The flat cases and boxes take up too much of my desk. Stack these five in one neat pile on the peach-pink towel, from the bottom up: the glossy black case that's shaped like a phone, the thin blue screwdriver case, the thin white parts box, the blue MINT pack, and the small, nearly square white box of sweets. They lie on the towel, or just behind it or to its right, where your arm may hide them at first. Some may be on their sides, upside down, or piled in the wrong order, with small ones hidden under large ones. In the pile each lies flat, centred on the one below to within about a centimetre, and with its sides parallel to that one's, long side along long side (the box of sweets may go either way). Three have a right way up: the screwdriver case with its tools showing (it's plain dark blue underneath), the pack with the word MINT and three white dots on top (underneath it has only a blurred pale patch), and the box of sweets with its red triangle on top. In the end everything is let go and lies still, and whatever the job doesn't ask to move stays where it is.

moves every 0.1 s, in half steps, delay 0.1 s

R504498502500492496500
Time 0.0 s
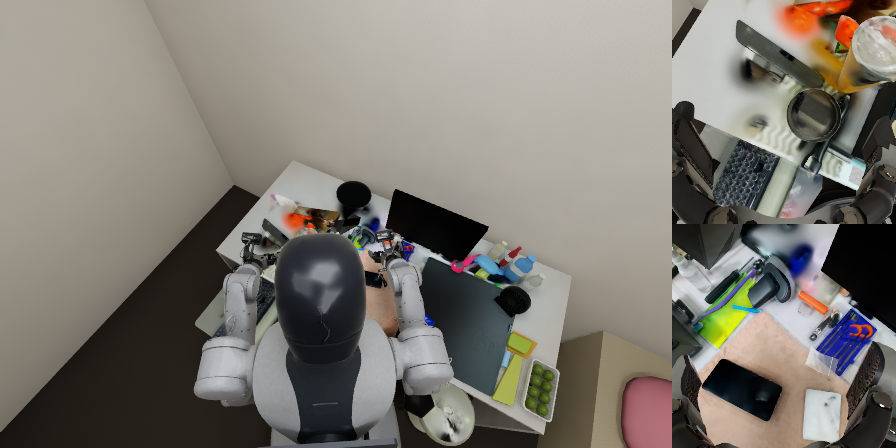C558 R541779392485561578598498520121e559770271 L421770388509558581599499489121e416766265

R511498505499486492500
R527502511496470482495
R536508514495458474495
R550514521496452466492
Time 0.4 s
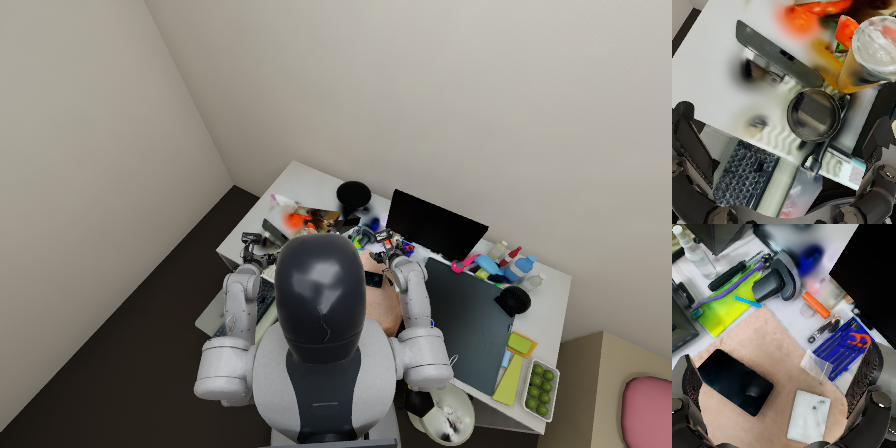C558 R541780393478563574594494533120e563770273 L421770388509558581599499489121e416766265

R550524521494446464495
R550530519494446464493
R548532519494446464500
R542534518494444464493
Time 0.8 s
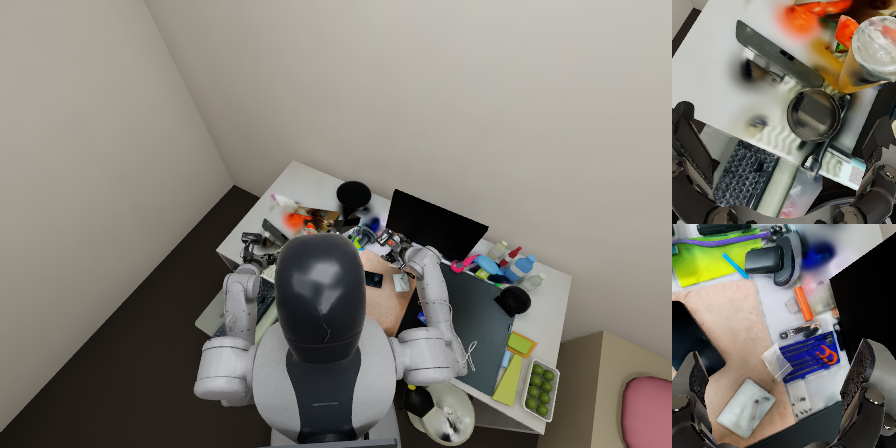C558 R550785396466573559567474570110e581762284 L421770388509558581599499489121e416766265

R542534518494444466495e579430560
R538534516495450468494e576422556
R543534511494454466500
R533528511495460472495
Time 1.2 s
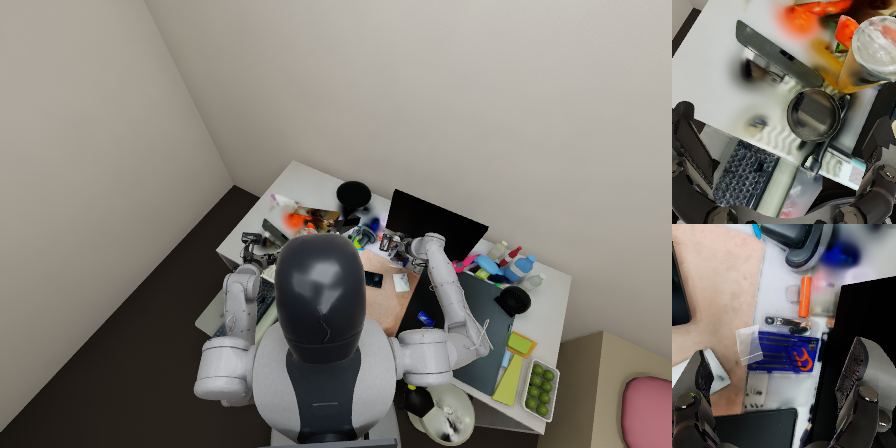C558 R555793399463582543528466590103e595749295 L421770388509558581599499489121e416766265

R537524508495464474500e556390556
R535522508497468476500e538402552
R535520510497470476500
R529518511497468476495
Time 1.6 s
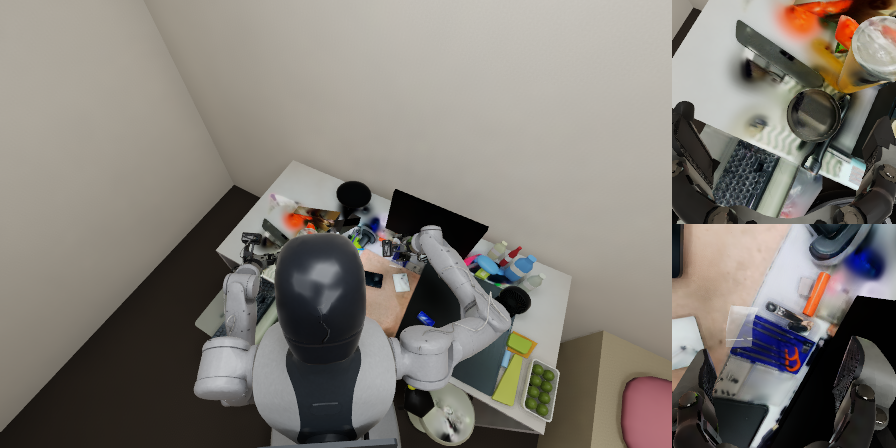C558 R559798399466589531498467594099e604731306 L421770388509558581599499489121e416766265

R525520511498466478495
R528526513497458474493
R528534513495450468500
R524536516494446466494
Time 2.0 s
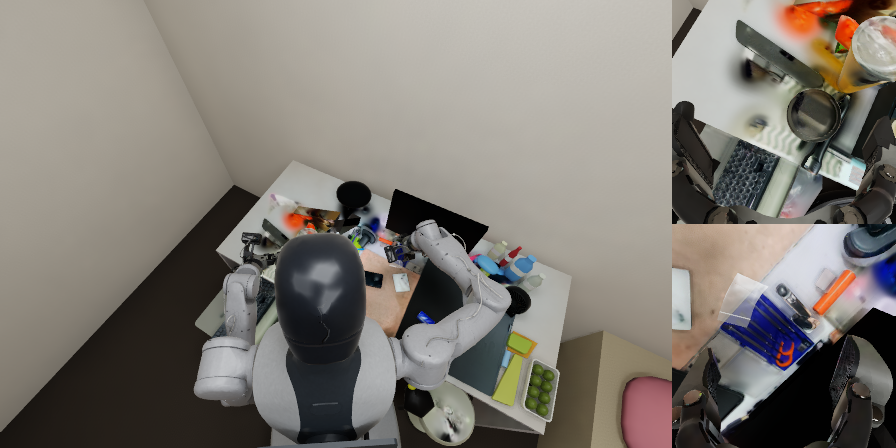C558 R563805400475595520466472590092e603720316 L421770388509558581599499489121e416766265

R520538514494444466500
R515540512495446468494
R513538511495448470495e448474558
R511532509497456474495e455478547
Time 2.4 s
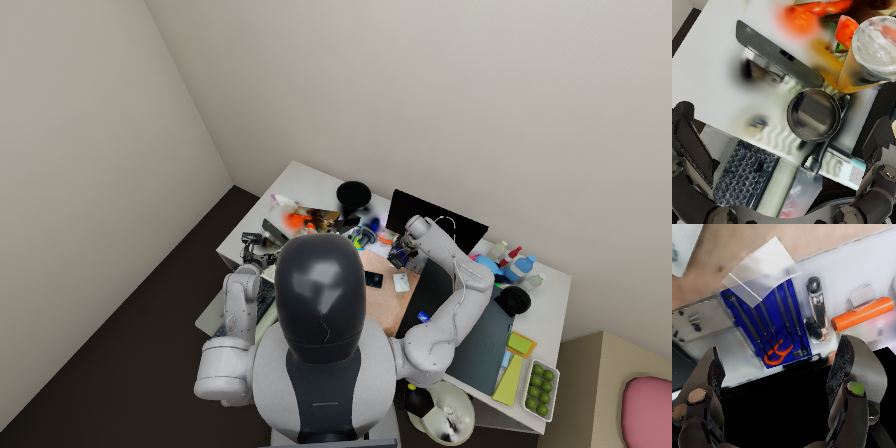C558 R567813402491599509430487570086e594716328 L421770388509558581599499489121e416766265

R513526509497464476500
R507516505499478486500
R502510504499486492500
R502504504500494496500
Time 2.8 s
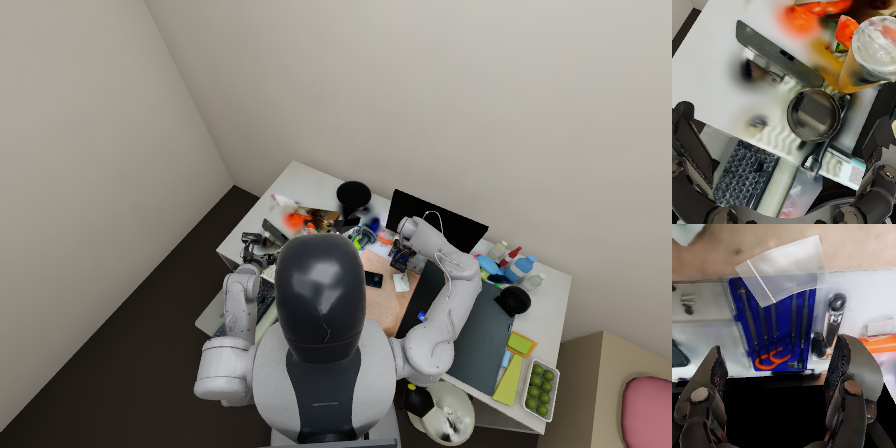C558 R569818403502600506415499553082e588714334 L421770388509558581599499489121e416766265

hold
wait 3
R500504498
R500510498
R500514496
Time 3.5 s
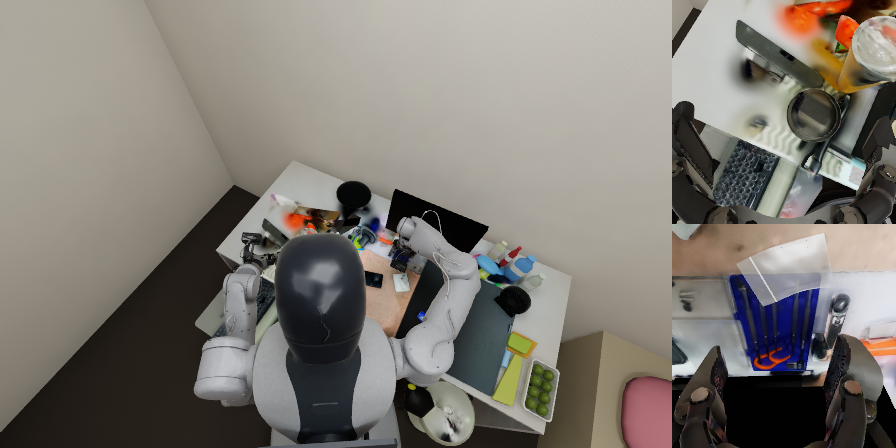C558 R569819403504600506414500552082e587714335 L421770388509558581599499489121e416766265

R499516494
R499516494
R500516496
R498516496
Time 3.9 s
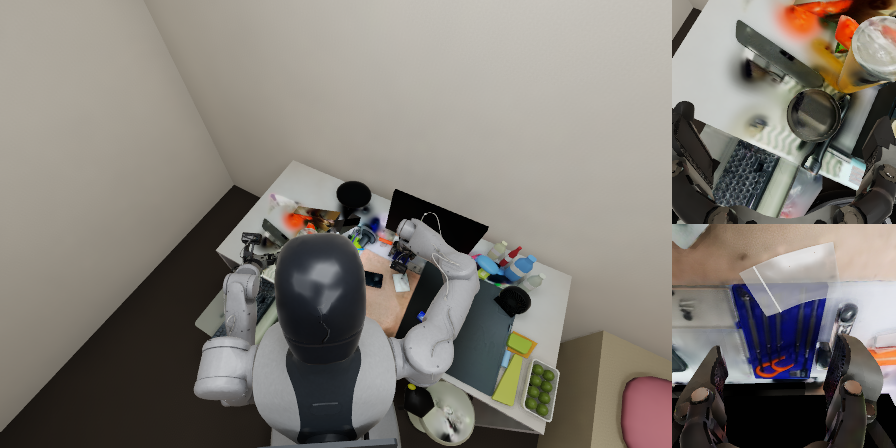C558 R570822402504600506414500552082e587715335 L421770388509558581599499489121e416766265

R498516496
R498516496
R498516496
R498512496e492498505
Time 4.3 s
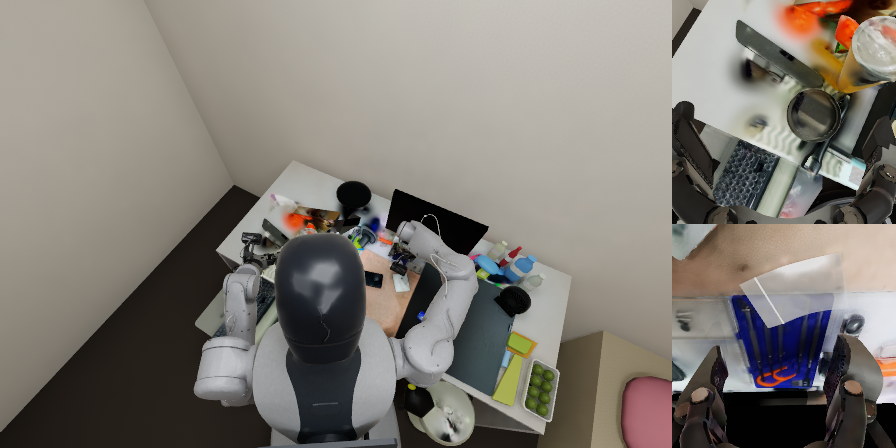C558 R570824402504600506414500552082e586717335 L421770388509558581599499489121e416766265

R498510496e493494507
R502504500
R500502504
R498504504
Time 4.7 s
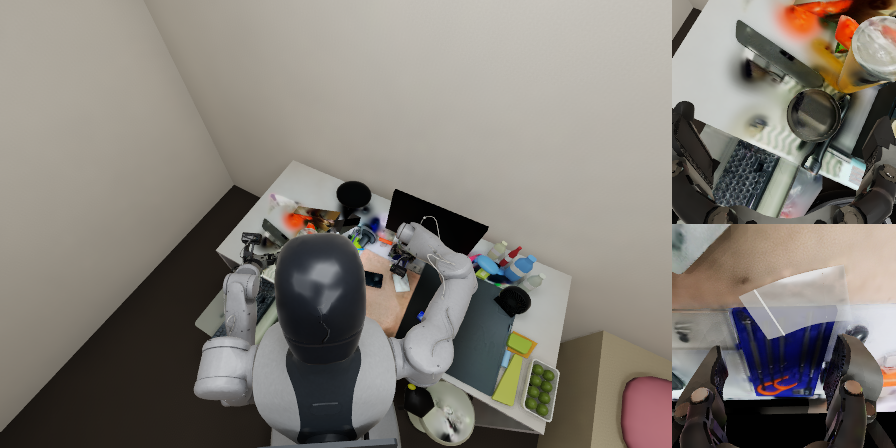C558 R570826401504600506414500552082e585716335 L421770388509558581599499489121e416766265

R498506500
R500508498
R500508498
R500506498
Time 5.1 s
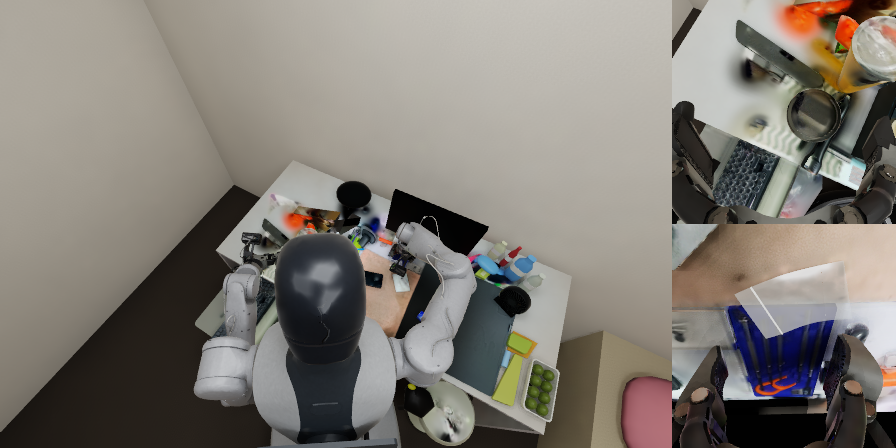C558 R570827401504600506414500552082e584717336 L421770388509558581599499489121e416766265

R498508496
R500500500
hold
hold
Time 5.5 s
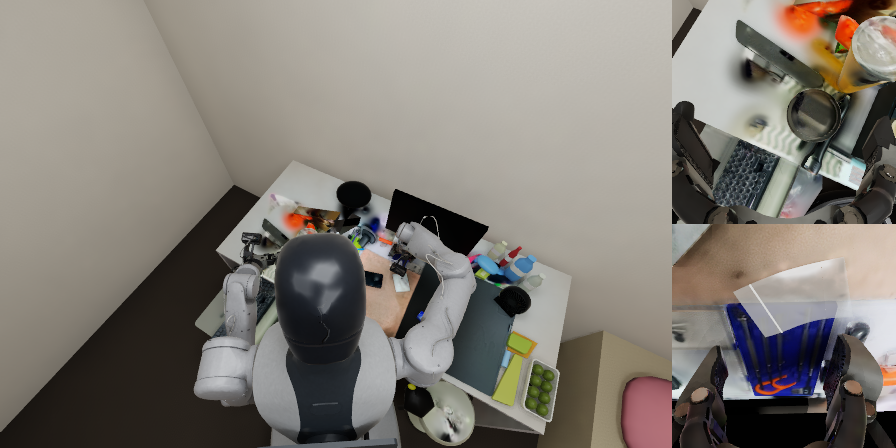C558 R570827402504600506415500552082e584717336 L421770388509558581599499489121e416766265

hold
hold
R498502500500500498494
R494502503498500496494
R494502503498500496462
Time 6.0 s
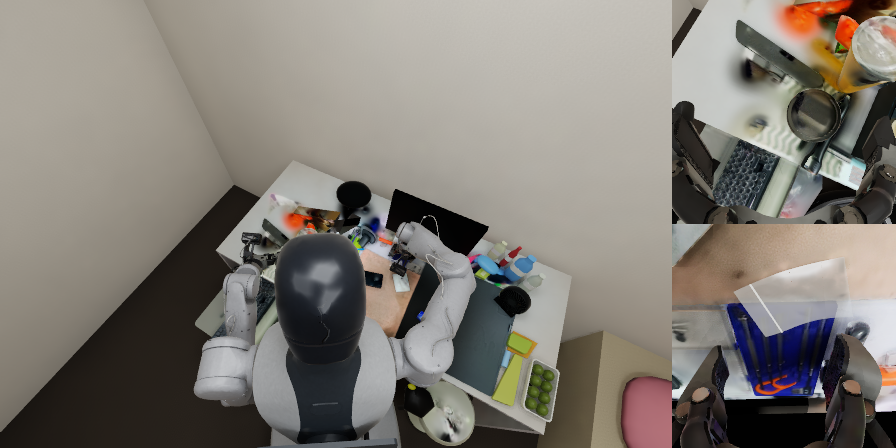C558 R570827402504600506415500552079e584717336 L421770388509558581599499489121e416766265

R496502500500500498465
R498504496500500500476
R501504494498500500480
R501504494498500498480
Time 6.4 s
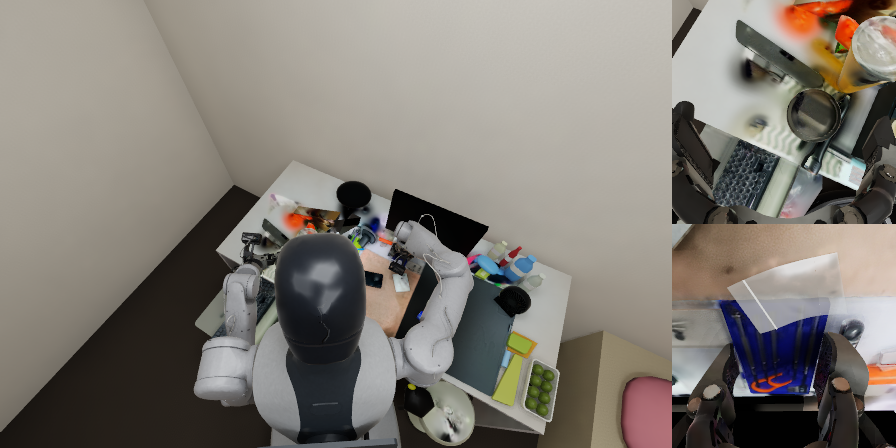C558 R569826403505600506414501552064e583717337 L421770388509558581599499489121e416766265

R501504494498500498480
R502498498509500493490
R504492500519500488490
R506488499526500483490
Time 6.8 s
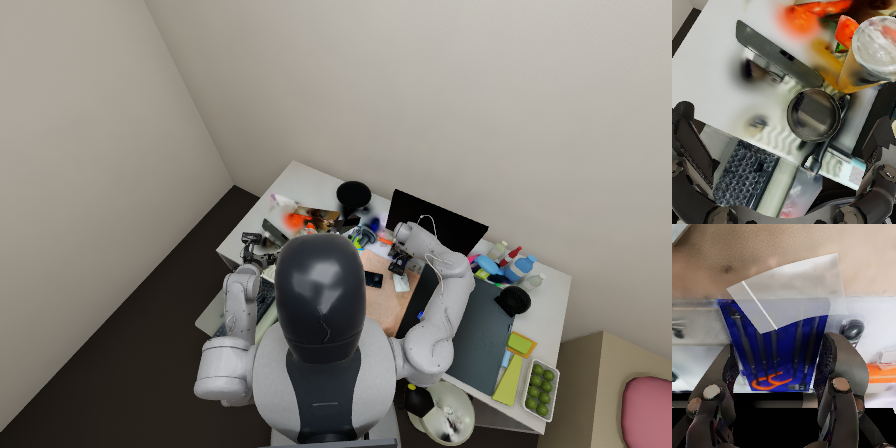C558 R569826403509599511414502551064e584717336 L421770388509558581599499489121e416766265

R506486503530502481490
R500482502530500483490
R500480502531500485490e524502479
R500476498519500490490e517488490
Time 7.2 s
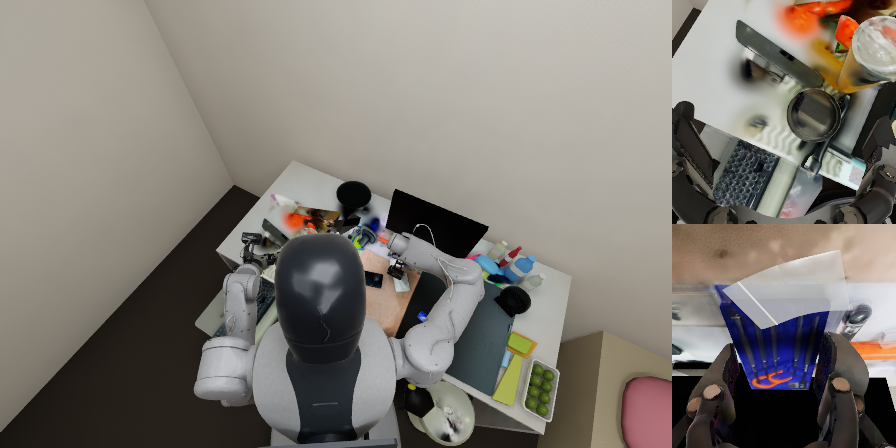C558 R571823405521593530415503552064e590718331 L421770388509558581599499489121e416766265

R502472496508500495490
R503460506
R502458504
R500472504e502474504
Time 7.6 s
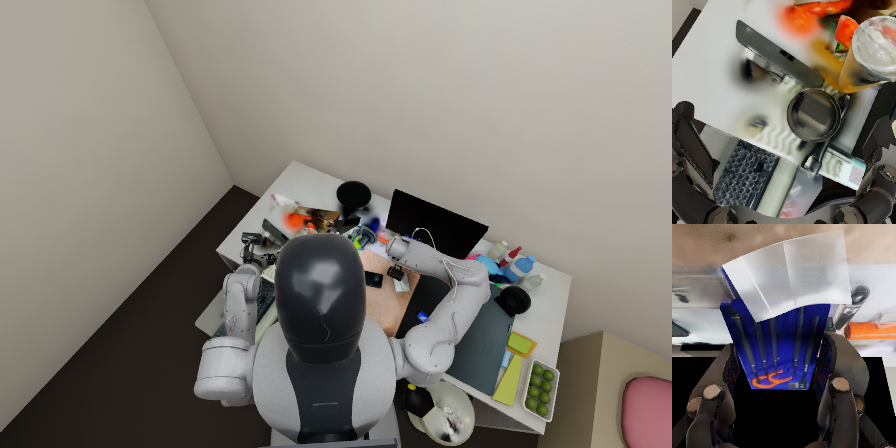C558 R571817404525589538415502552064e593715329 L421770388509558581599499489121e416766265

R500488504e497482506
R502494504
R498494504
R498496504
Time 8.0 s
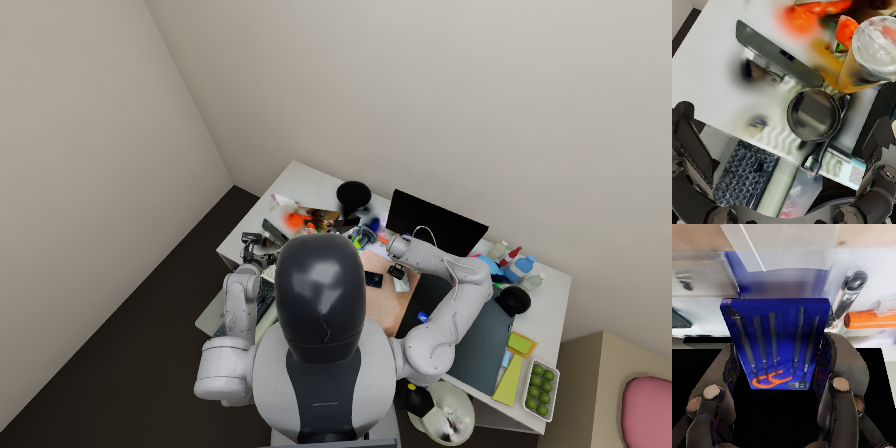C558 R571815404525589537415502553064e594712330 L421770388509558581599499489121e416766265

R498496504
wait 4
R496496498500504500490
R491494495498508502490
R474490487497518506490
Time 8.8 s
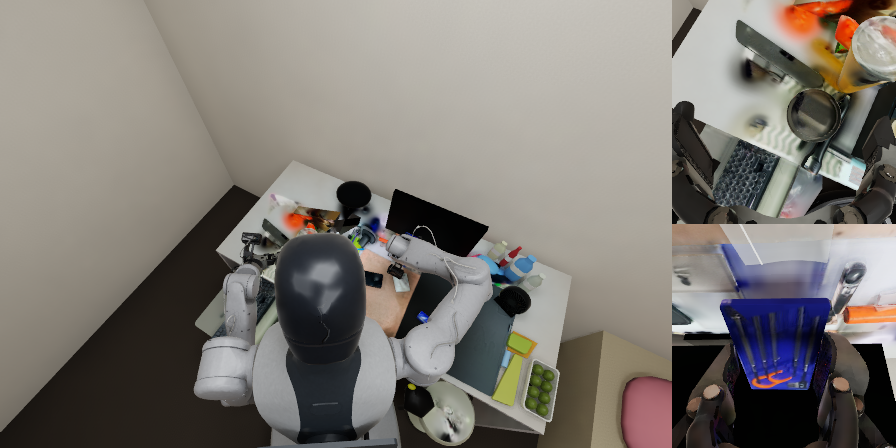C558 R571814405526589537416501555064e593712330 L421770388509558581599499489121e416766265

R466486480497528508490e485492514
R451488475497532510490e476482525
R449484477497534508490
R441486476495540513490
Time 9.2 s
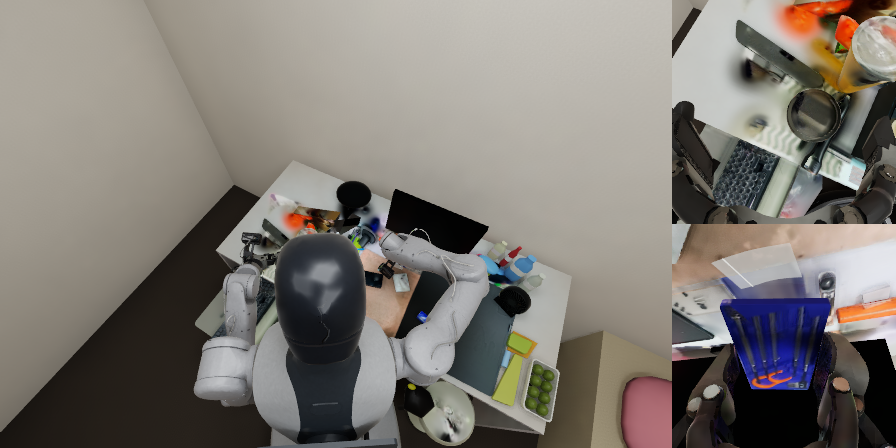C558 R564811400528591529430499572064e591711332 L421770388509558581599499489121e416766265

R435492471494542515490
R428498465494548515490e463492528
R424498462494554515490e459486531
R424494466495554513490
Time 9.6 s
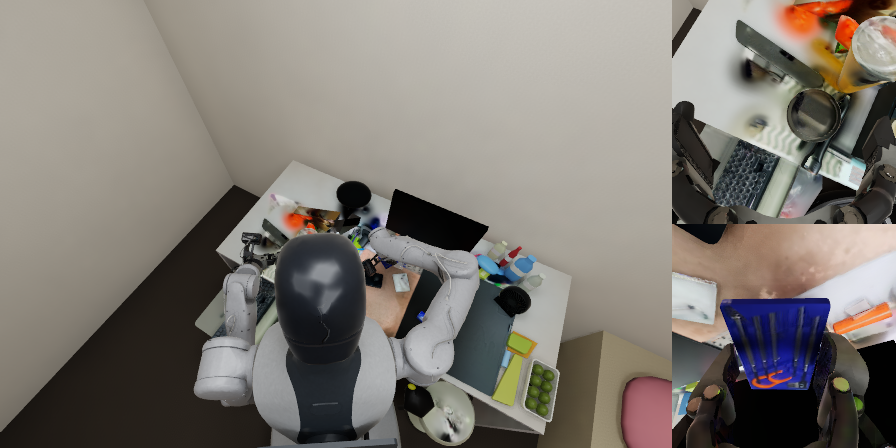C558 R551810393526596515459497591064e585712336 L421770388509558581599499489121e416766265

R422498464496558517490
R420506462494556517490
R425512462492554517490
R438516468493544513490
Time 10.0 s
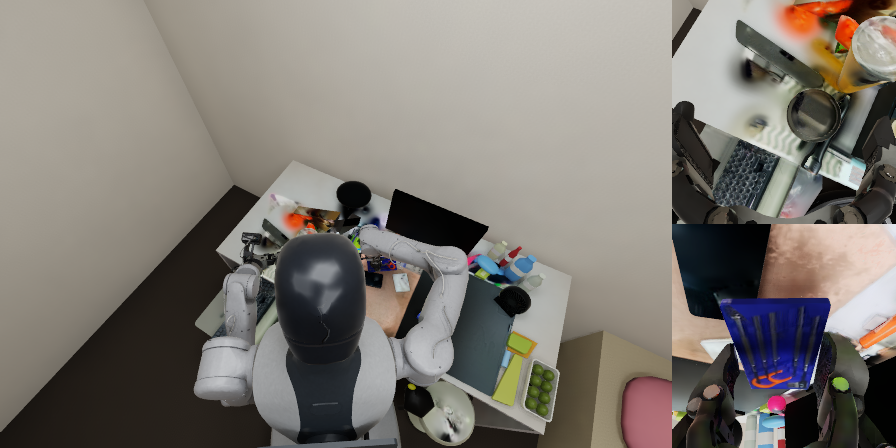C558 R536810386518598502500498600064e579713340 L421770388509558581599499489121e416766265

R453516475495536511490
R470514481497524506490
R481510488498514504490e489494507
R491506495498506502490e493488507
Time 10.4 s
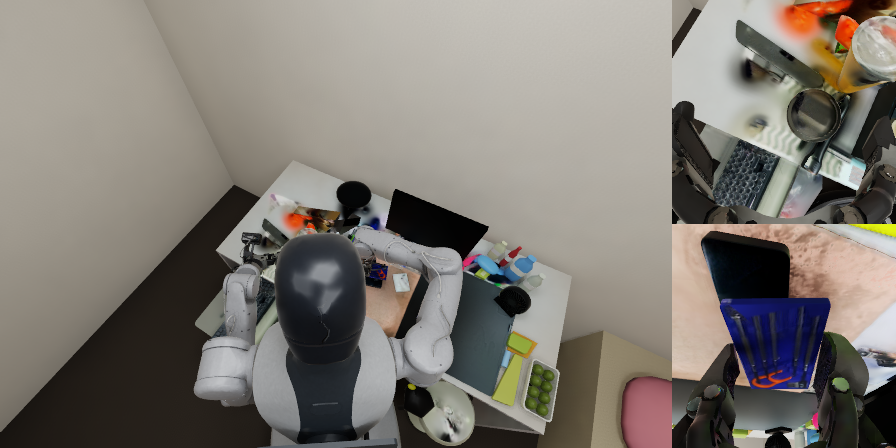C558 R527812381511599495523502597064e576716340 L421770388509558581599499489121e416766265

hold
hold
hold
hold
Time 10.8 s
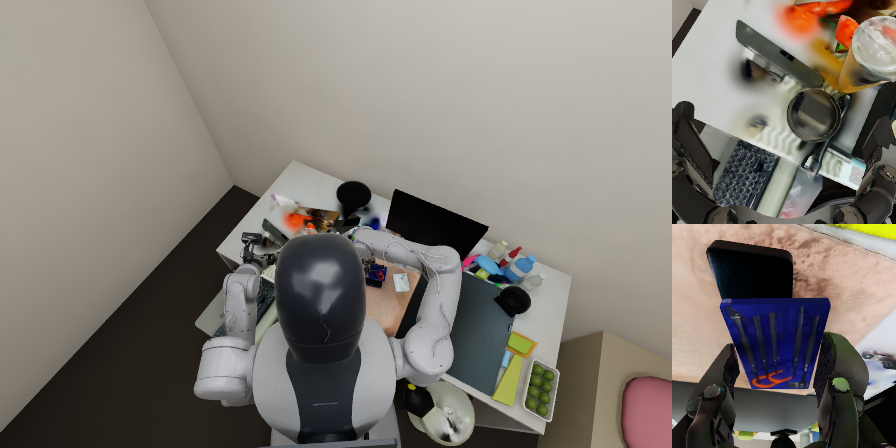C558 R526812381511599495524502597064e575715341 L421770388509558581599499489121e416766265

R498506496
R493510495
R493512491
R493514491
R493512491500502500490
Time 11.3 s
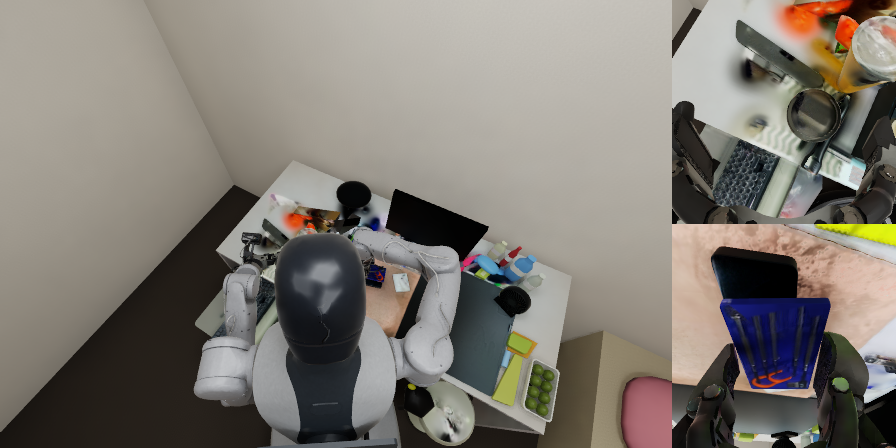C558 R525814380511599495524502597064e575715341 L421770388509558581599499489121e416766265

R491512489e490494505
R493514489e491492507
R493510491
R493506495502502498490
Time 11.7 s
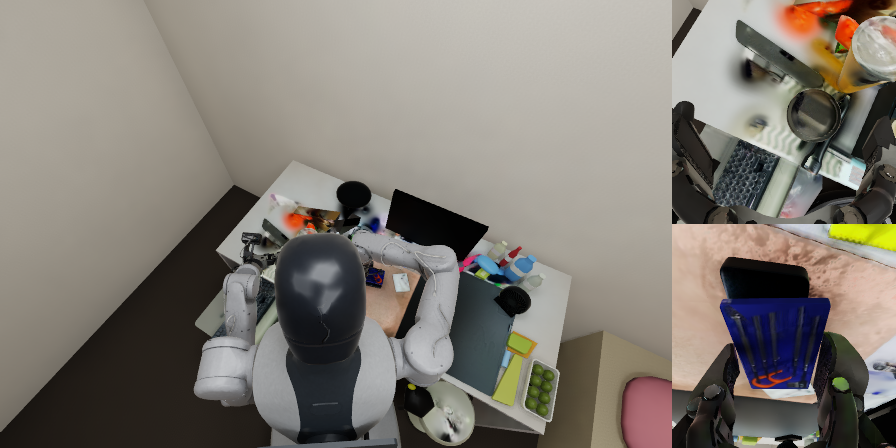C558 R524816378510599495525502597064e573715342 L421770388509558581599499489121e416766265

R493510495
R495514492
R497518492
R500516496
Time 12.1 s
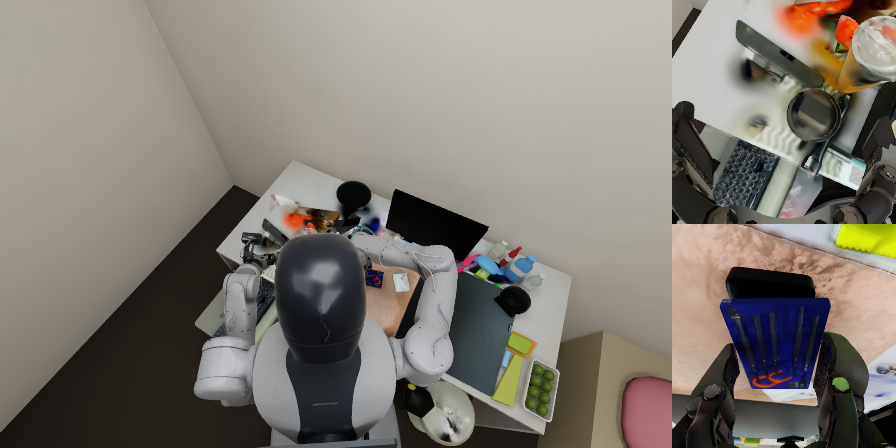C558 R523817378511599495526502597064e572716342 L421770388509558581599499489121e416766265

R498516496
R498516496
R500514496
R502510498
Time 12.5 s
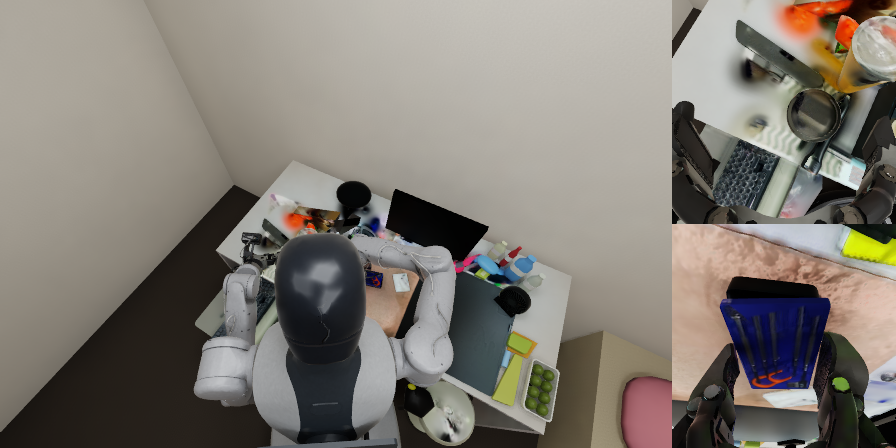C558 R522820377511599495526502597064e571717342 L421770388509558581599499489121e416766265

R502506498500502500522
R502506498500502500522
R502504498500500500518
hold
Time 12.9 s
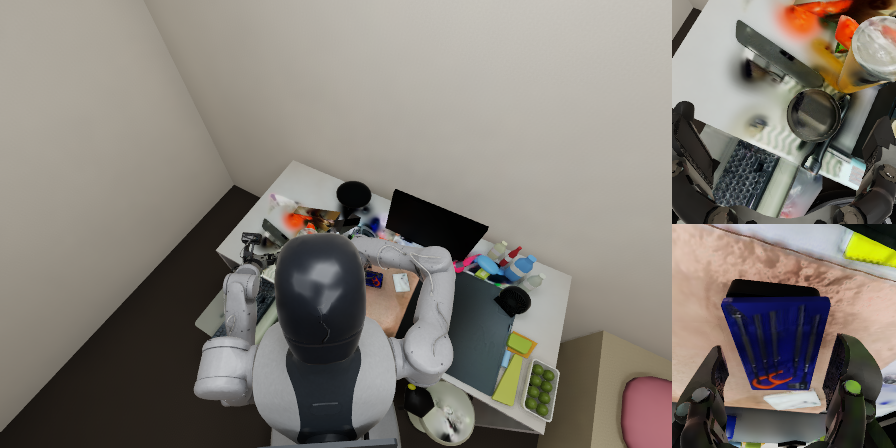C558 R522821377511599495526502596083e571717342 L421770388509558581599499489121e416766265

hold
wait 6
R502488500
R506474499
R544466497500490504505
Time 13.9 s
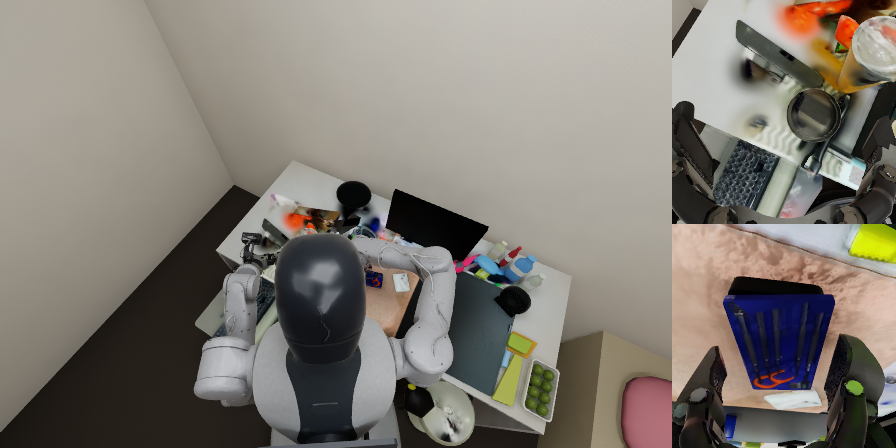C558 R523820376511599495526502597084e573717341 L421770388509558581599499489121e416766265

R580464493503482508505
R618478489503478508508
R627488484503476508505
R625500483503478508508
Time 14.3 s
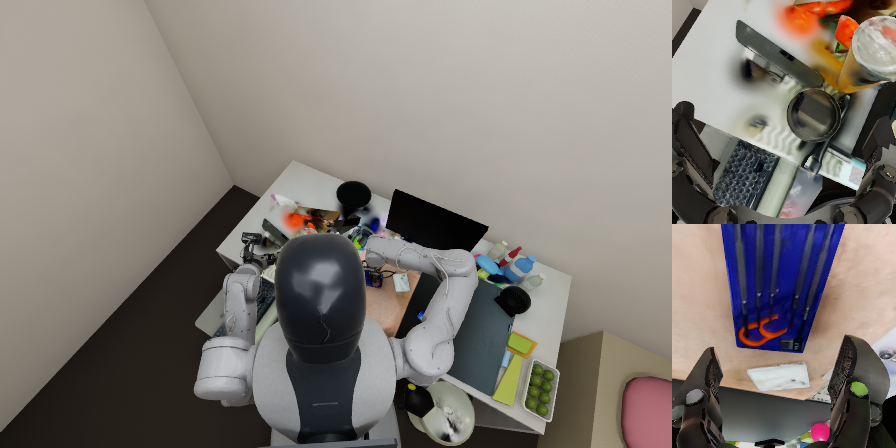C558 R538816374506600498511501599091e587712335 L421770388509558581599499489121e416766265

R617506483501480508505e580500425
R597512486501484506506e559508435
R577516488501490506500
R547512489500492504500
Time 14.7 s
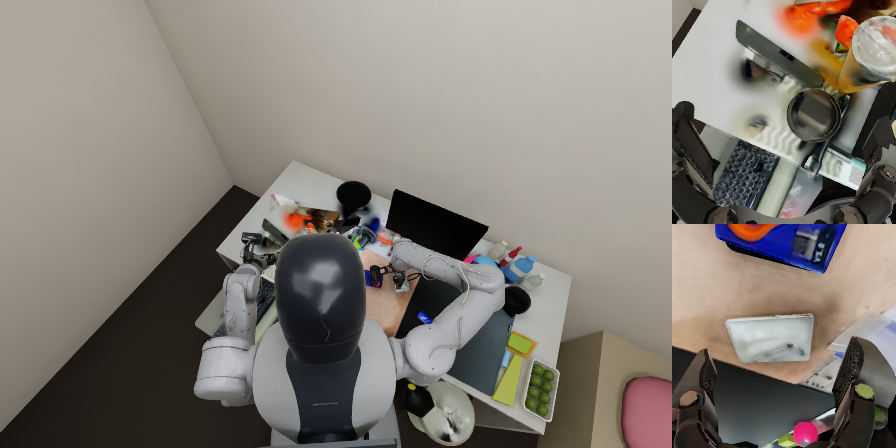C558 R559817372501600500496500600099e601710323 L421770388509558581599499489121e416766265

R534508494
R516504496
R508502499
hold
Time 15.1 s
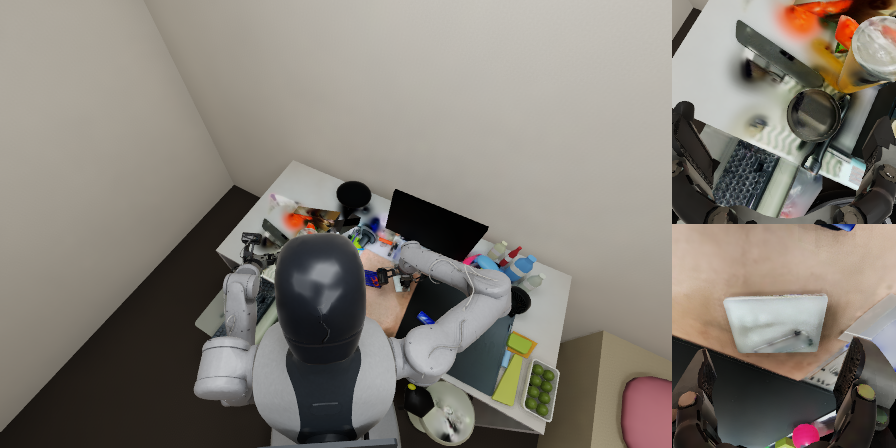C558 R564819371500600501493499600100e604711319 L421770388509558581599499489121e416766265

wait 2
R502506500
R500512500
R500514500
R500516500
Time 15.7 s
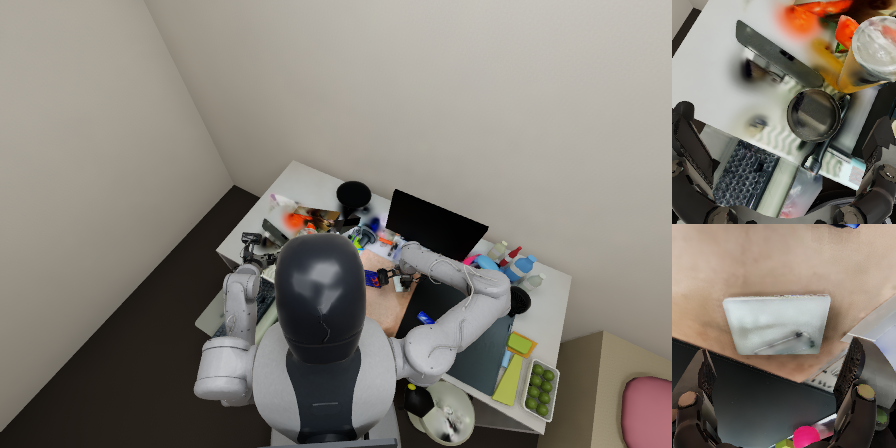C558 R565820370500600500493500600100e603711319 L421770388509558581599499489121e416766265

R500516502
R500516500
R500514502
R500514500
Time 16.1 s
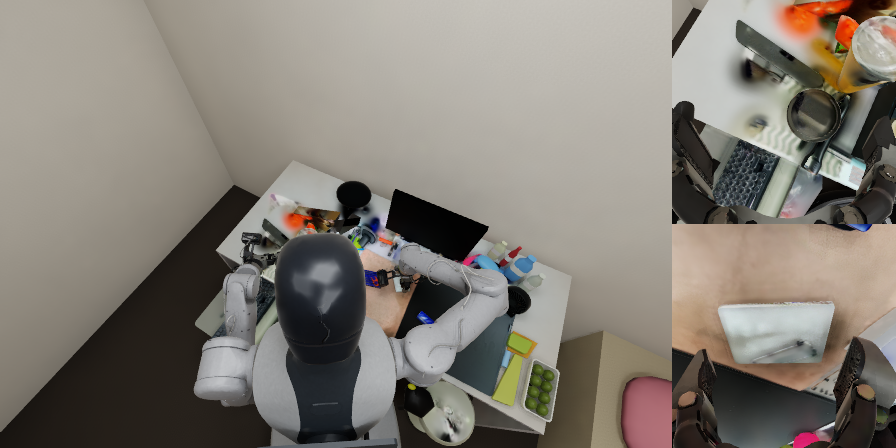C558 R565823370500600500493500600100e603712320 L421770388509558581599499489121e416766265

R498516500
R498514500
R500510502
R500506502
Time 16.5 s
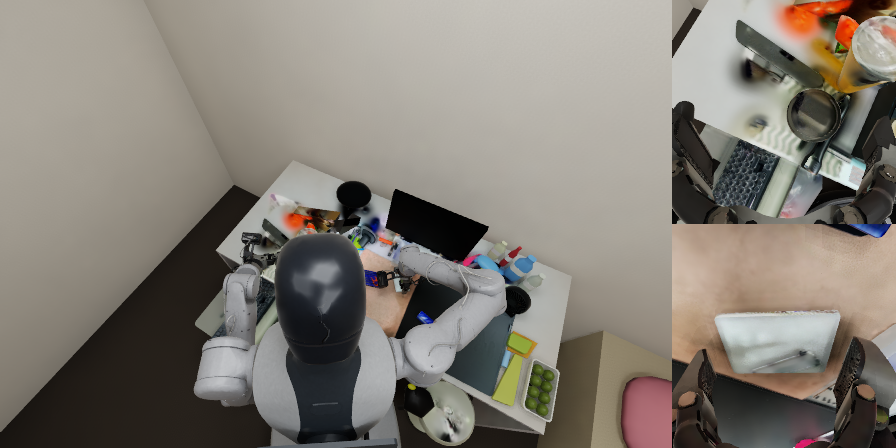C558 R565826370500600500493500600100e602713321 L421770388509558581599499489121e416766265

R500506502
R498504502e495492509
R498504502e495492509
R498502504
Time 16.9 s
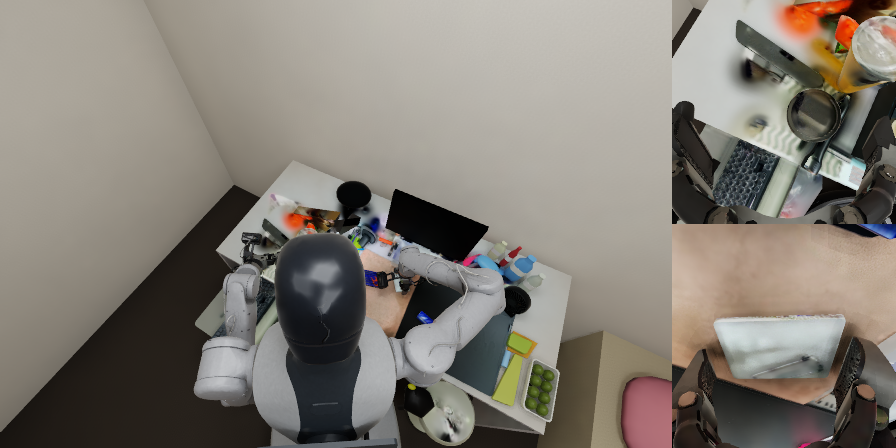C558 R565827370500600500493500600100e601713321 L421770388509558581599499489121e416766265

R498502504
R500500500
hold
R500498500
hold
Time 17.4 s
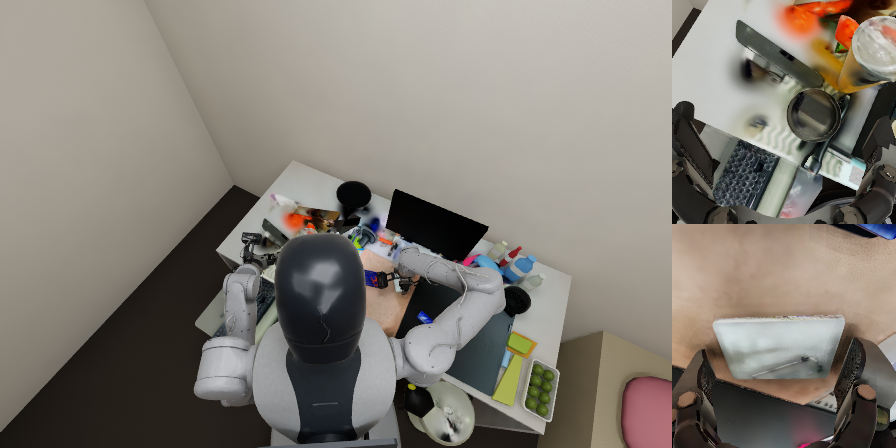C558 R565827370500600500493500600101e601713322 L421770388509558581599499489121e416766265

R500496502
R500494504
R498494504500498500460
R498496502500498500460
R500498504502500500471
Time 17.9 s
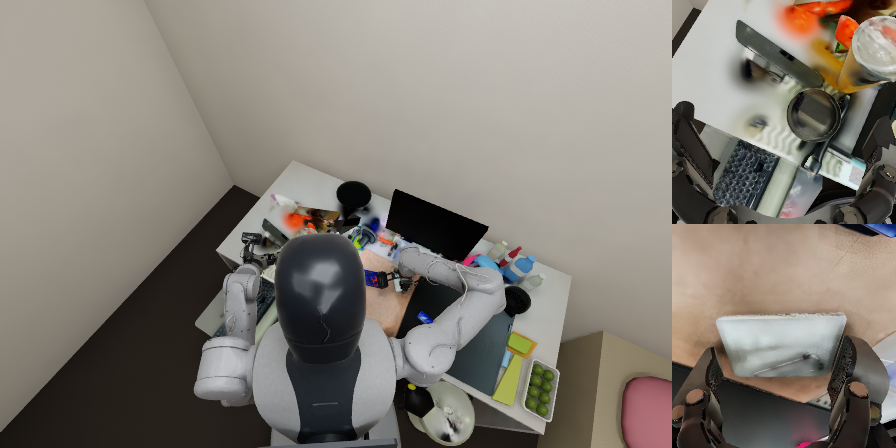C558 R565826370500600500493500600085e601713322 L421770388509558581599499489121e416766265

R500502502500500500480
R500502502500500500480
R500500500500500500480
R500482500
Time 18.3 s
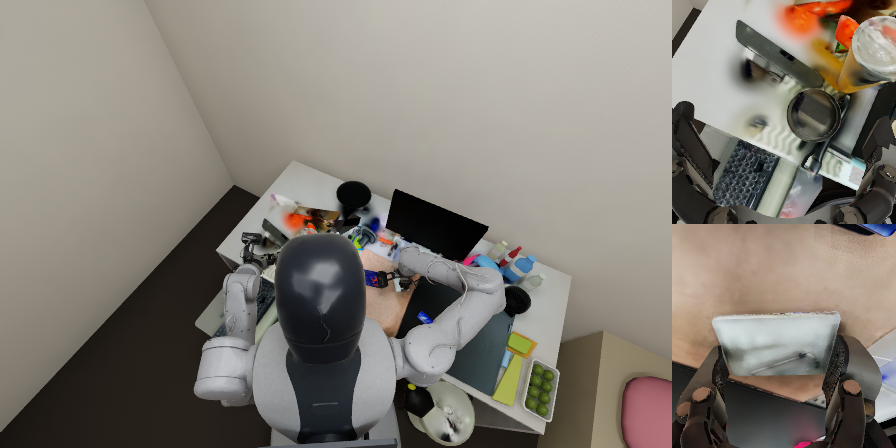C558 R565826370500600500492500600080e601712322 L421770388509558581599499489121e416766265

R500464500
R498470502
R499486506
R498496502
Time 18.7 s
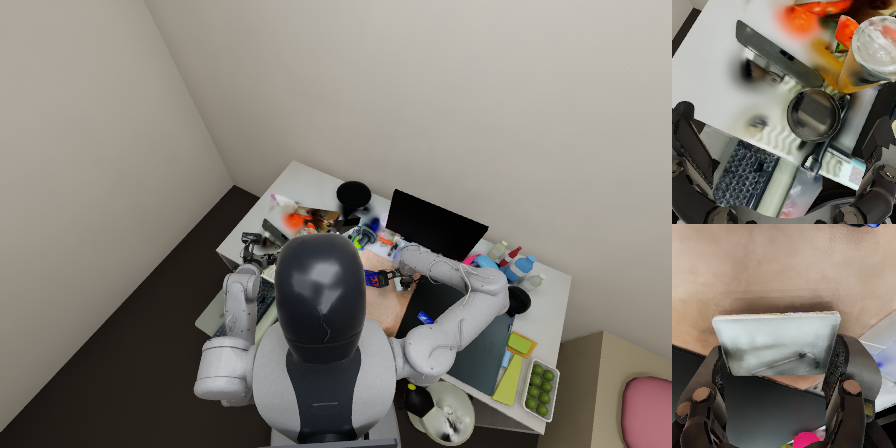C558 R565823370500600500493500600080e602711321 L421770388509558581599499489121e416766265

R498496502
R498496502
R498496502
R498496502
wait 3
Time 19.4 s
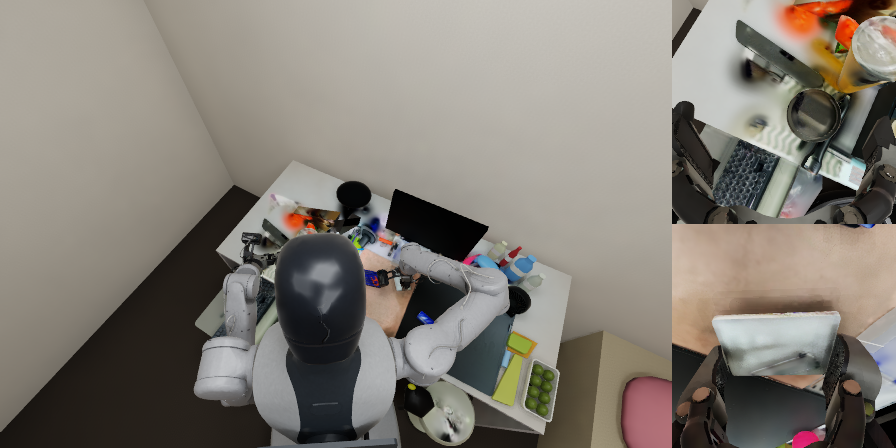C558 R565822370500600500492500600080e603711321 L421770388509558581599499489121e416766265

hold
R494494501500494500490
R488488501500486500490
R470476505500468500490
R456468507500454500490
R441468510502446502490
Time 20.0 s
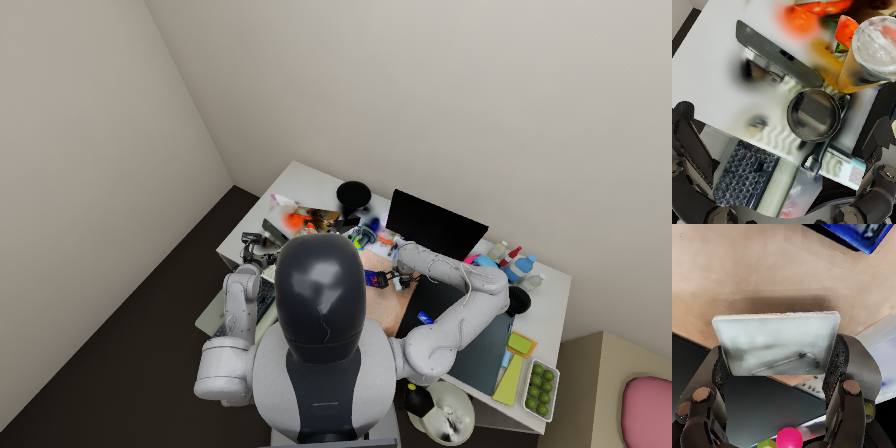C558 R562819370501600499477501597080e602709322 L421770388509558581599499489121e416766265

R433472511502444502490
R429480510500442500490e463476544
R427484510500440500490e455470549
R431488509500440498490
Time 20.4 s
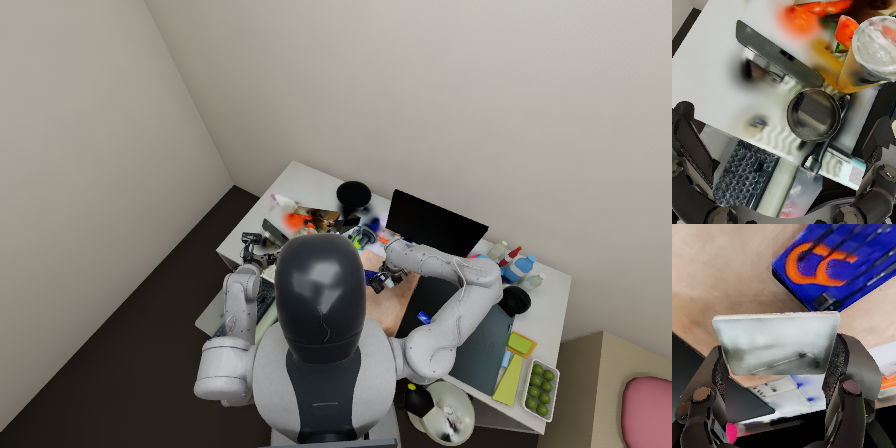C558 R549814372500600500441500580080e597706328 L421770388509558581599499489121e416766265

R428492508500440500490
R430500507500444500490
R437504509500448498490e427462550
R449510510502456500490e426460546
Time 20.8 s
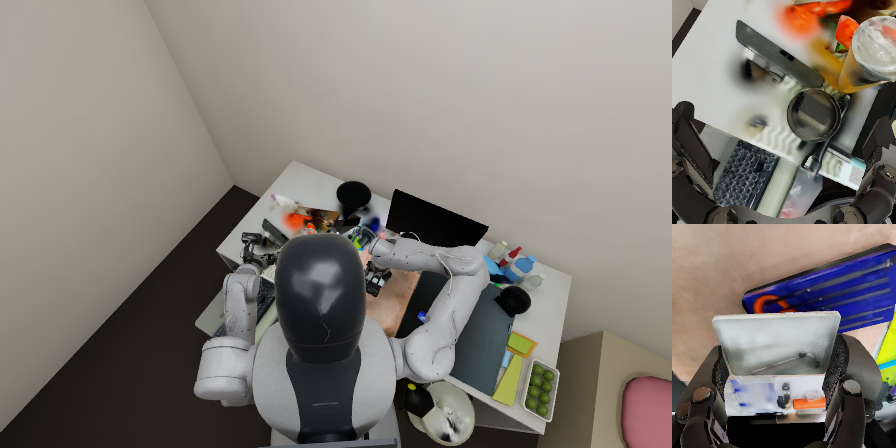C558 R535813373499600499413500550080e587703336 L421770388509558581599499489121e416766265

R465510512504462498490
R481510506502476496490
R484506504500486498490
R494504503500494500490e473482511
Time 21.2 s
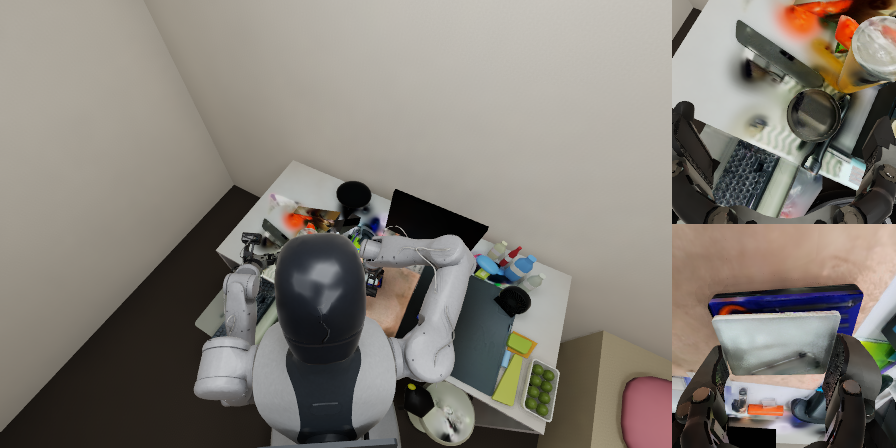C558 R528814374500600500405500530080e577698342 L421770388509558581599499489121e416766265

Re481484508
R504500504
hold
hold
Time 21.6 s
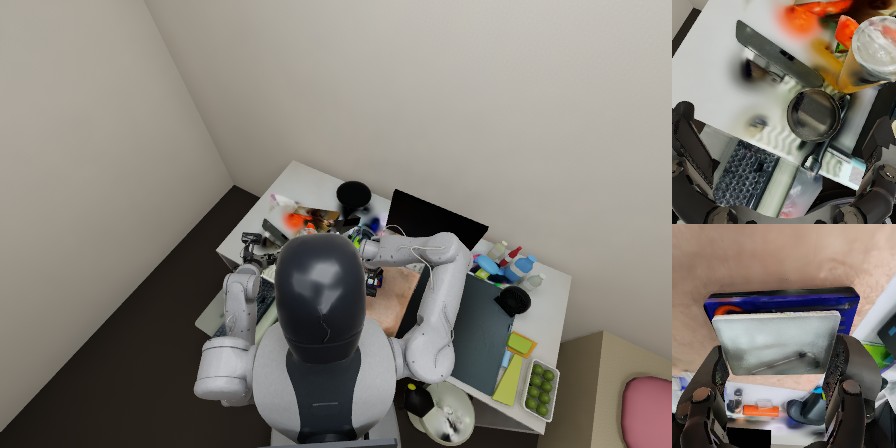C558 R527815374500600500404500528080e574696343 L421770388509558581599499489121e416766265

hold
R498506502
R496512504
R498516502500498500490
R498518500e473494509
R498518500e471492511
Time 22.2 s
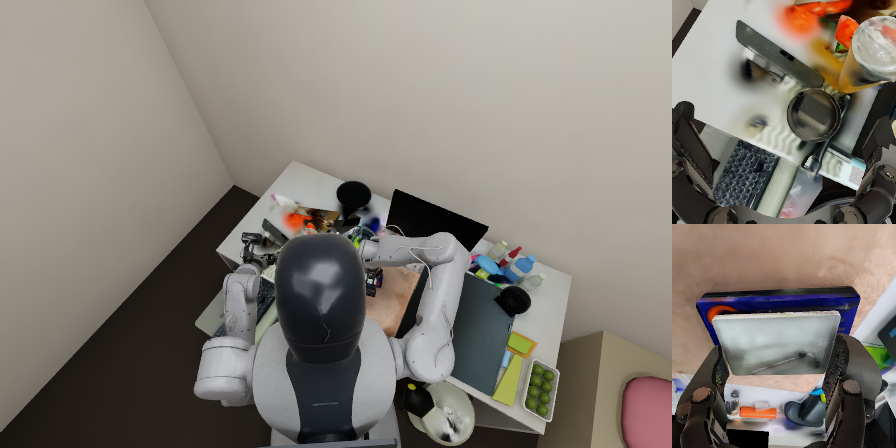C558 R526817375499600500404499528080e573697344 L421770388509558581599499489121e416766265

R501514506
R499512506500498498490
R496516502
R498514500
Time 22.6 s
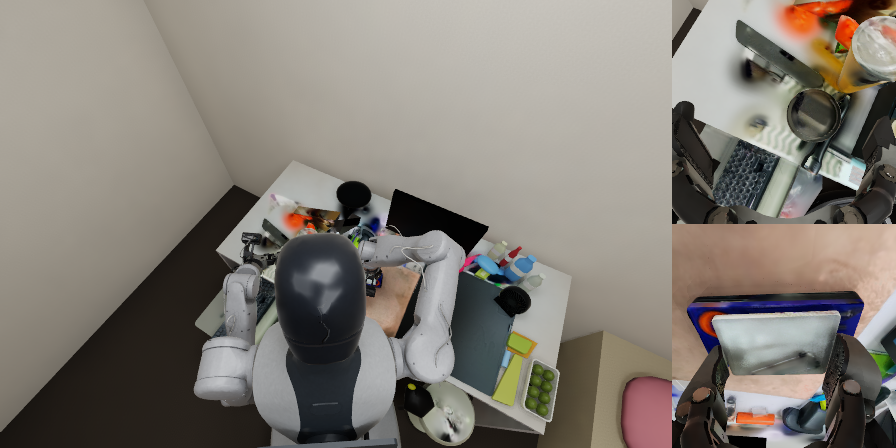C558 R526819376500600500404500527080e569696345 L421770388509558581599499489121e416766265

R500512498
R500506498500498500522e490494503
R500504498500498500522e490492503
R500500500500500500518
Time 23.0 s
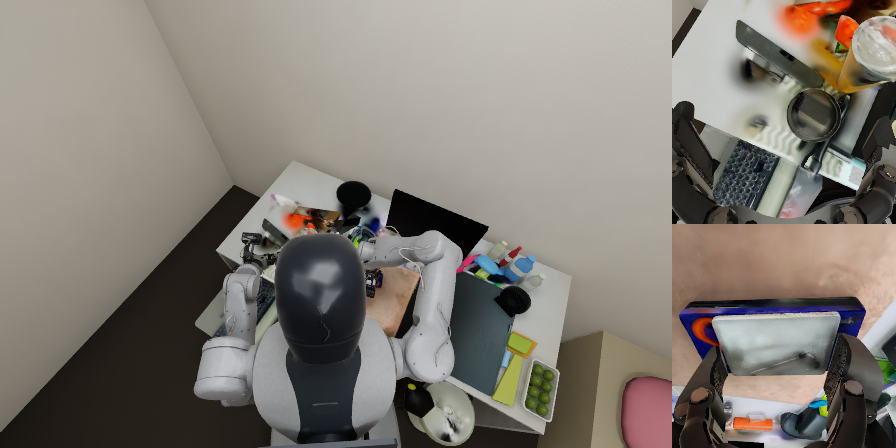C558 R526821376500600500404500526083e567697346 L421770388509558581599499489121e416766265

hold
hold
hold
R504486498
R508472495498502502500
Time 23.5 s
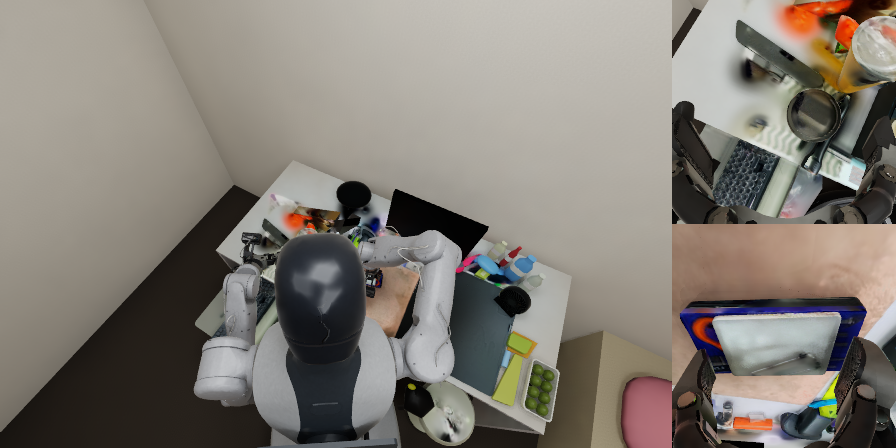C558 R526821376500600500403500526101e567697346 L421770388509558581599499489121e416766265

R539454468483510510500
R568444442470518517500
R597448431466526520500
R604454422464528522500
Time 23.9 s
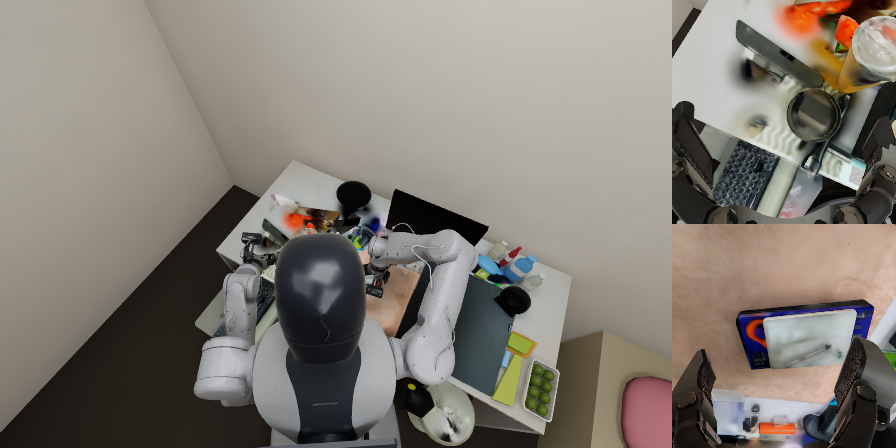C558 R534812367491599486406496534101e577690341 L421770388509558581599499489121e416766265

R611466414462528522494
R611472414462528522494
R613480413460530522494
R614486417462530522500
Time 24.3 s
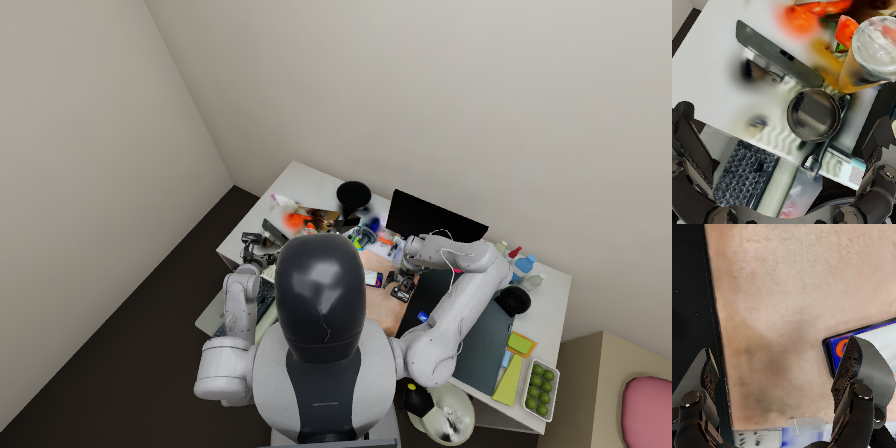C558 R554805349470588462415493552096e594687329 L421770388509558581599499489121e416766265

R612494418464528520500
R606498420464526520500
R587508432469522515500e527548473
R574516444477518511500e516548484
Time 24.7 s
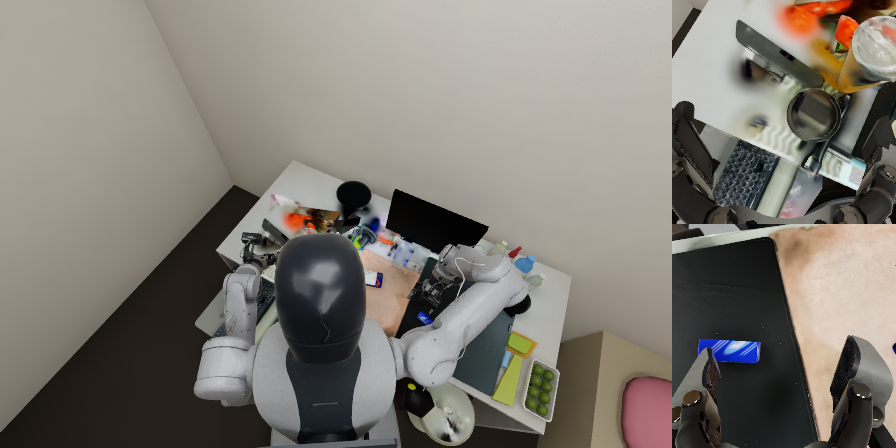C558 R574802334450570449426496567094e602692321 L421770388509558581599499489121e416766265

R544514461485512508500
R531510475488508503500
R513504489494504503500
R506502495
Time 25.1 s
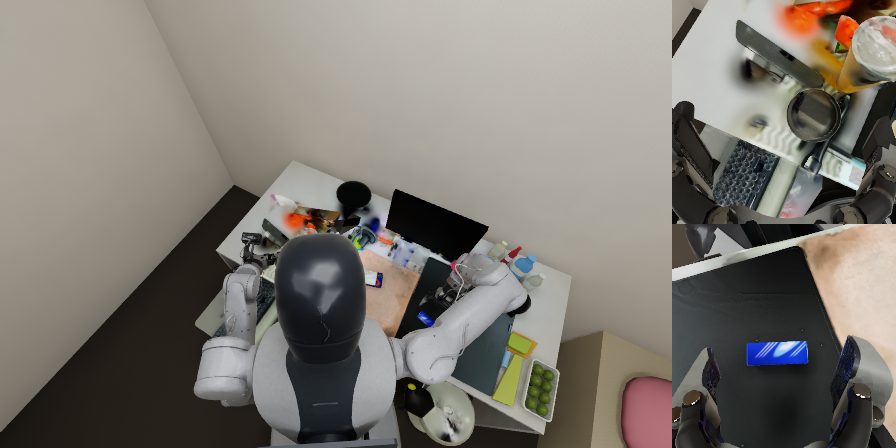C558 R582804327443562446431499573094e604699320 L421770388509558581599499489121e416766265

hold
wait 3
R498526502500498500500
R497552506500494500500
R498560502
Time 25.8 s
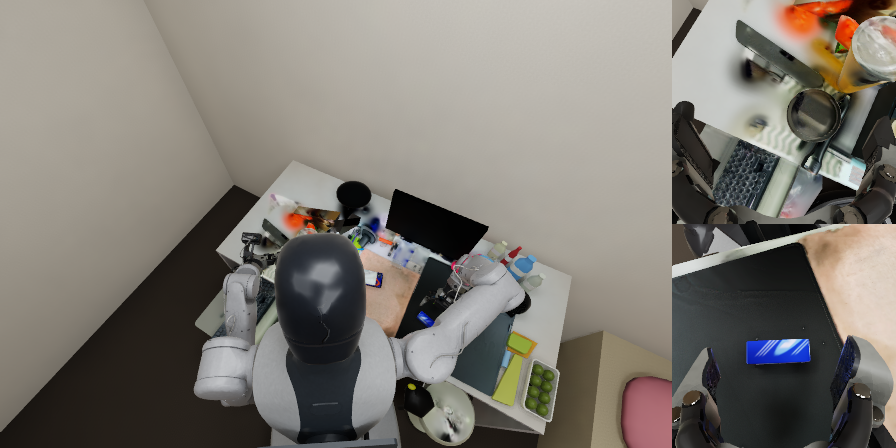C558 R583807327442562447431498573094e603702321 L421770388509558581599499489121e416766265

R500552498
R502546496
R500538498
R500526498
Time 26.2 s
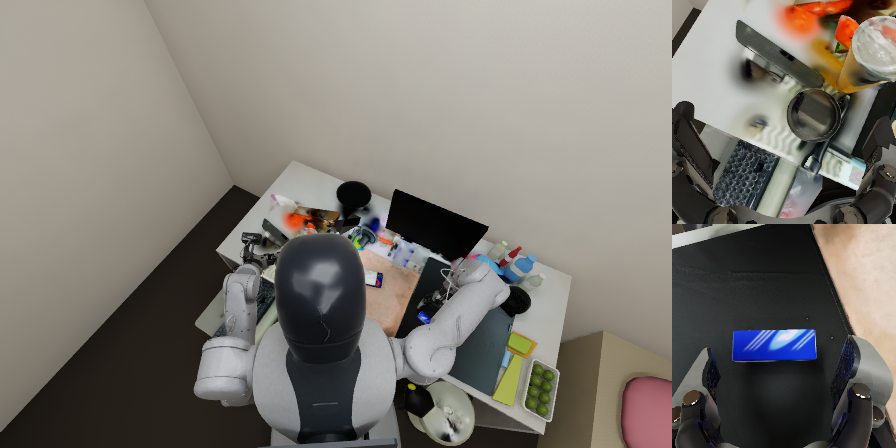C558 R583817328443562446430499572094e599710325 L421770388509558581599499489121e416766265

R500516498500500500490
R500510500500500500490
R500506500500500500460
R500504500500500500460
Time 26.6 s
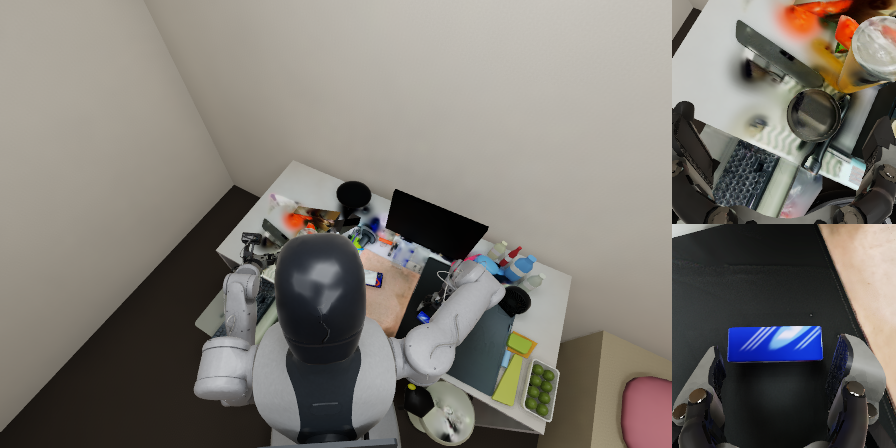C558 R583820327443562445430499572080e598714325 L421770388509558581599499489121e416766265

R500502500500500500471
R500502500500500500473
R500502500500498500473
R500502500500498500473
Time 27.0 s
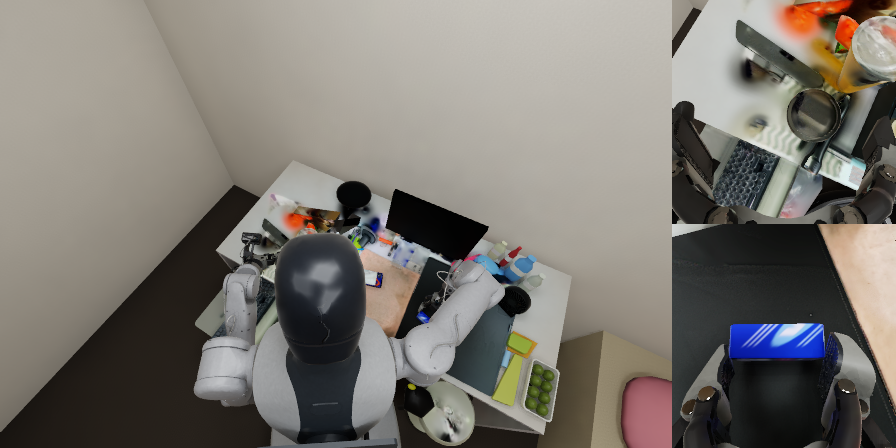C558 R583820327443562445430499572072e598714325 L421770388509558581599499489121e416766265

R500484500
R500464500
R500470502
R500488502
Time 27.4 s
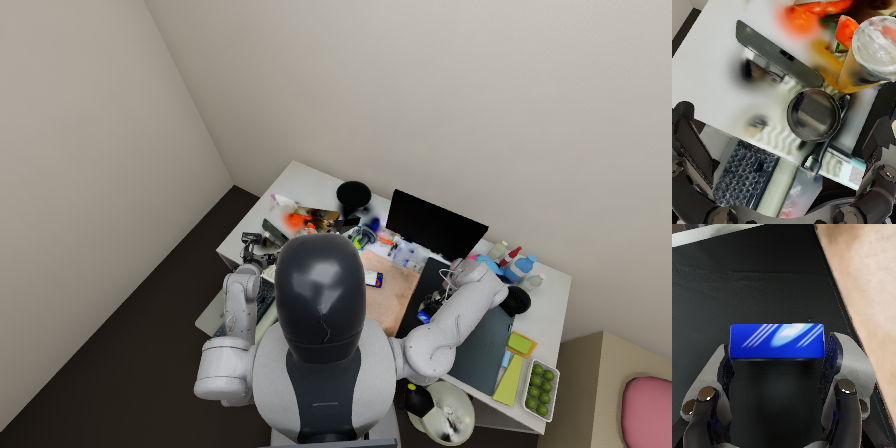C558 R583817327444561445429499571072e599711325 L421770388509558581599499489121e416766265

hold
hold
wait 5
R495496507504500496490
R487492511509498493490
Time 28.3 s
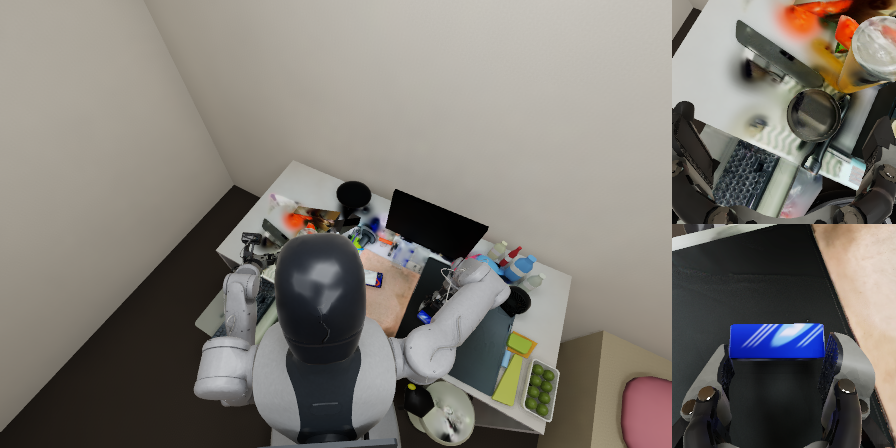C558 R583816327444562445430499571072e600708324 L421770388509558581599499489121e416766265

R463480530525492487490
R446472544538488482490
R422464563548484479490
R413466570554484474490
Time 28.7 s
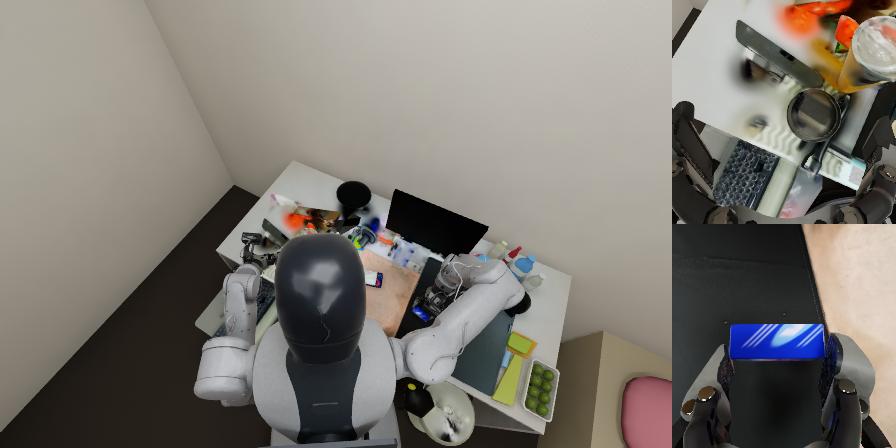C558 R576814334457579456425496566072e603697321 L421770388509558581599499489121e416766265

R407470570554482474490
R407474566552482476490
R410480564550482477490
R414484560548482477490
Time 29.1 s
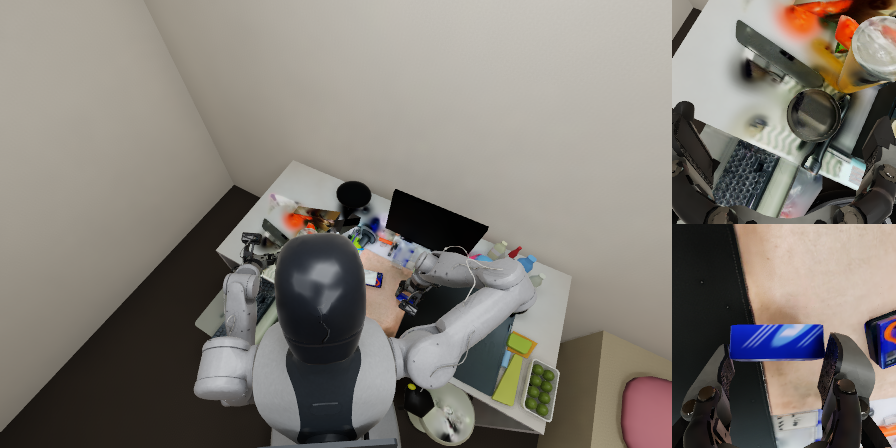C558 R563810347477596483418490556072e605687317 L421770388509558581599499489121e416766265

R417490553544482477490
R419494547542482475490
R418500545542482475490
R416504543540482476490
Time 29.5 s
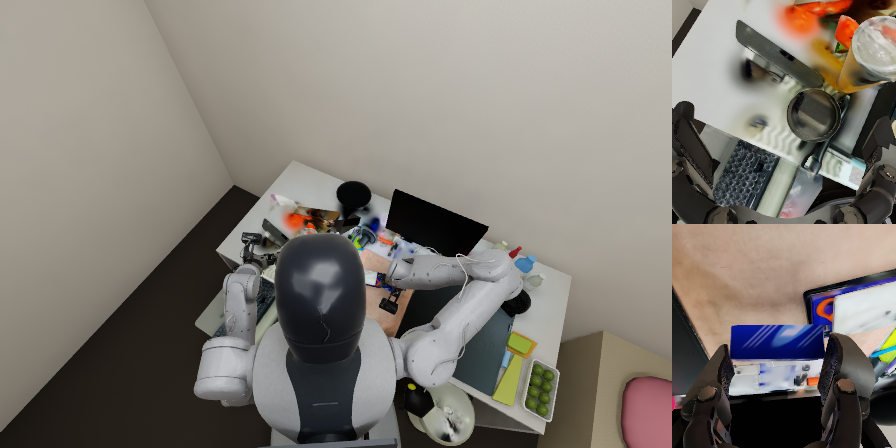C558 R547807362499598520410490542072e597689326 L421770388509558581599499489121e416766265

R420508541538482476490
R420510541538482478490
R431516536534486480490
R441518528528488483490e406542546
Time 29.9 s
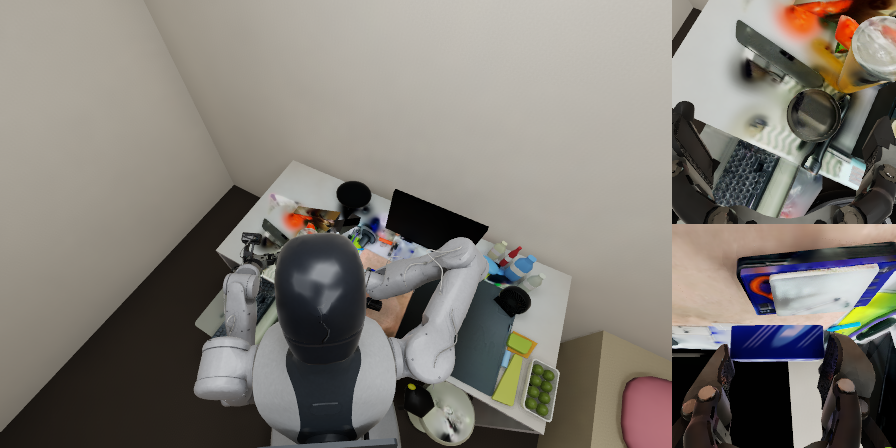C558 R534807373512587549405496530072e582697339 L421770388509558581599499489121e416766265

R458516517517492490490e427524532
R471512511511494493490
R488506505506498497490
R494506499
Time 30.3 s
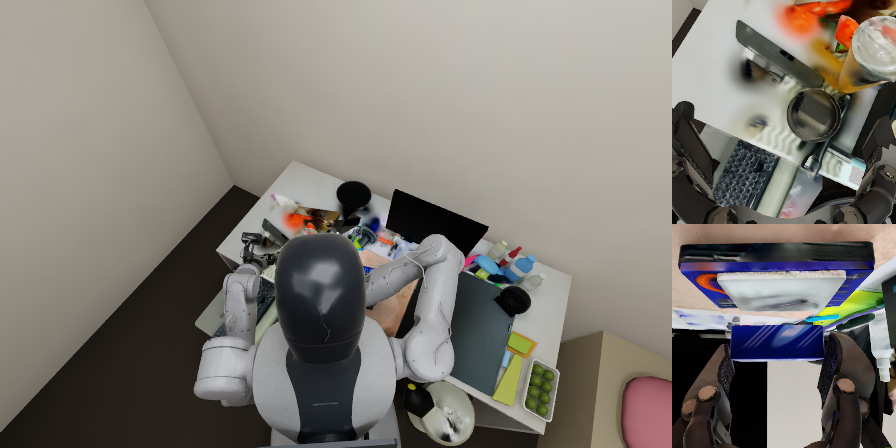C558 R527809377515579560403500525072e570702345 L421770388509558581599499489121e416766265

R498502498
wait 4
R498508500
R498514500
R500516502
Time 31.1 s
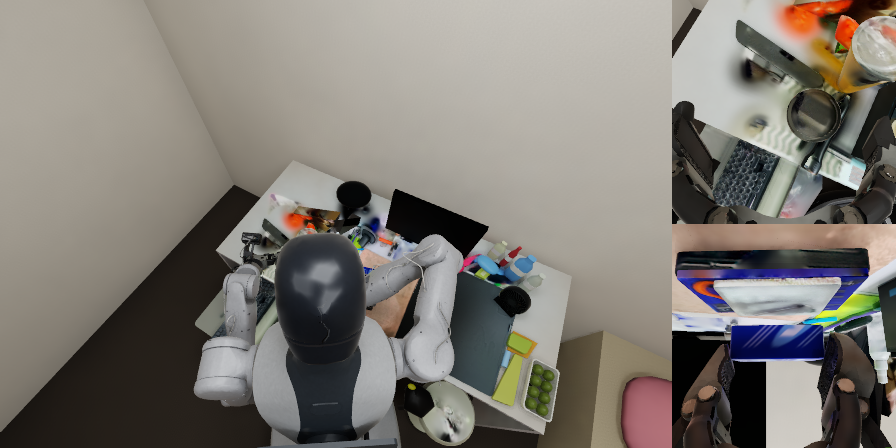C558 R526810376515579560403500525072e569703345 L421770388509558581599499489121e416766265

R500516500
R500514500e485502506
R500514500e485502506
R500512502
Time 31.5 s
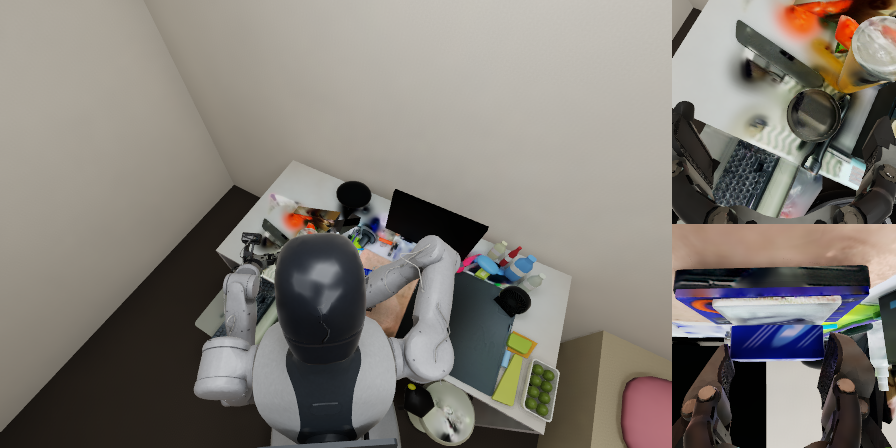C558 R526813376515579560403499525072e568704345 L421770388509558581599499489121e416766265

R500510504
R498510502
R500508502
R500506502
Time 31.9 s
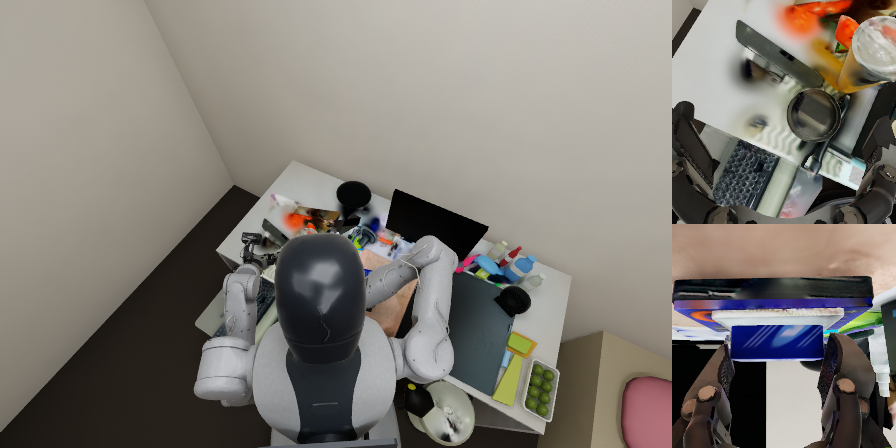C558 R526815376515579560403500525072e567705346 L421770388509558581599499489121e416766265

R500506502
R500500500
R500500500
hold
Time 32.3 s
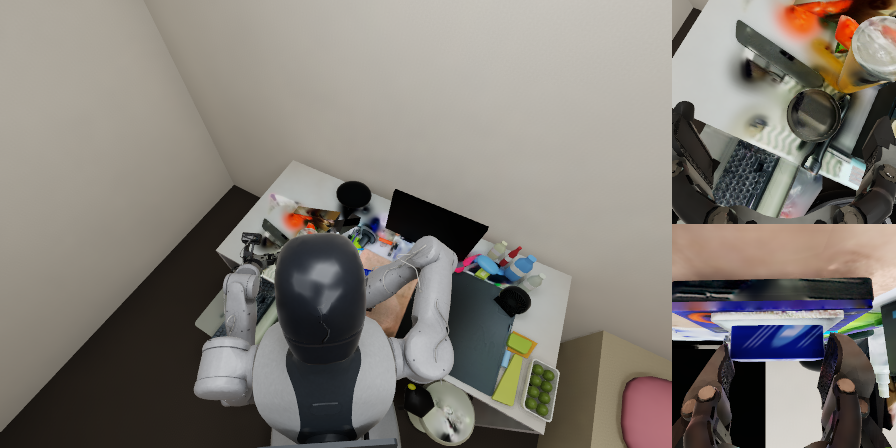C558 R526816377515579560403500525072e566706346 L421770388509558581599499489121e416766265

hold
R500500500500500500515
R500500500500500500515
R500500500500500500513
hold
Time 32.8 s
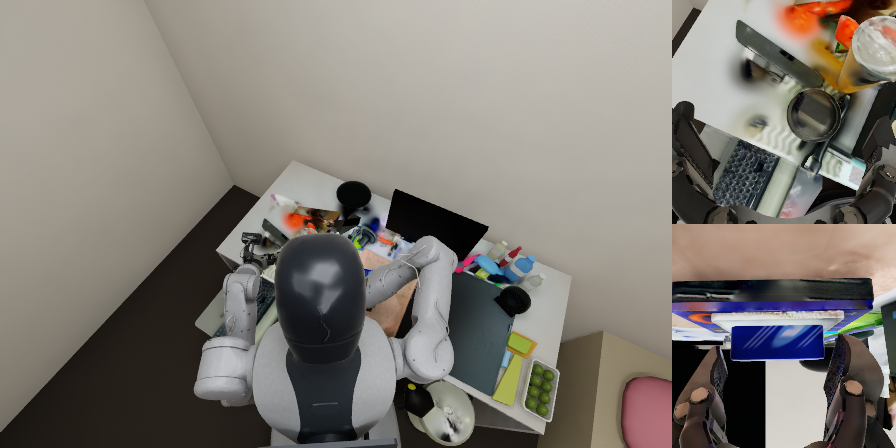C558 R526816377515579560403500525084e566706346 L421770388509558581599499489121e416766265

hold
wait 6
R500486500
R500472500
R482458482492508503500
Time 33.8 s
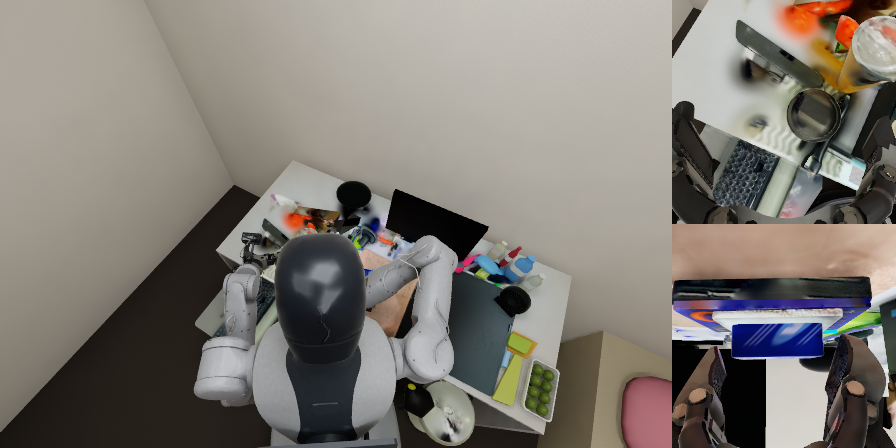C558 R526814376515579560403500525085e566705346 L421770388509558581599499489121e416766265

R462450464485516508500
R432462443477522514491
R418480430473526515491
R413502425471524515489
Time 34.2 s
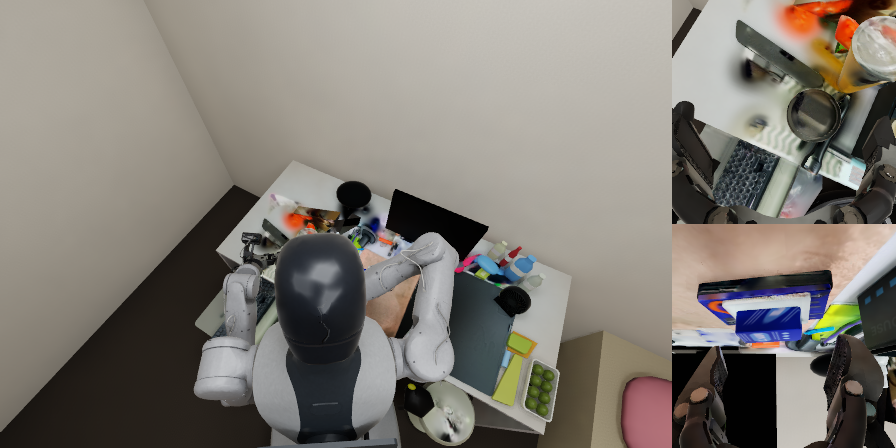C558 R518808367518587546408499539081e566701346 L421770388509558581599499489121e416766265

R416518429473524515494
R436526445477522513493
R449528457483516510500
R469522473488512505500
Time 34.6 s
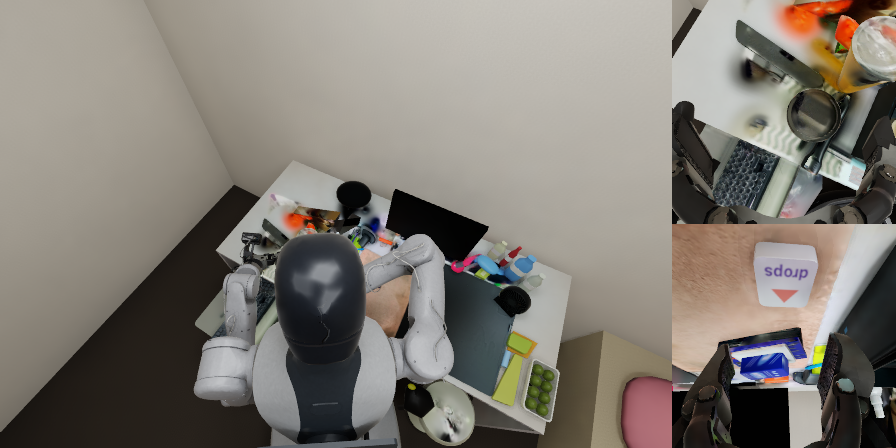C558 R505810354516595528415499552071e559706348 L421770388509558581599499489121e416766265

R478514480492508505500
R487506493
R496502496
hold
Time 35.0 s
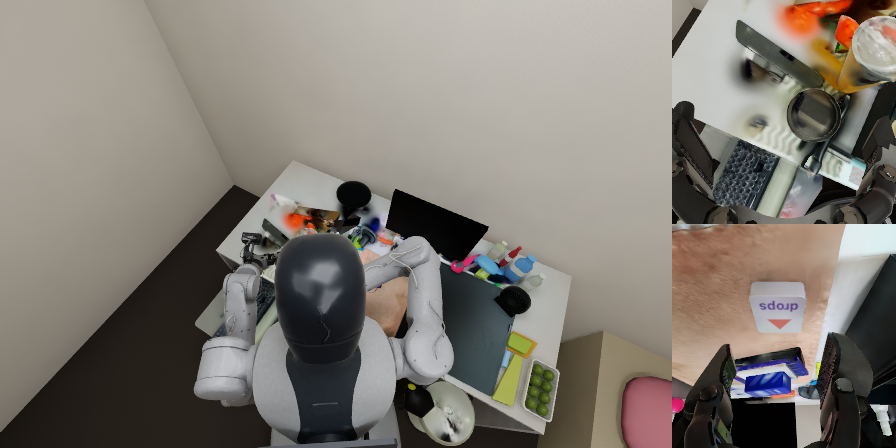C558 R501813350515596522418499557069e556709348 L421770388509558581599499489121e416766265

hold
R498522502
R496542504
R500536502
R502532498
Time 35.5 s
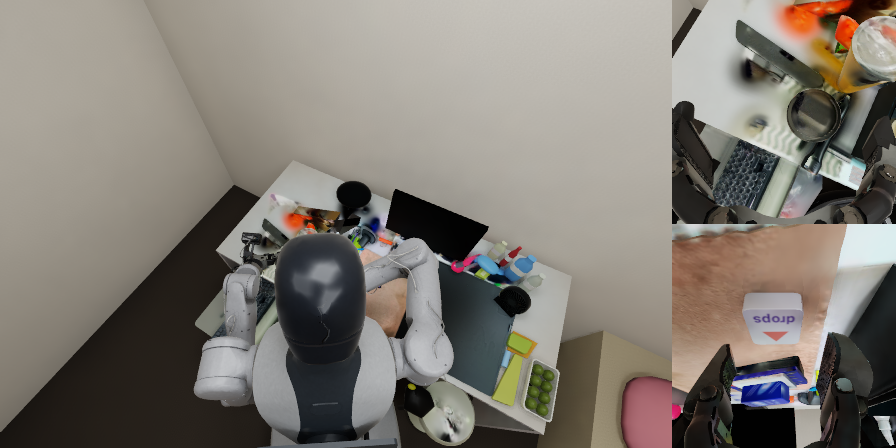C558 R501818351514597522418499558069e555712347 L421770388509558581599499489121e416766265

R500530500
R502526500
R502516500500500498492
R500512500500500498492
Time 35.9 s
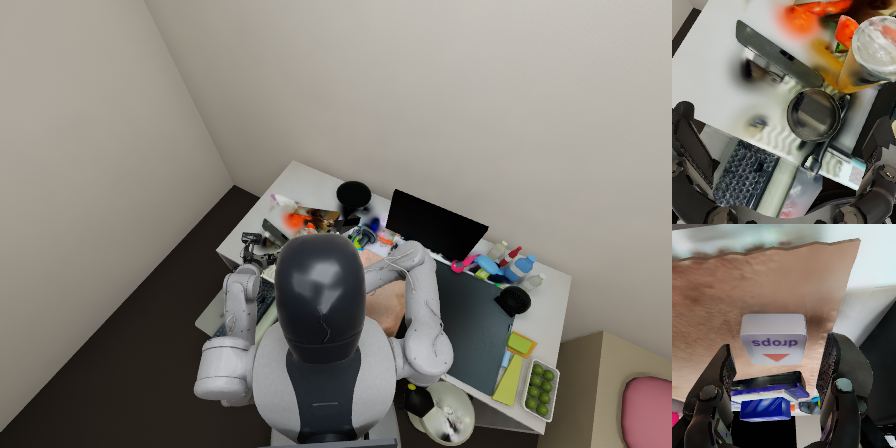C558 R501823351514597522418499558069e554715347 L421770388509558581599499489121e416766265

R500506500500498500460
R502502500500498500460
R502502500500500500471
R502502500500500500474
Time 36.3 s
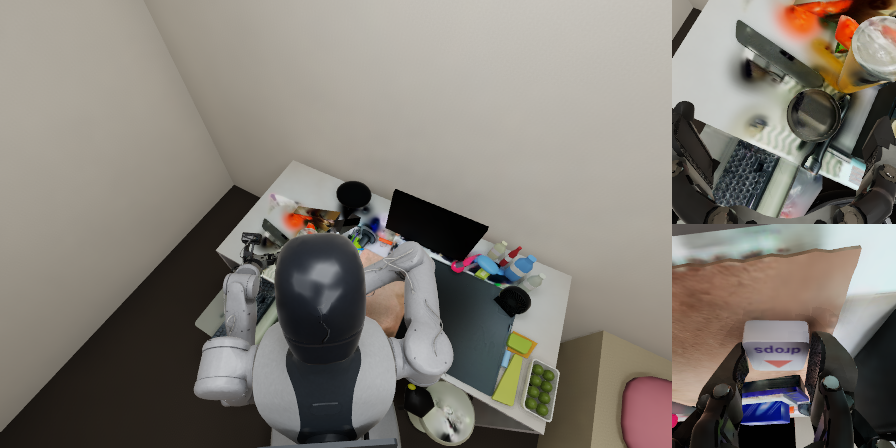C558 R500824351514597522418499557048e554716347 L421770388509558581599499489121e416766265

R502500500500500500474
R502500500500500500474
R502482500
R502464500
R498470504
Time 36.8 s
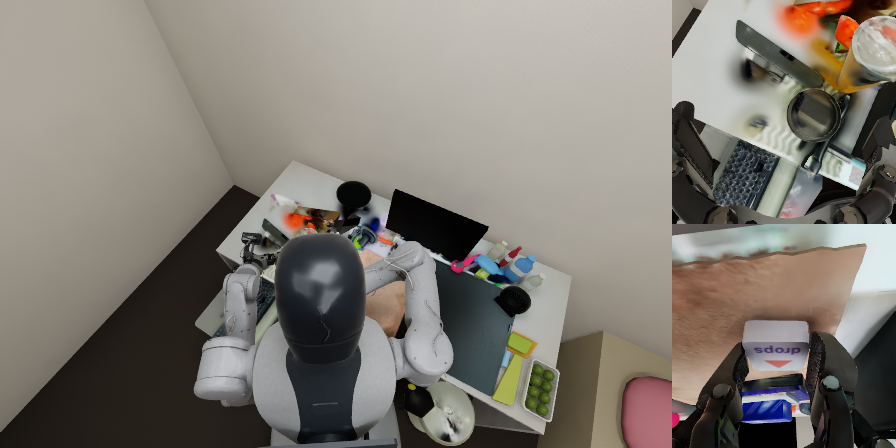C558 R501822350515597521418500557048e554715347 L421770388509558581599499489121e416766265

R497486506
R498496502
hold
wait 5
R507488507500496500490
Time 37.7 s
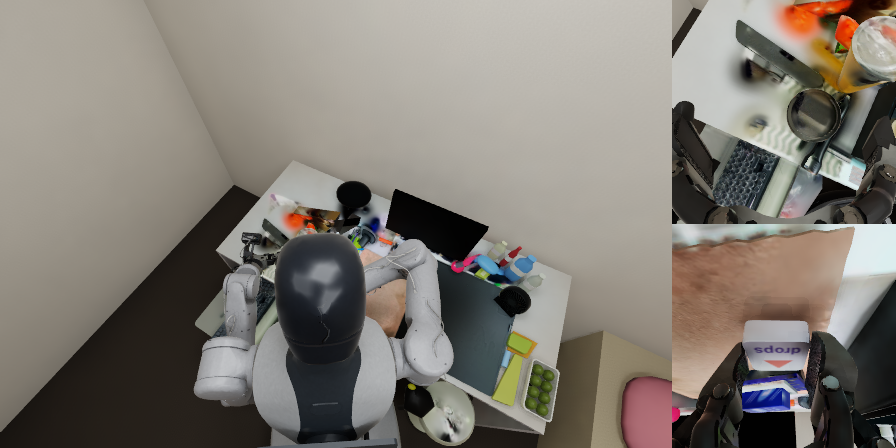C558 R501819351514597522418499557048e555713347 L421770388509558581599499489121e416766265

R514476515500492500490
R532454537500484500490
R548436551500478500490
R570438573502476500490
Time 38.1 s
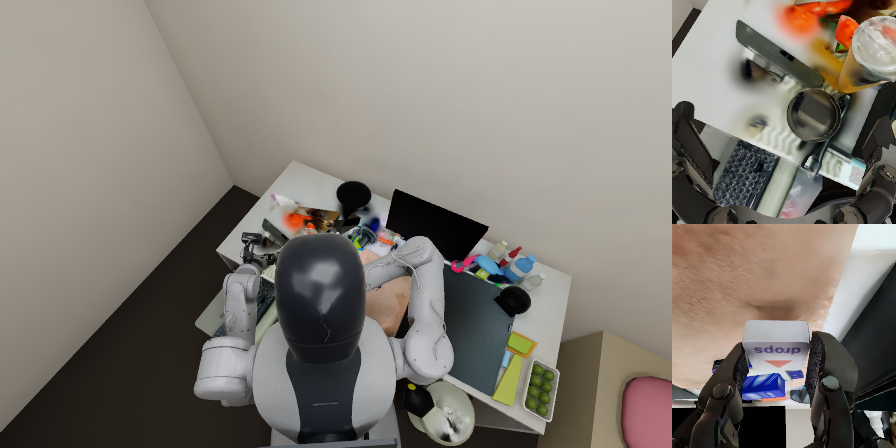C558 R504813355512597522413500549048e561707347 L421770388509558581599499489121e416766265

R579448580502474500490
R581470576502480500490e562440477
R572484569502484500490e538444482
R560496556502486498490
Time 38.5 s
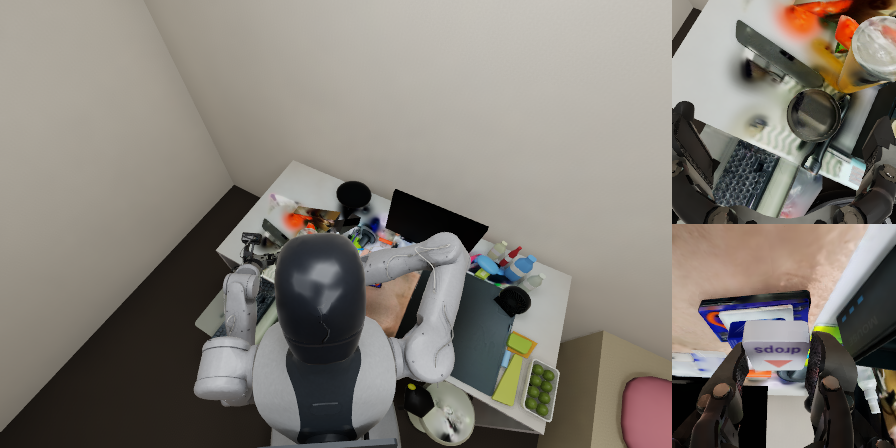C558 R517805368507597524405499532048e574696343 L421770388509558581599499489121e416766265

R547502545502490498490
R531504527e488466501
R520502520502498500490e476462505
R511500513
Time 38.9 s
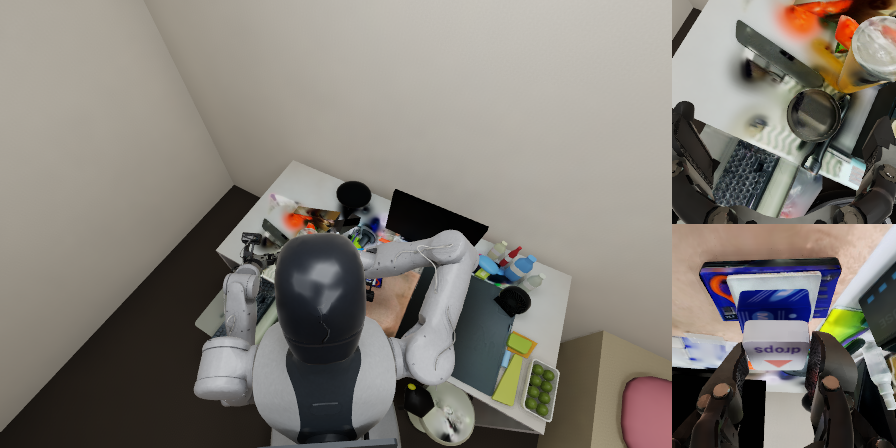C558 R525805375506597524403499526048e576690342 L421770388509558581599499489121e416766265

R505500506
hold
hold
R500508502
R500512504
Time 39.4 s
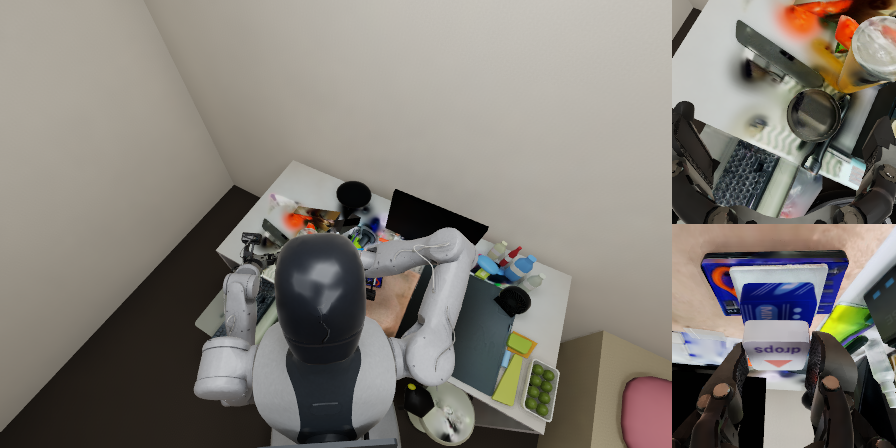C558 R526805376506597525403500525048e574687342 L421770388509558581599499489121e416766265

R502516504e477494509
R502518502e473490509
R504516504
R502514504
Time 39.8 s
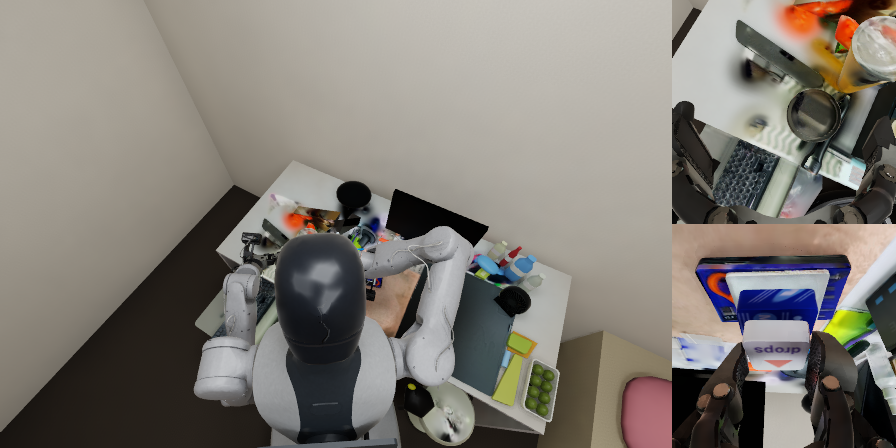C558 R526808377506597525403499525048e571687343 L421770388509558581599499489121e416766265

R502518502
R502516502e483500506
R502514500e481496506
R502508500
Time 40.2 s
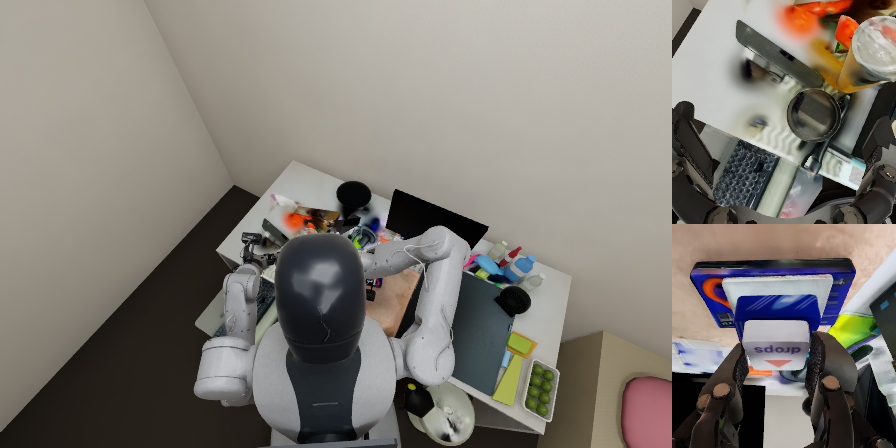C558 R526810377506597525403499525048e569687344 L421770388509558581599499489121e416766265

R500504502500500500516
R500502502500500500516
R500502500500500500514
hold
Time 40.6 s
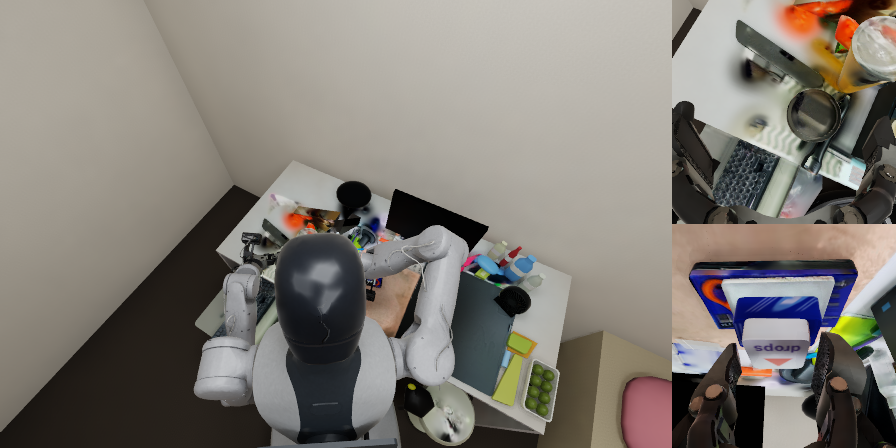C558 R526811377506597525403500525061e568687344 L421770388509558581599499489121e416766265

hold
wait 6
R500480500
R502458500
R527418493500500500511
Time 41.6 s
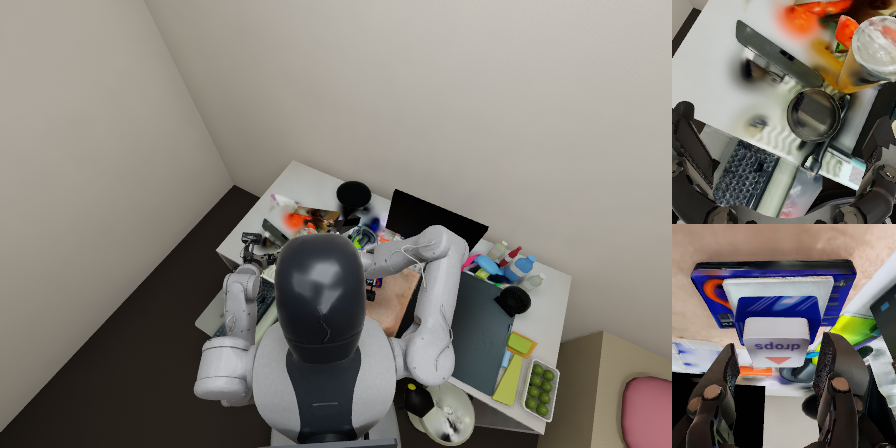C558 R526809377506597525403500525063e569685343 L421770388509558581599499489121e416766265

R549390487500500500511
R569406487502500500515
R575432484502500500510e552430440
R561464483500502500508e530452457
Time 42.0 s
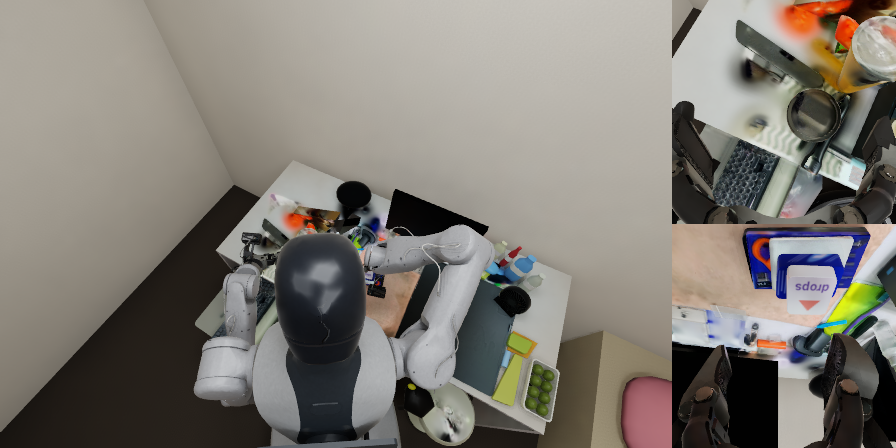C558 R536793374506597525403500524079e578672335 L421770388509558581599499489121e416766265

R539476492
R518490496
R506496497
hold
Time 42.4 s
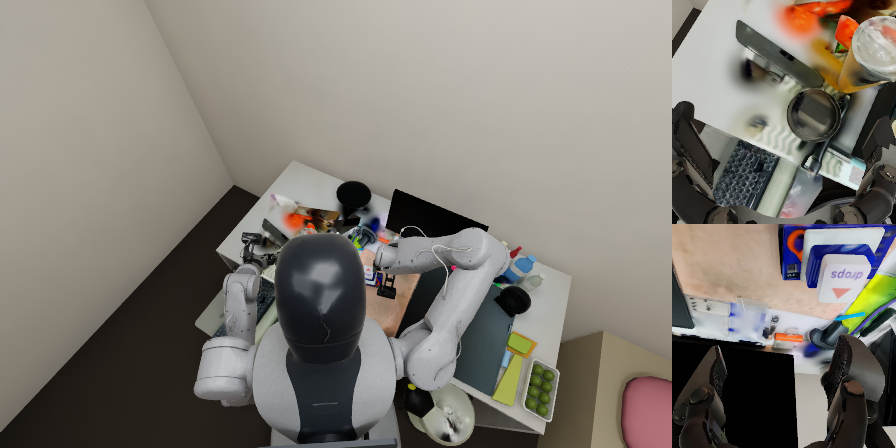C558 R543789372506597525403500525084e582667330 L421770388509558581599499489121e416766265

hold
hold
hold
hold
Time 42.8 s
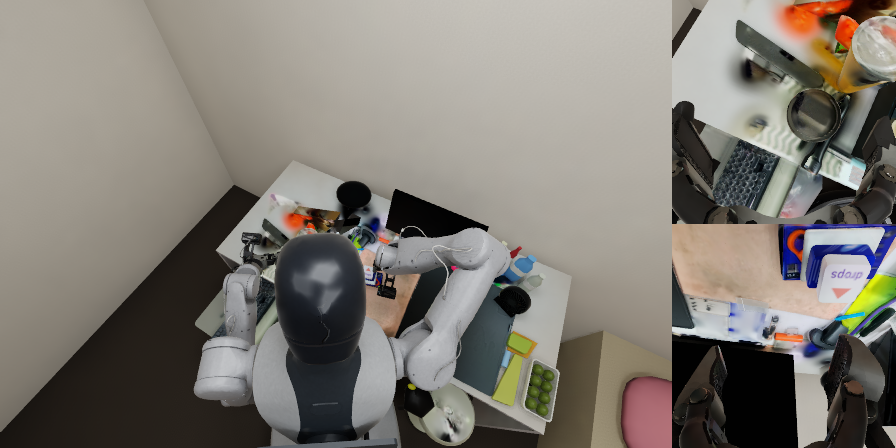C558 R543789372506597525403500525084e582666330 L421770388509558581599499489121e416766265

hold
hold
hold
hold
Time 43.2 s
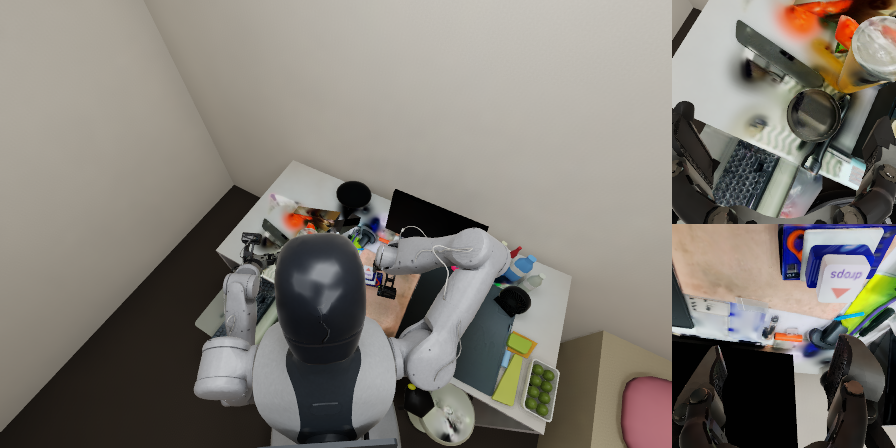C558 R543789372506597525403500525084e582666330 L421770388509558581599499489121e416766265

hold
hold
hold
hold
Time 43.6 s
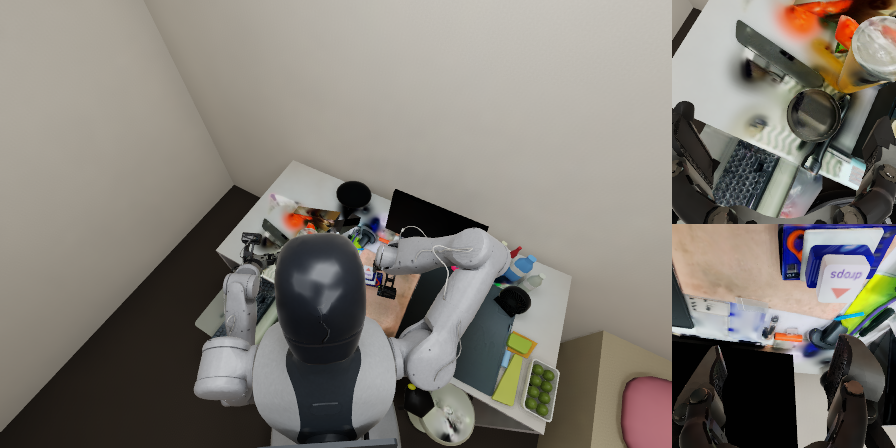C558 R543789372506597525403500525084e582666330 L421770388509558581599499489121e416766265

done
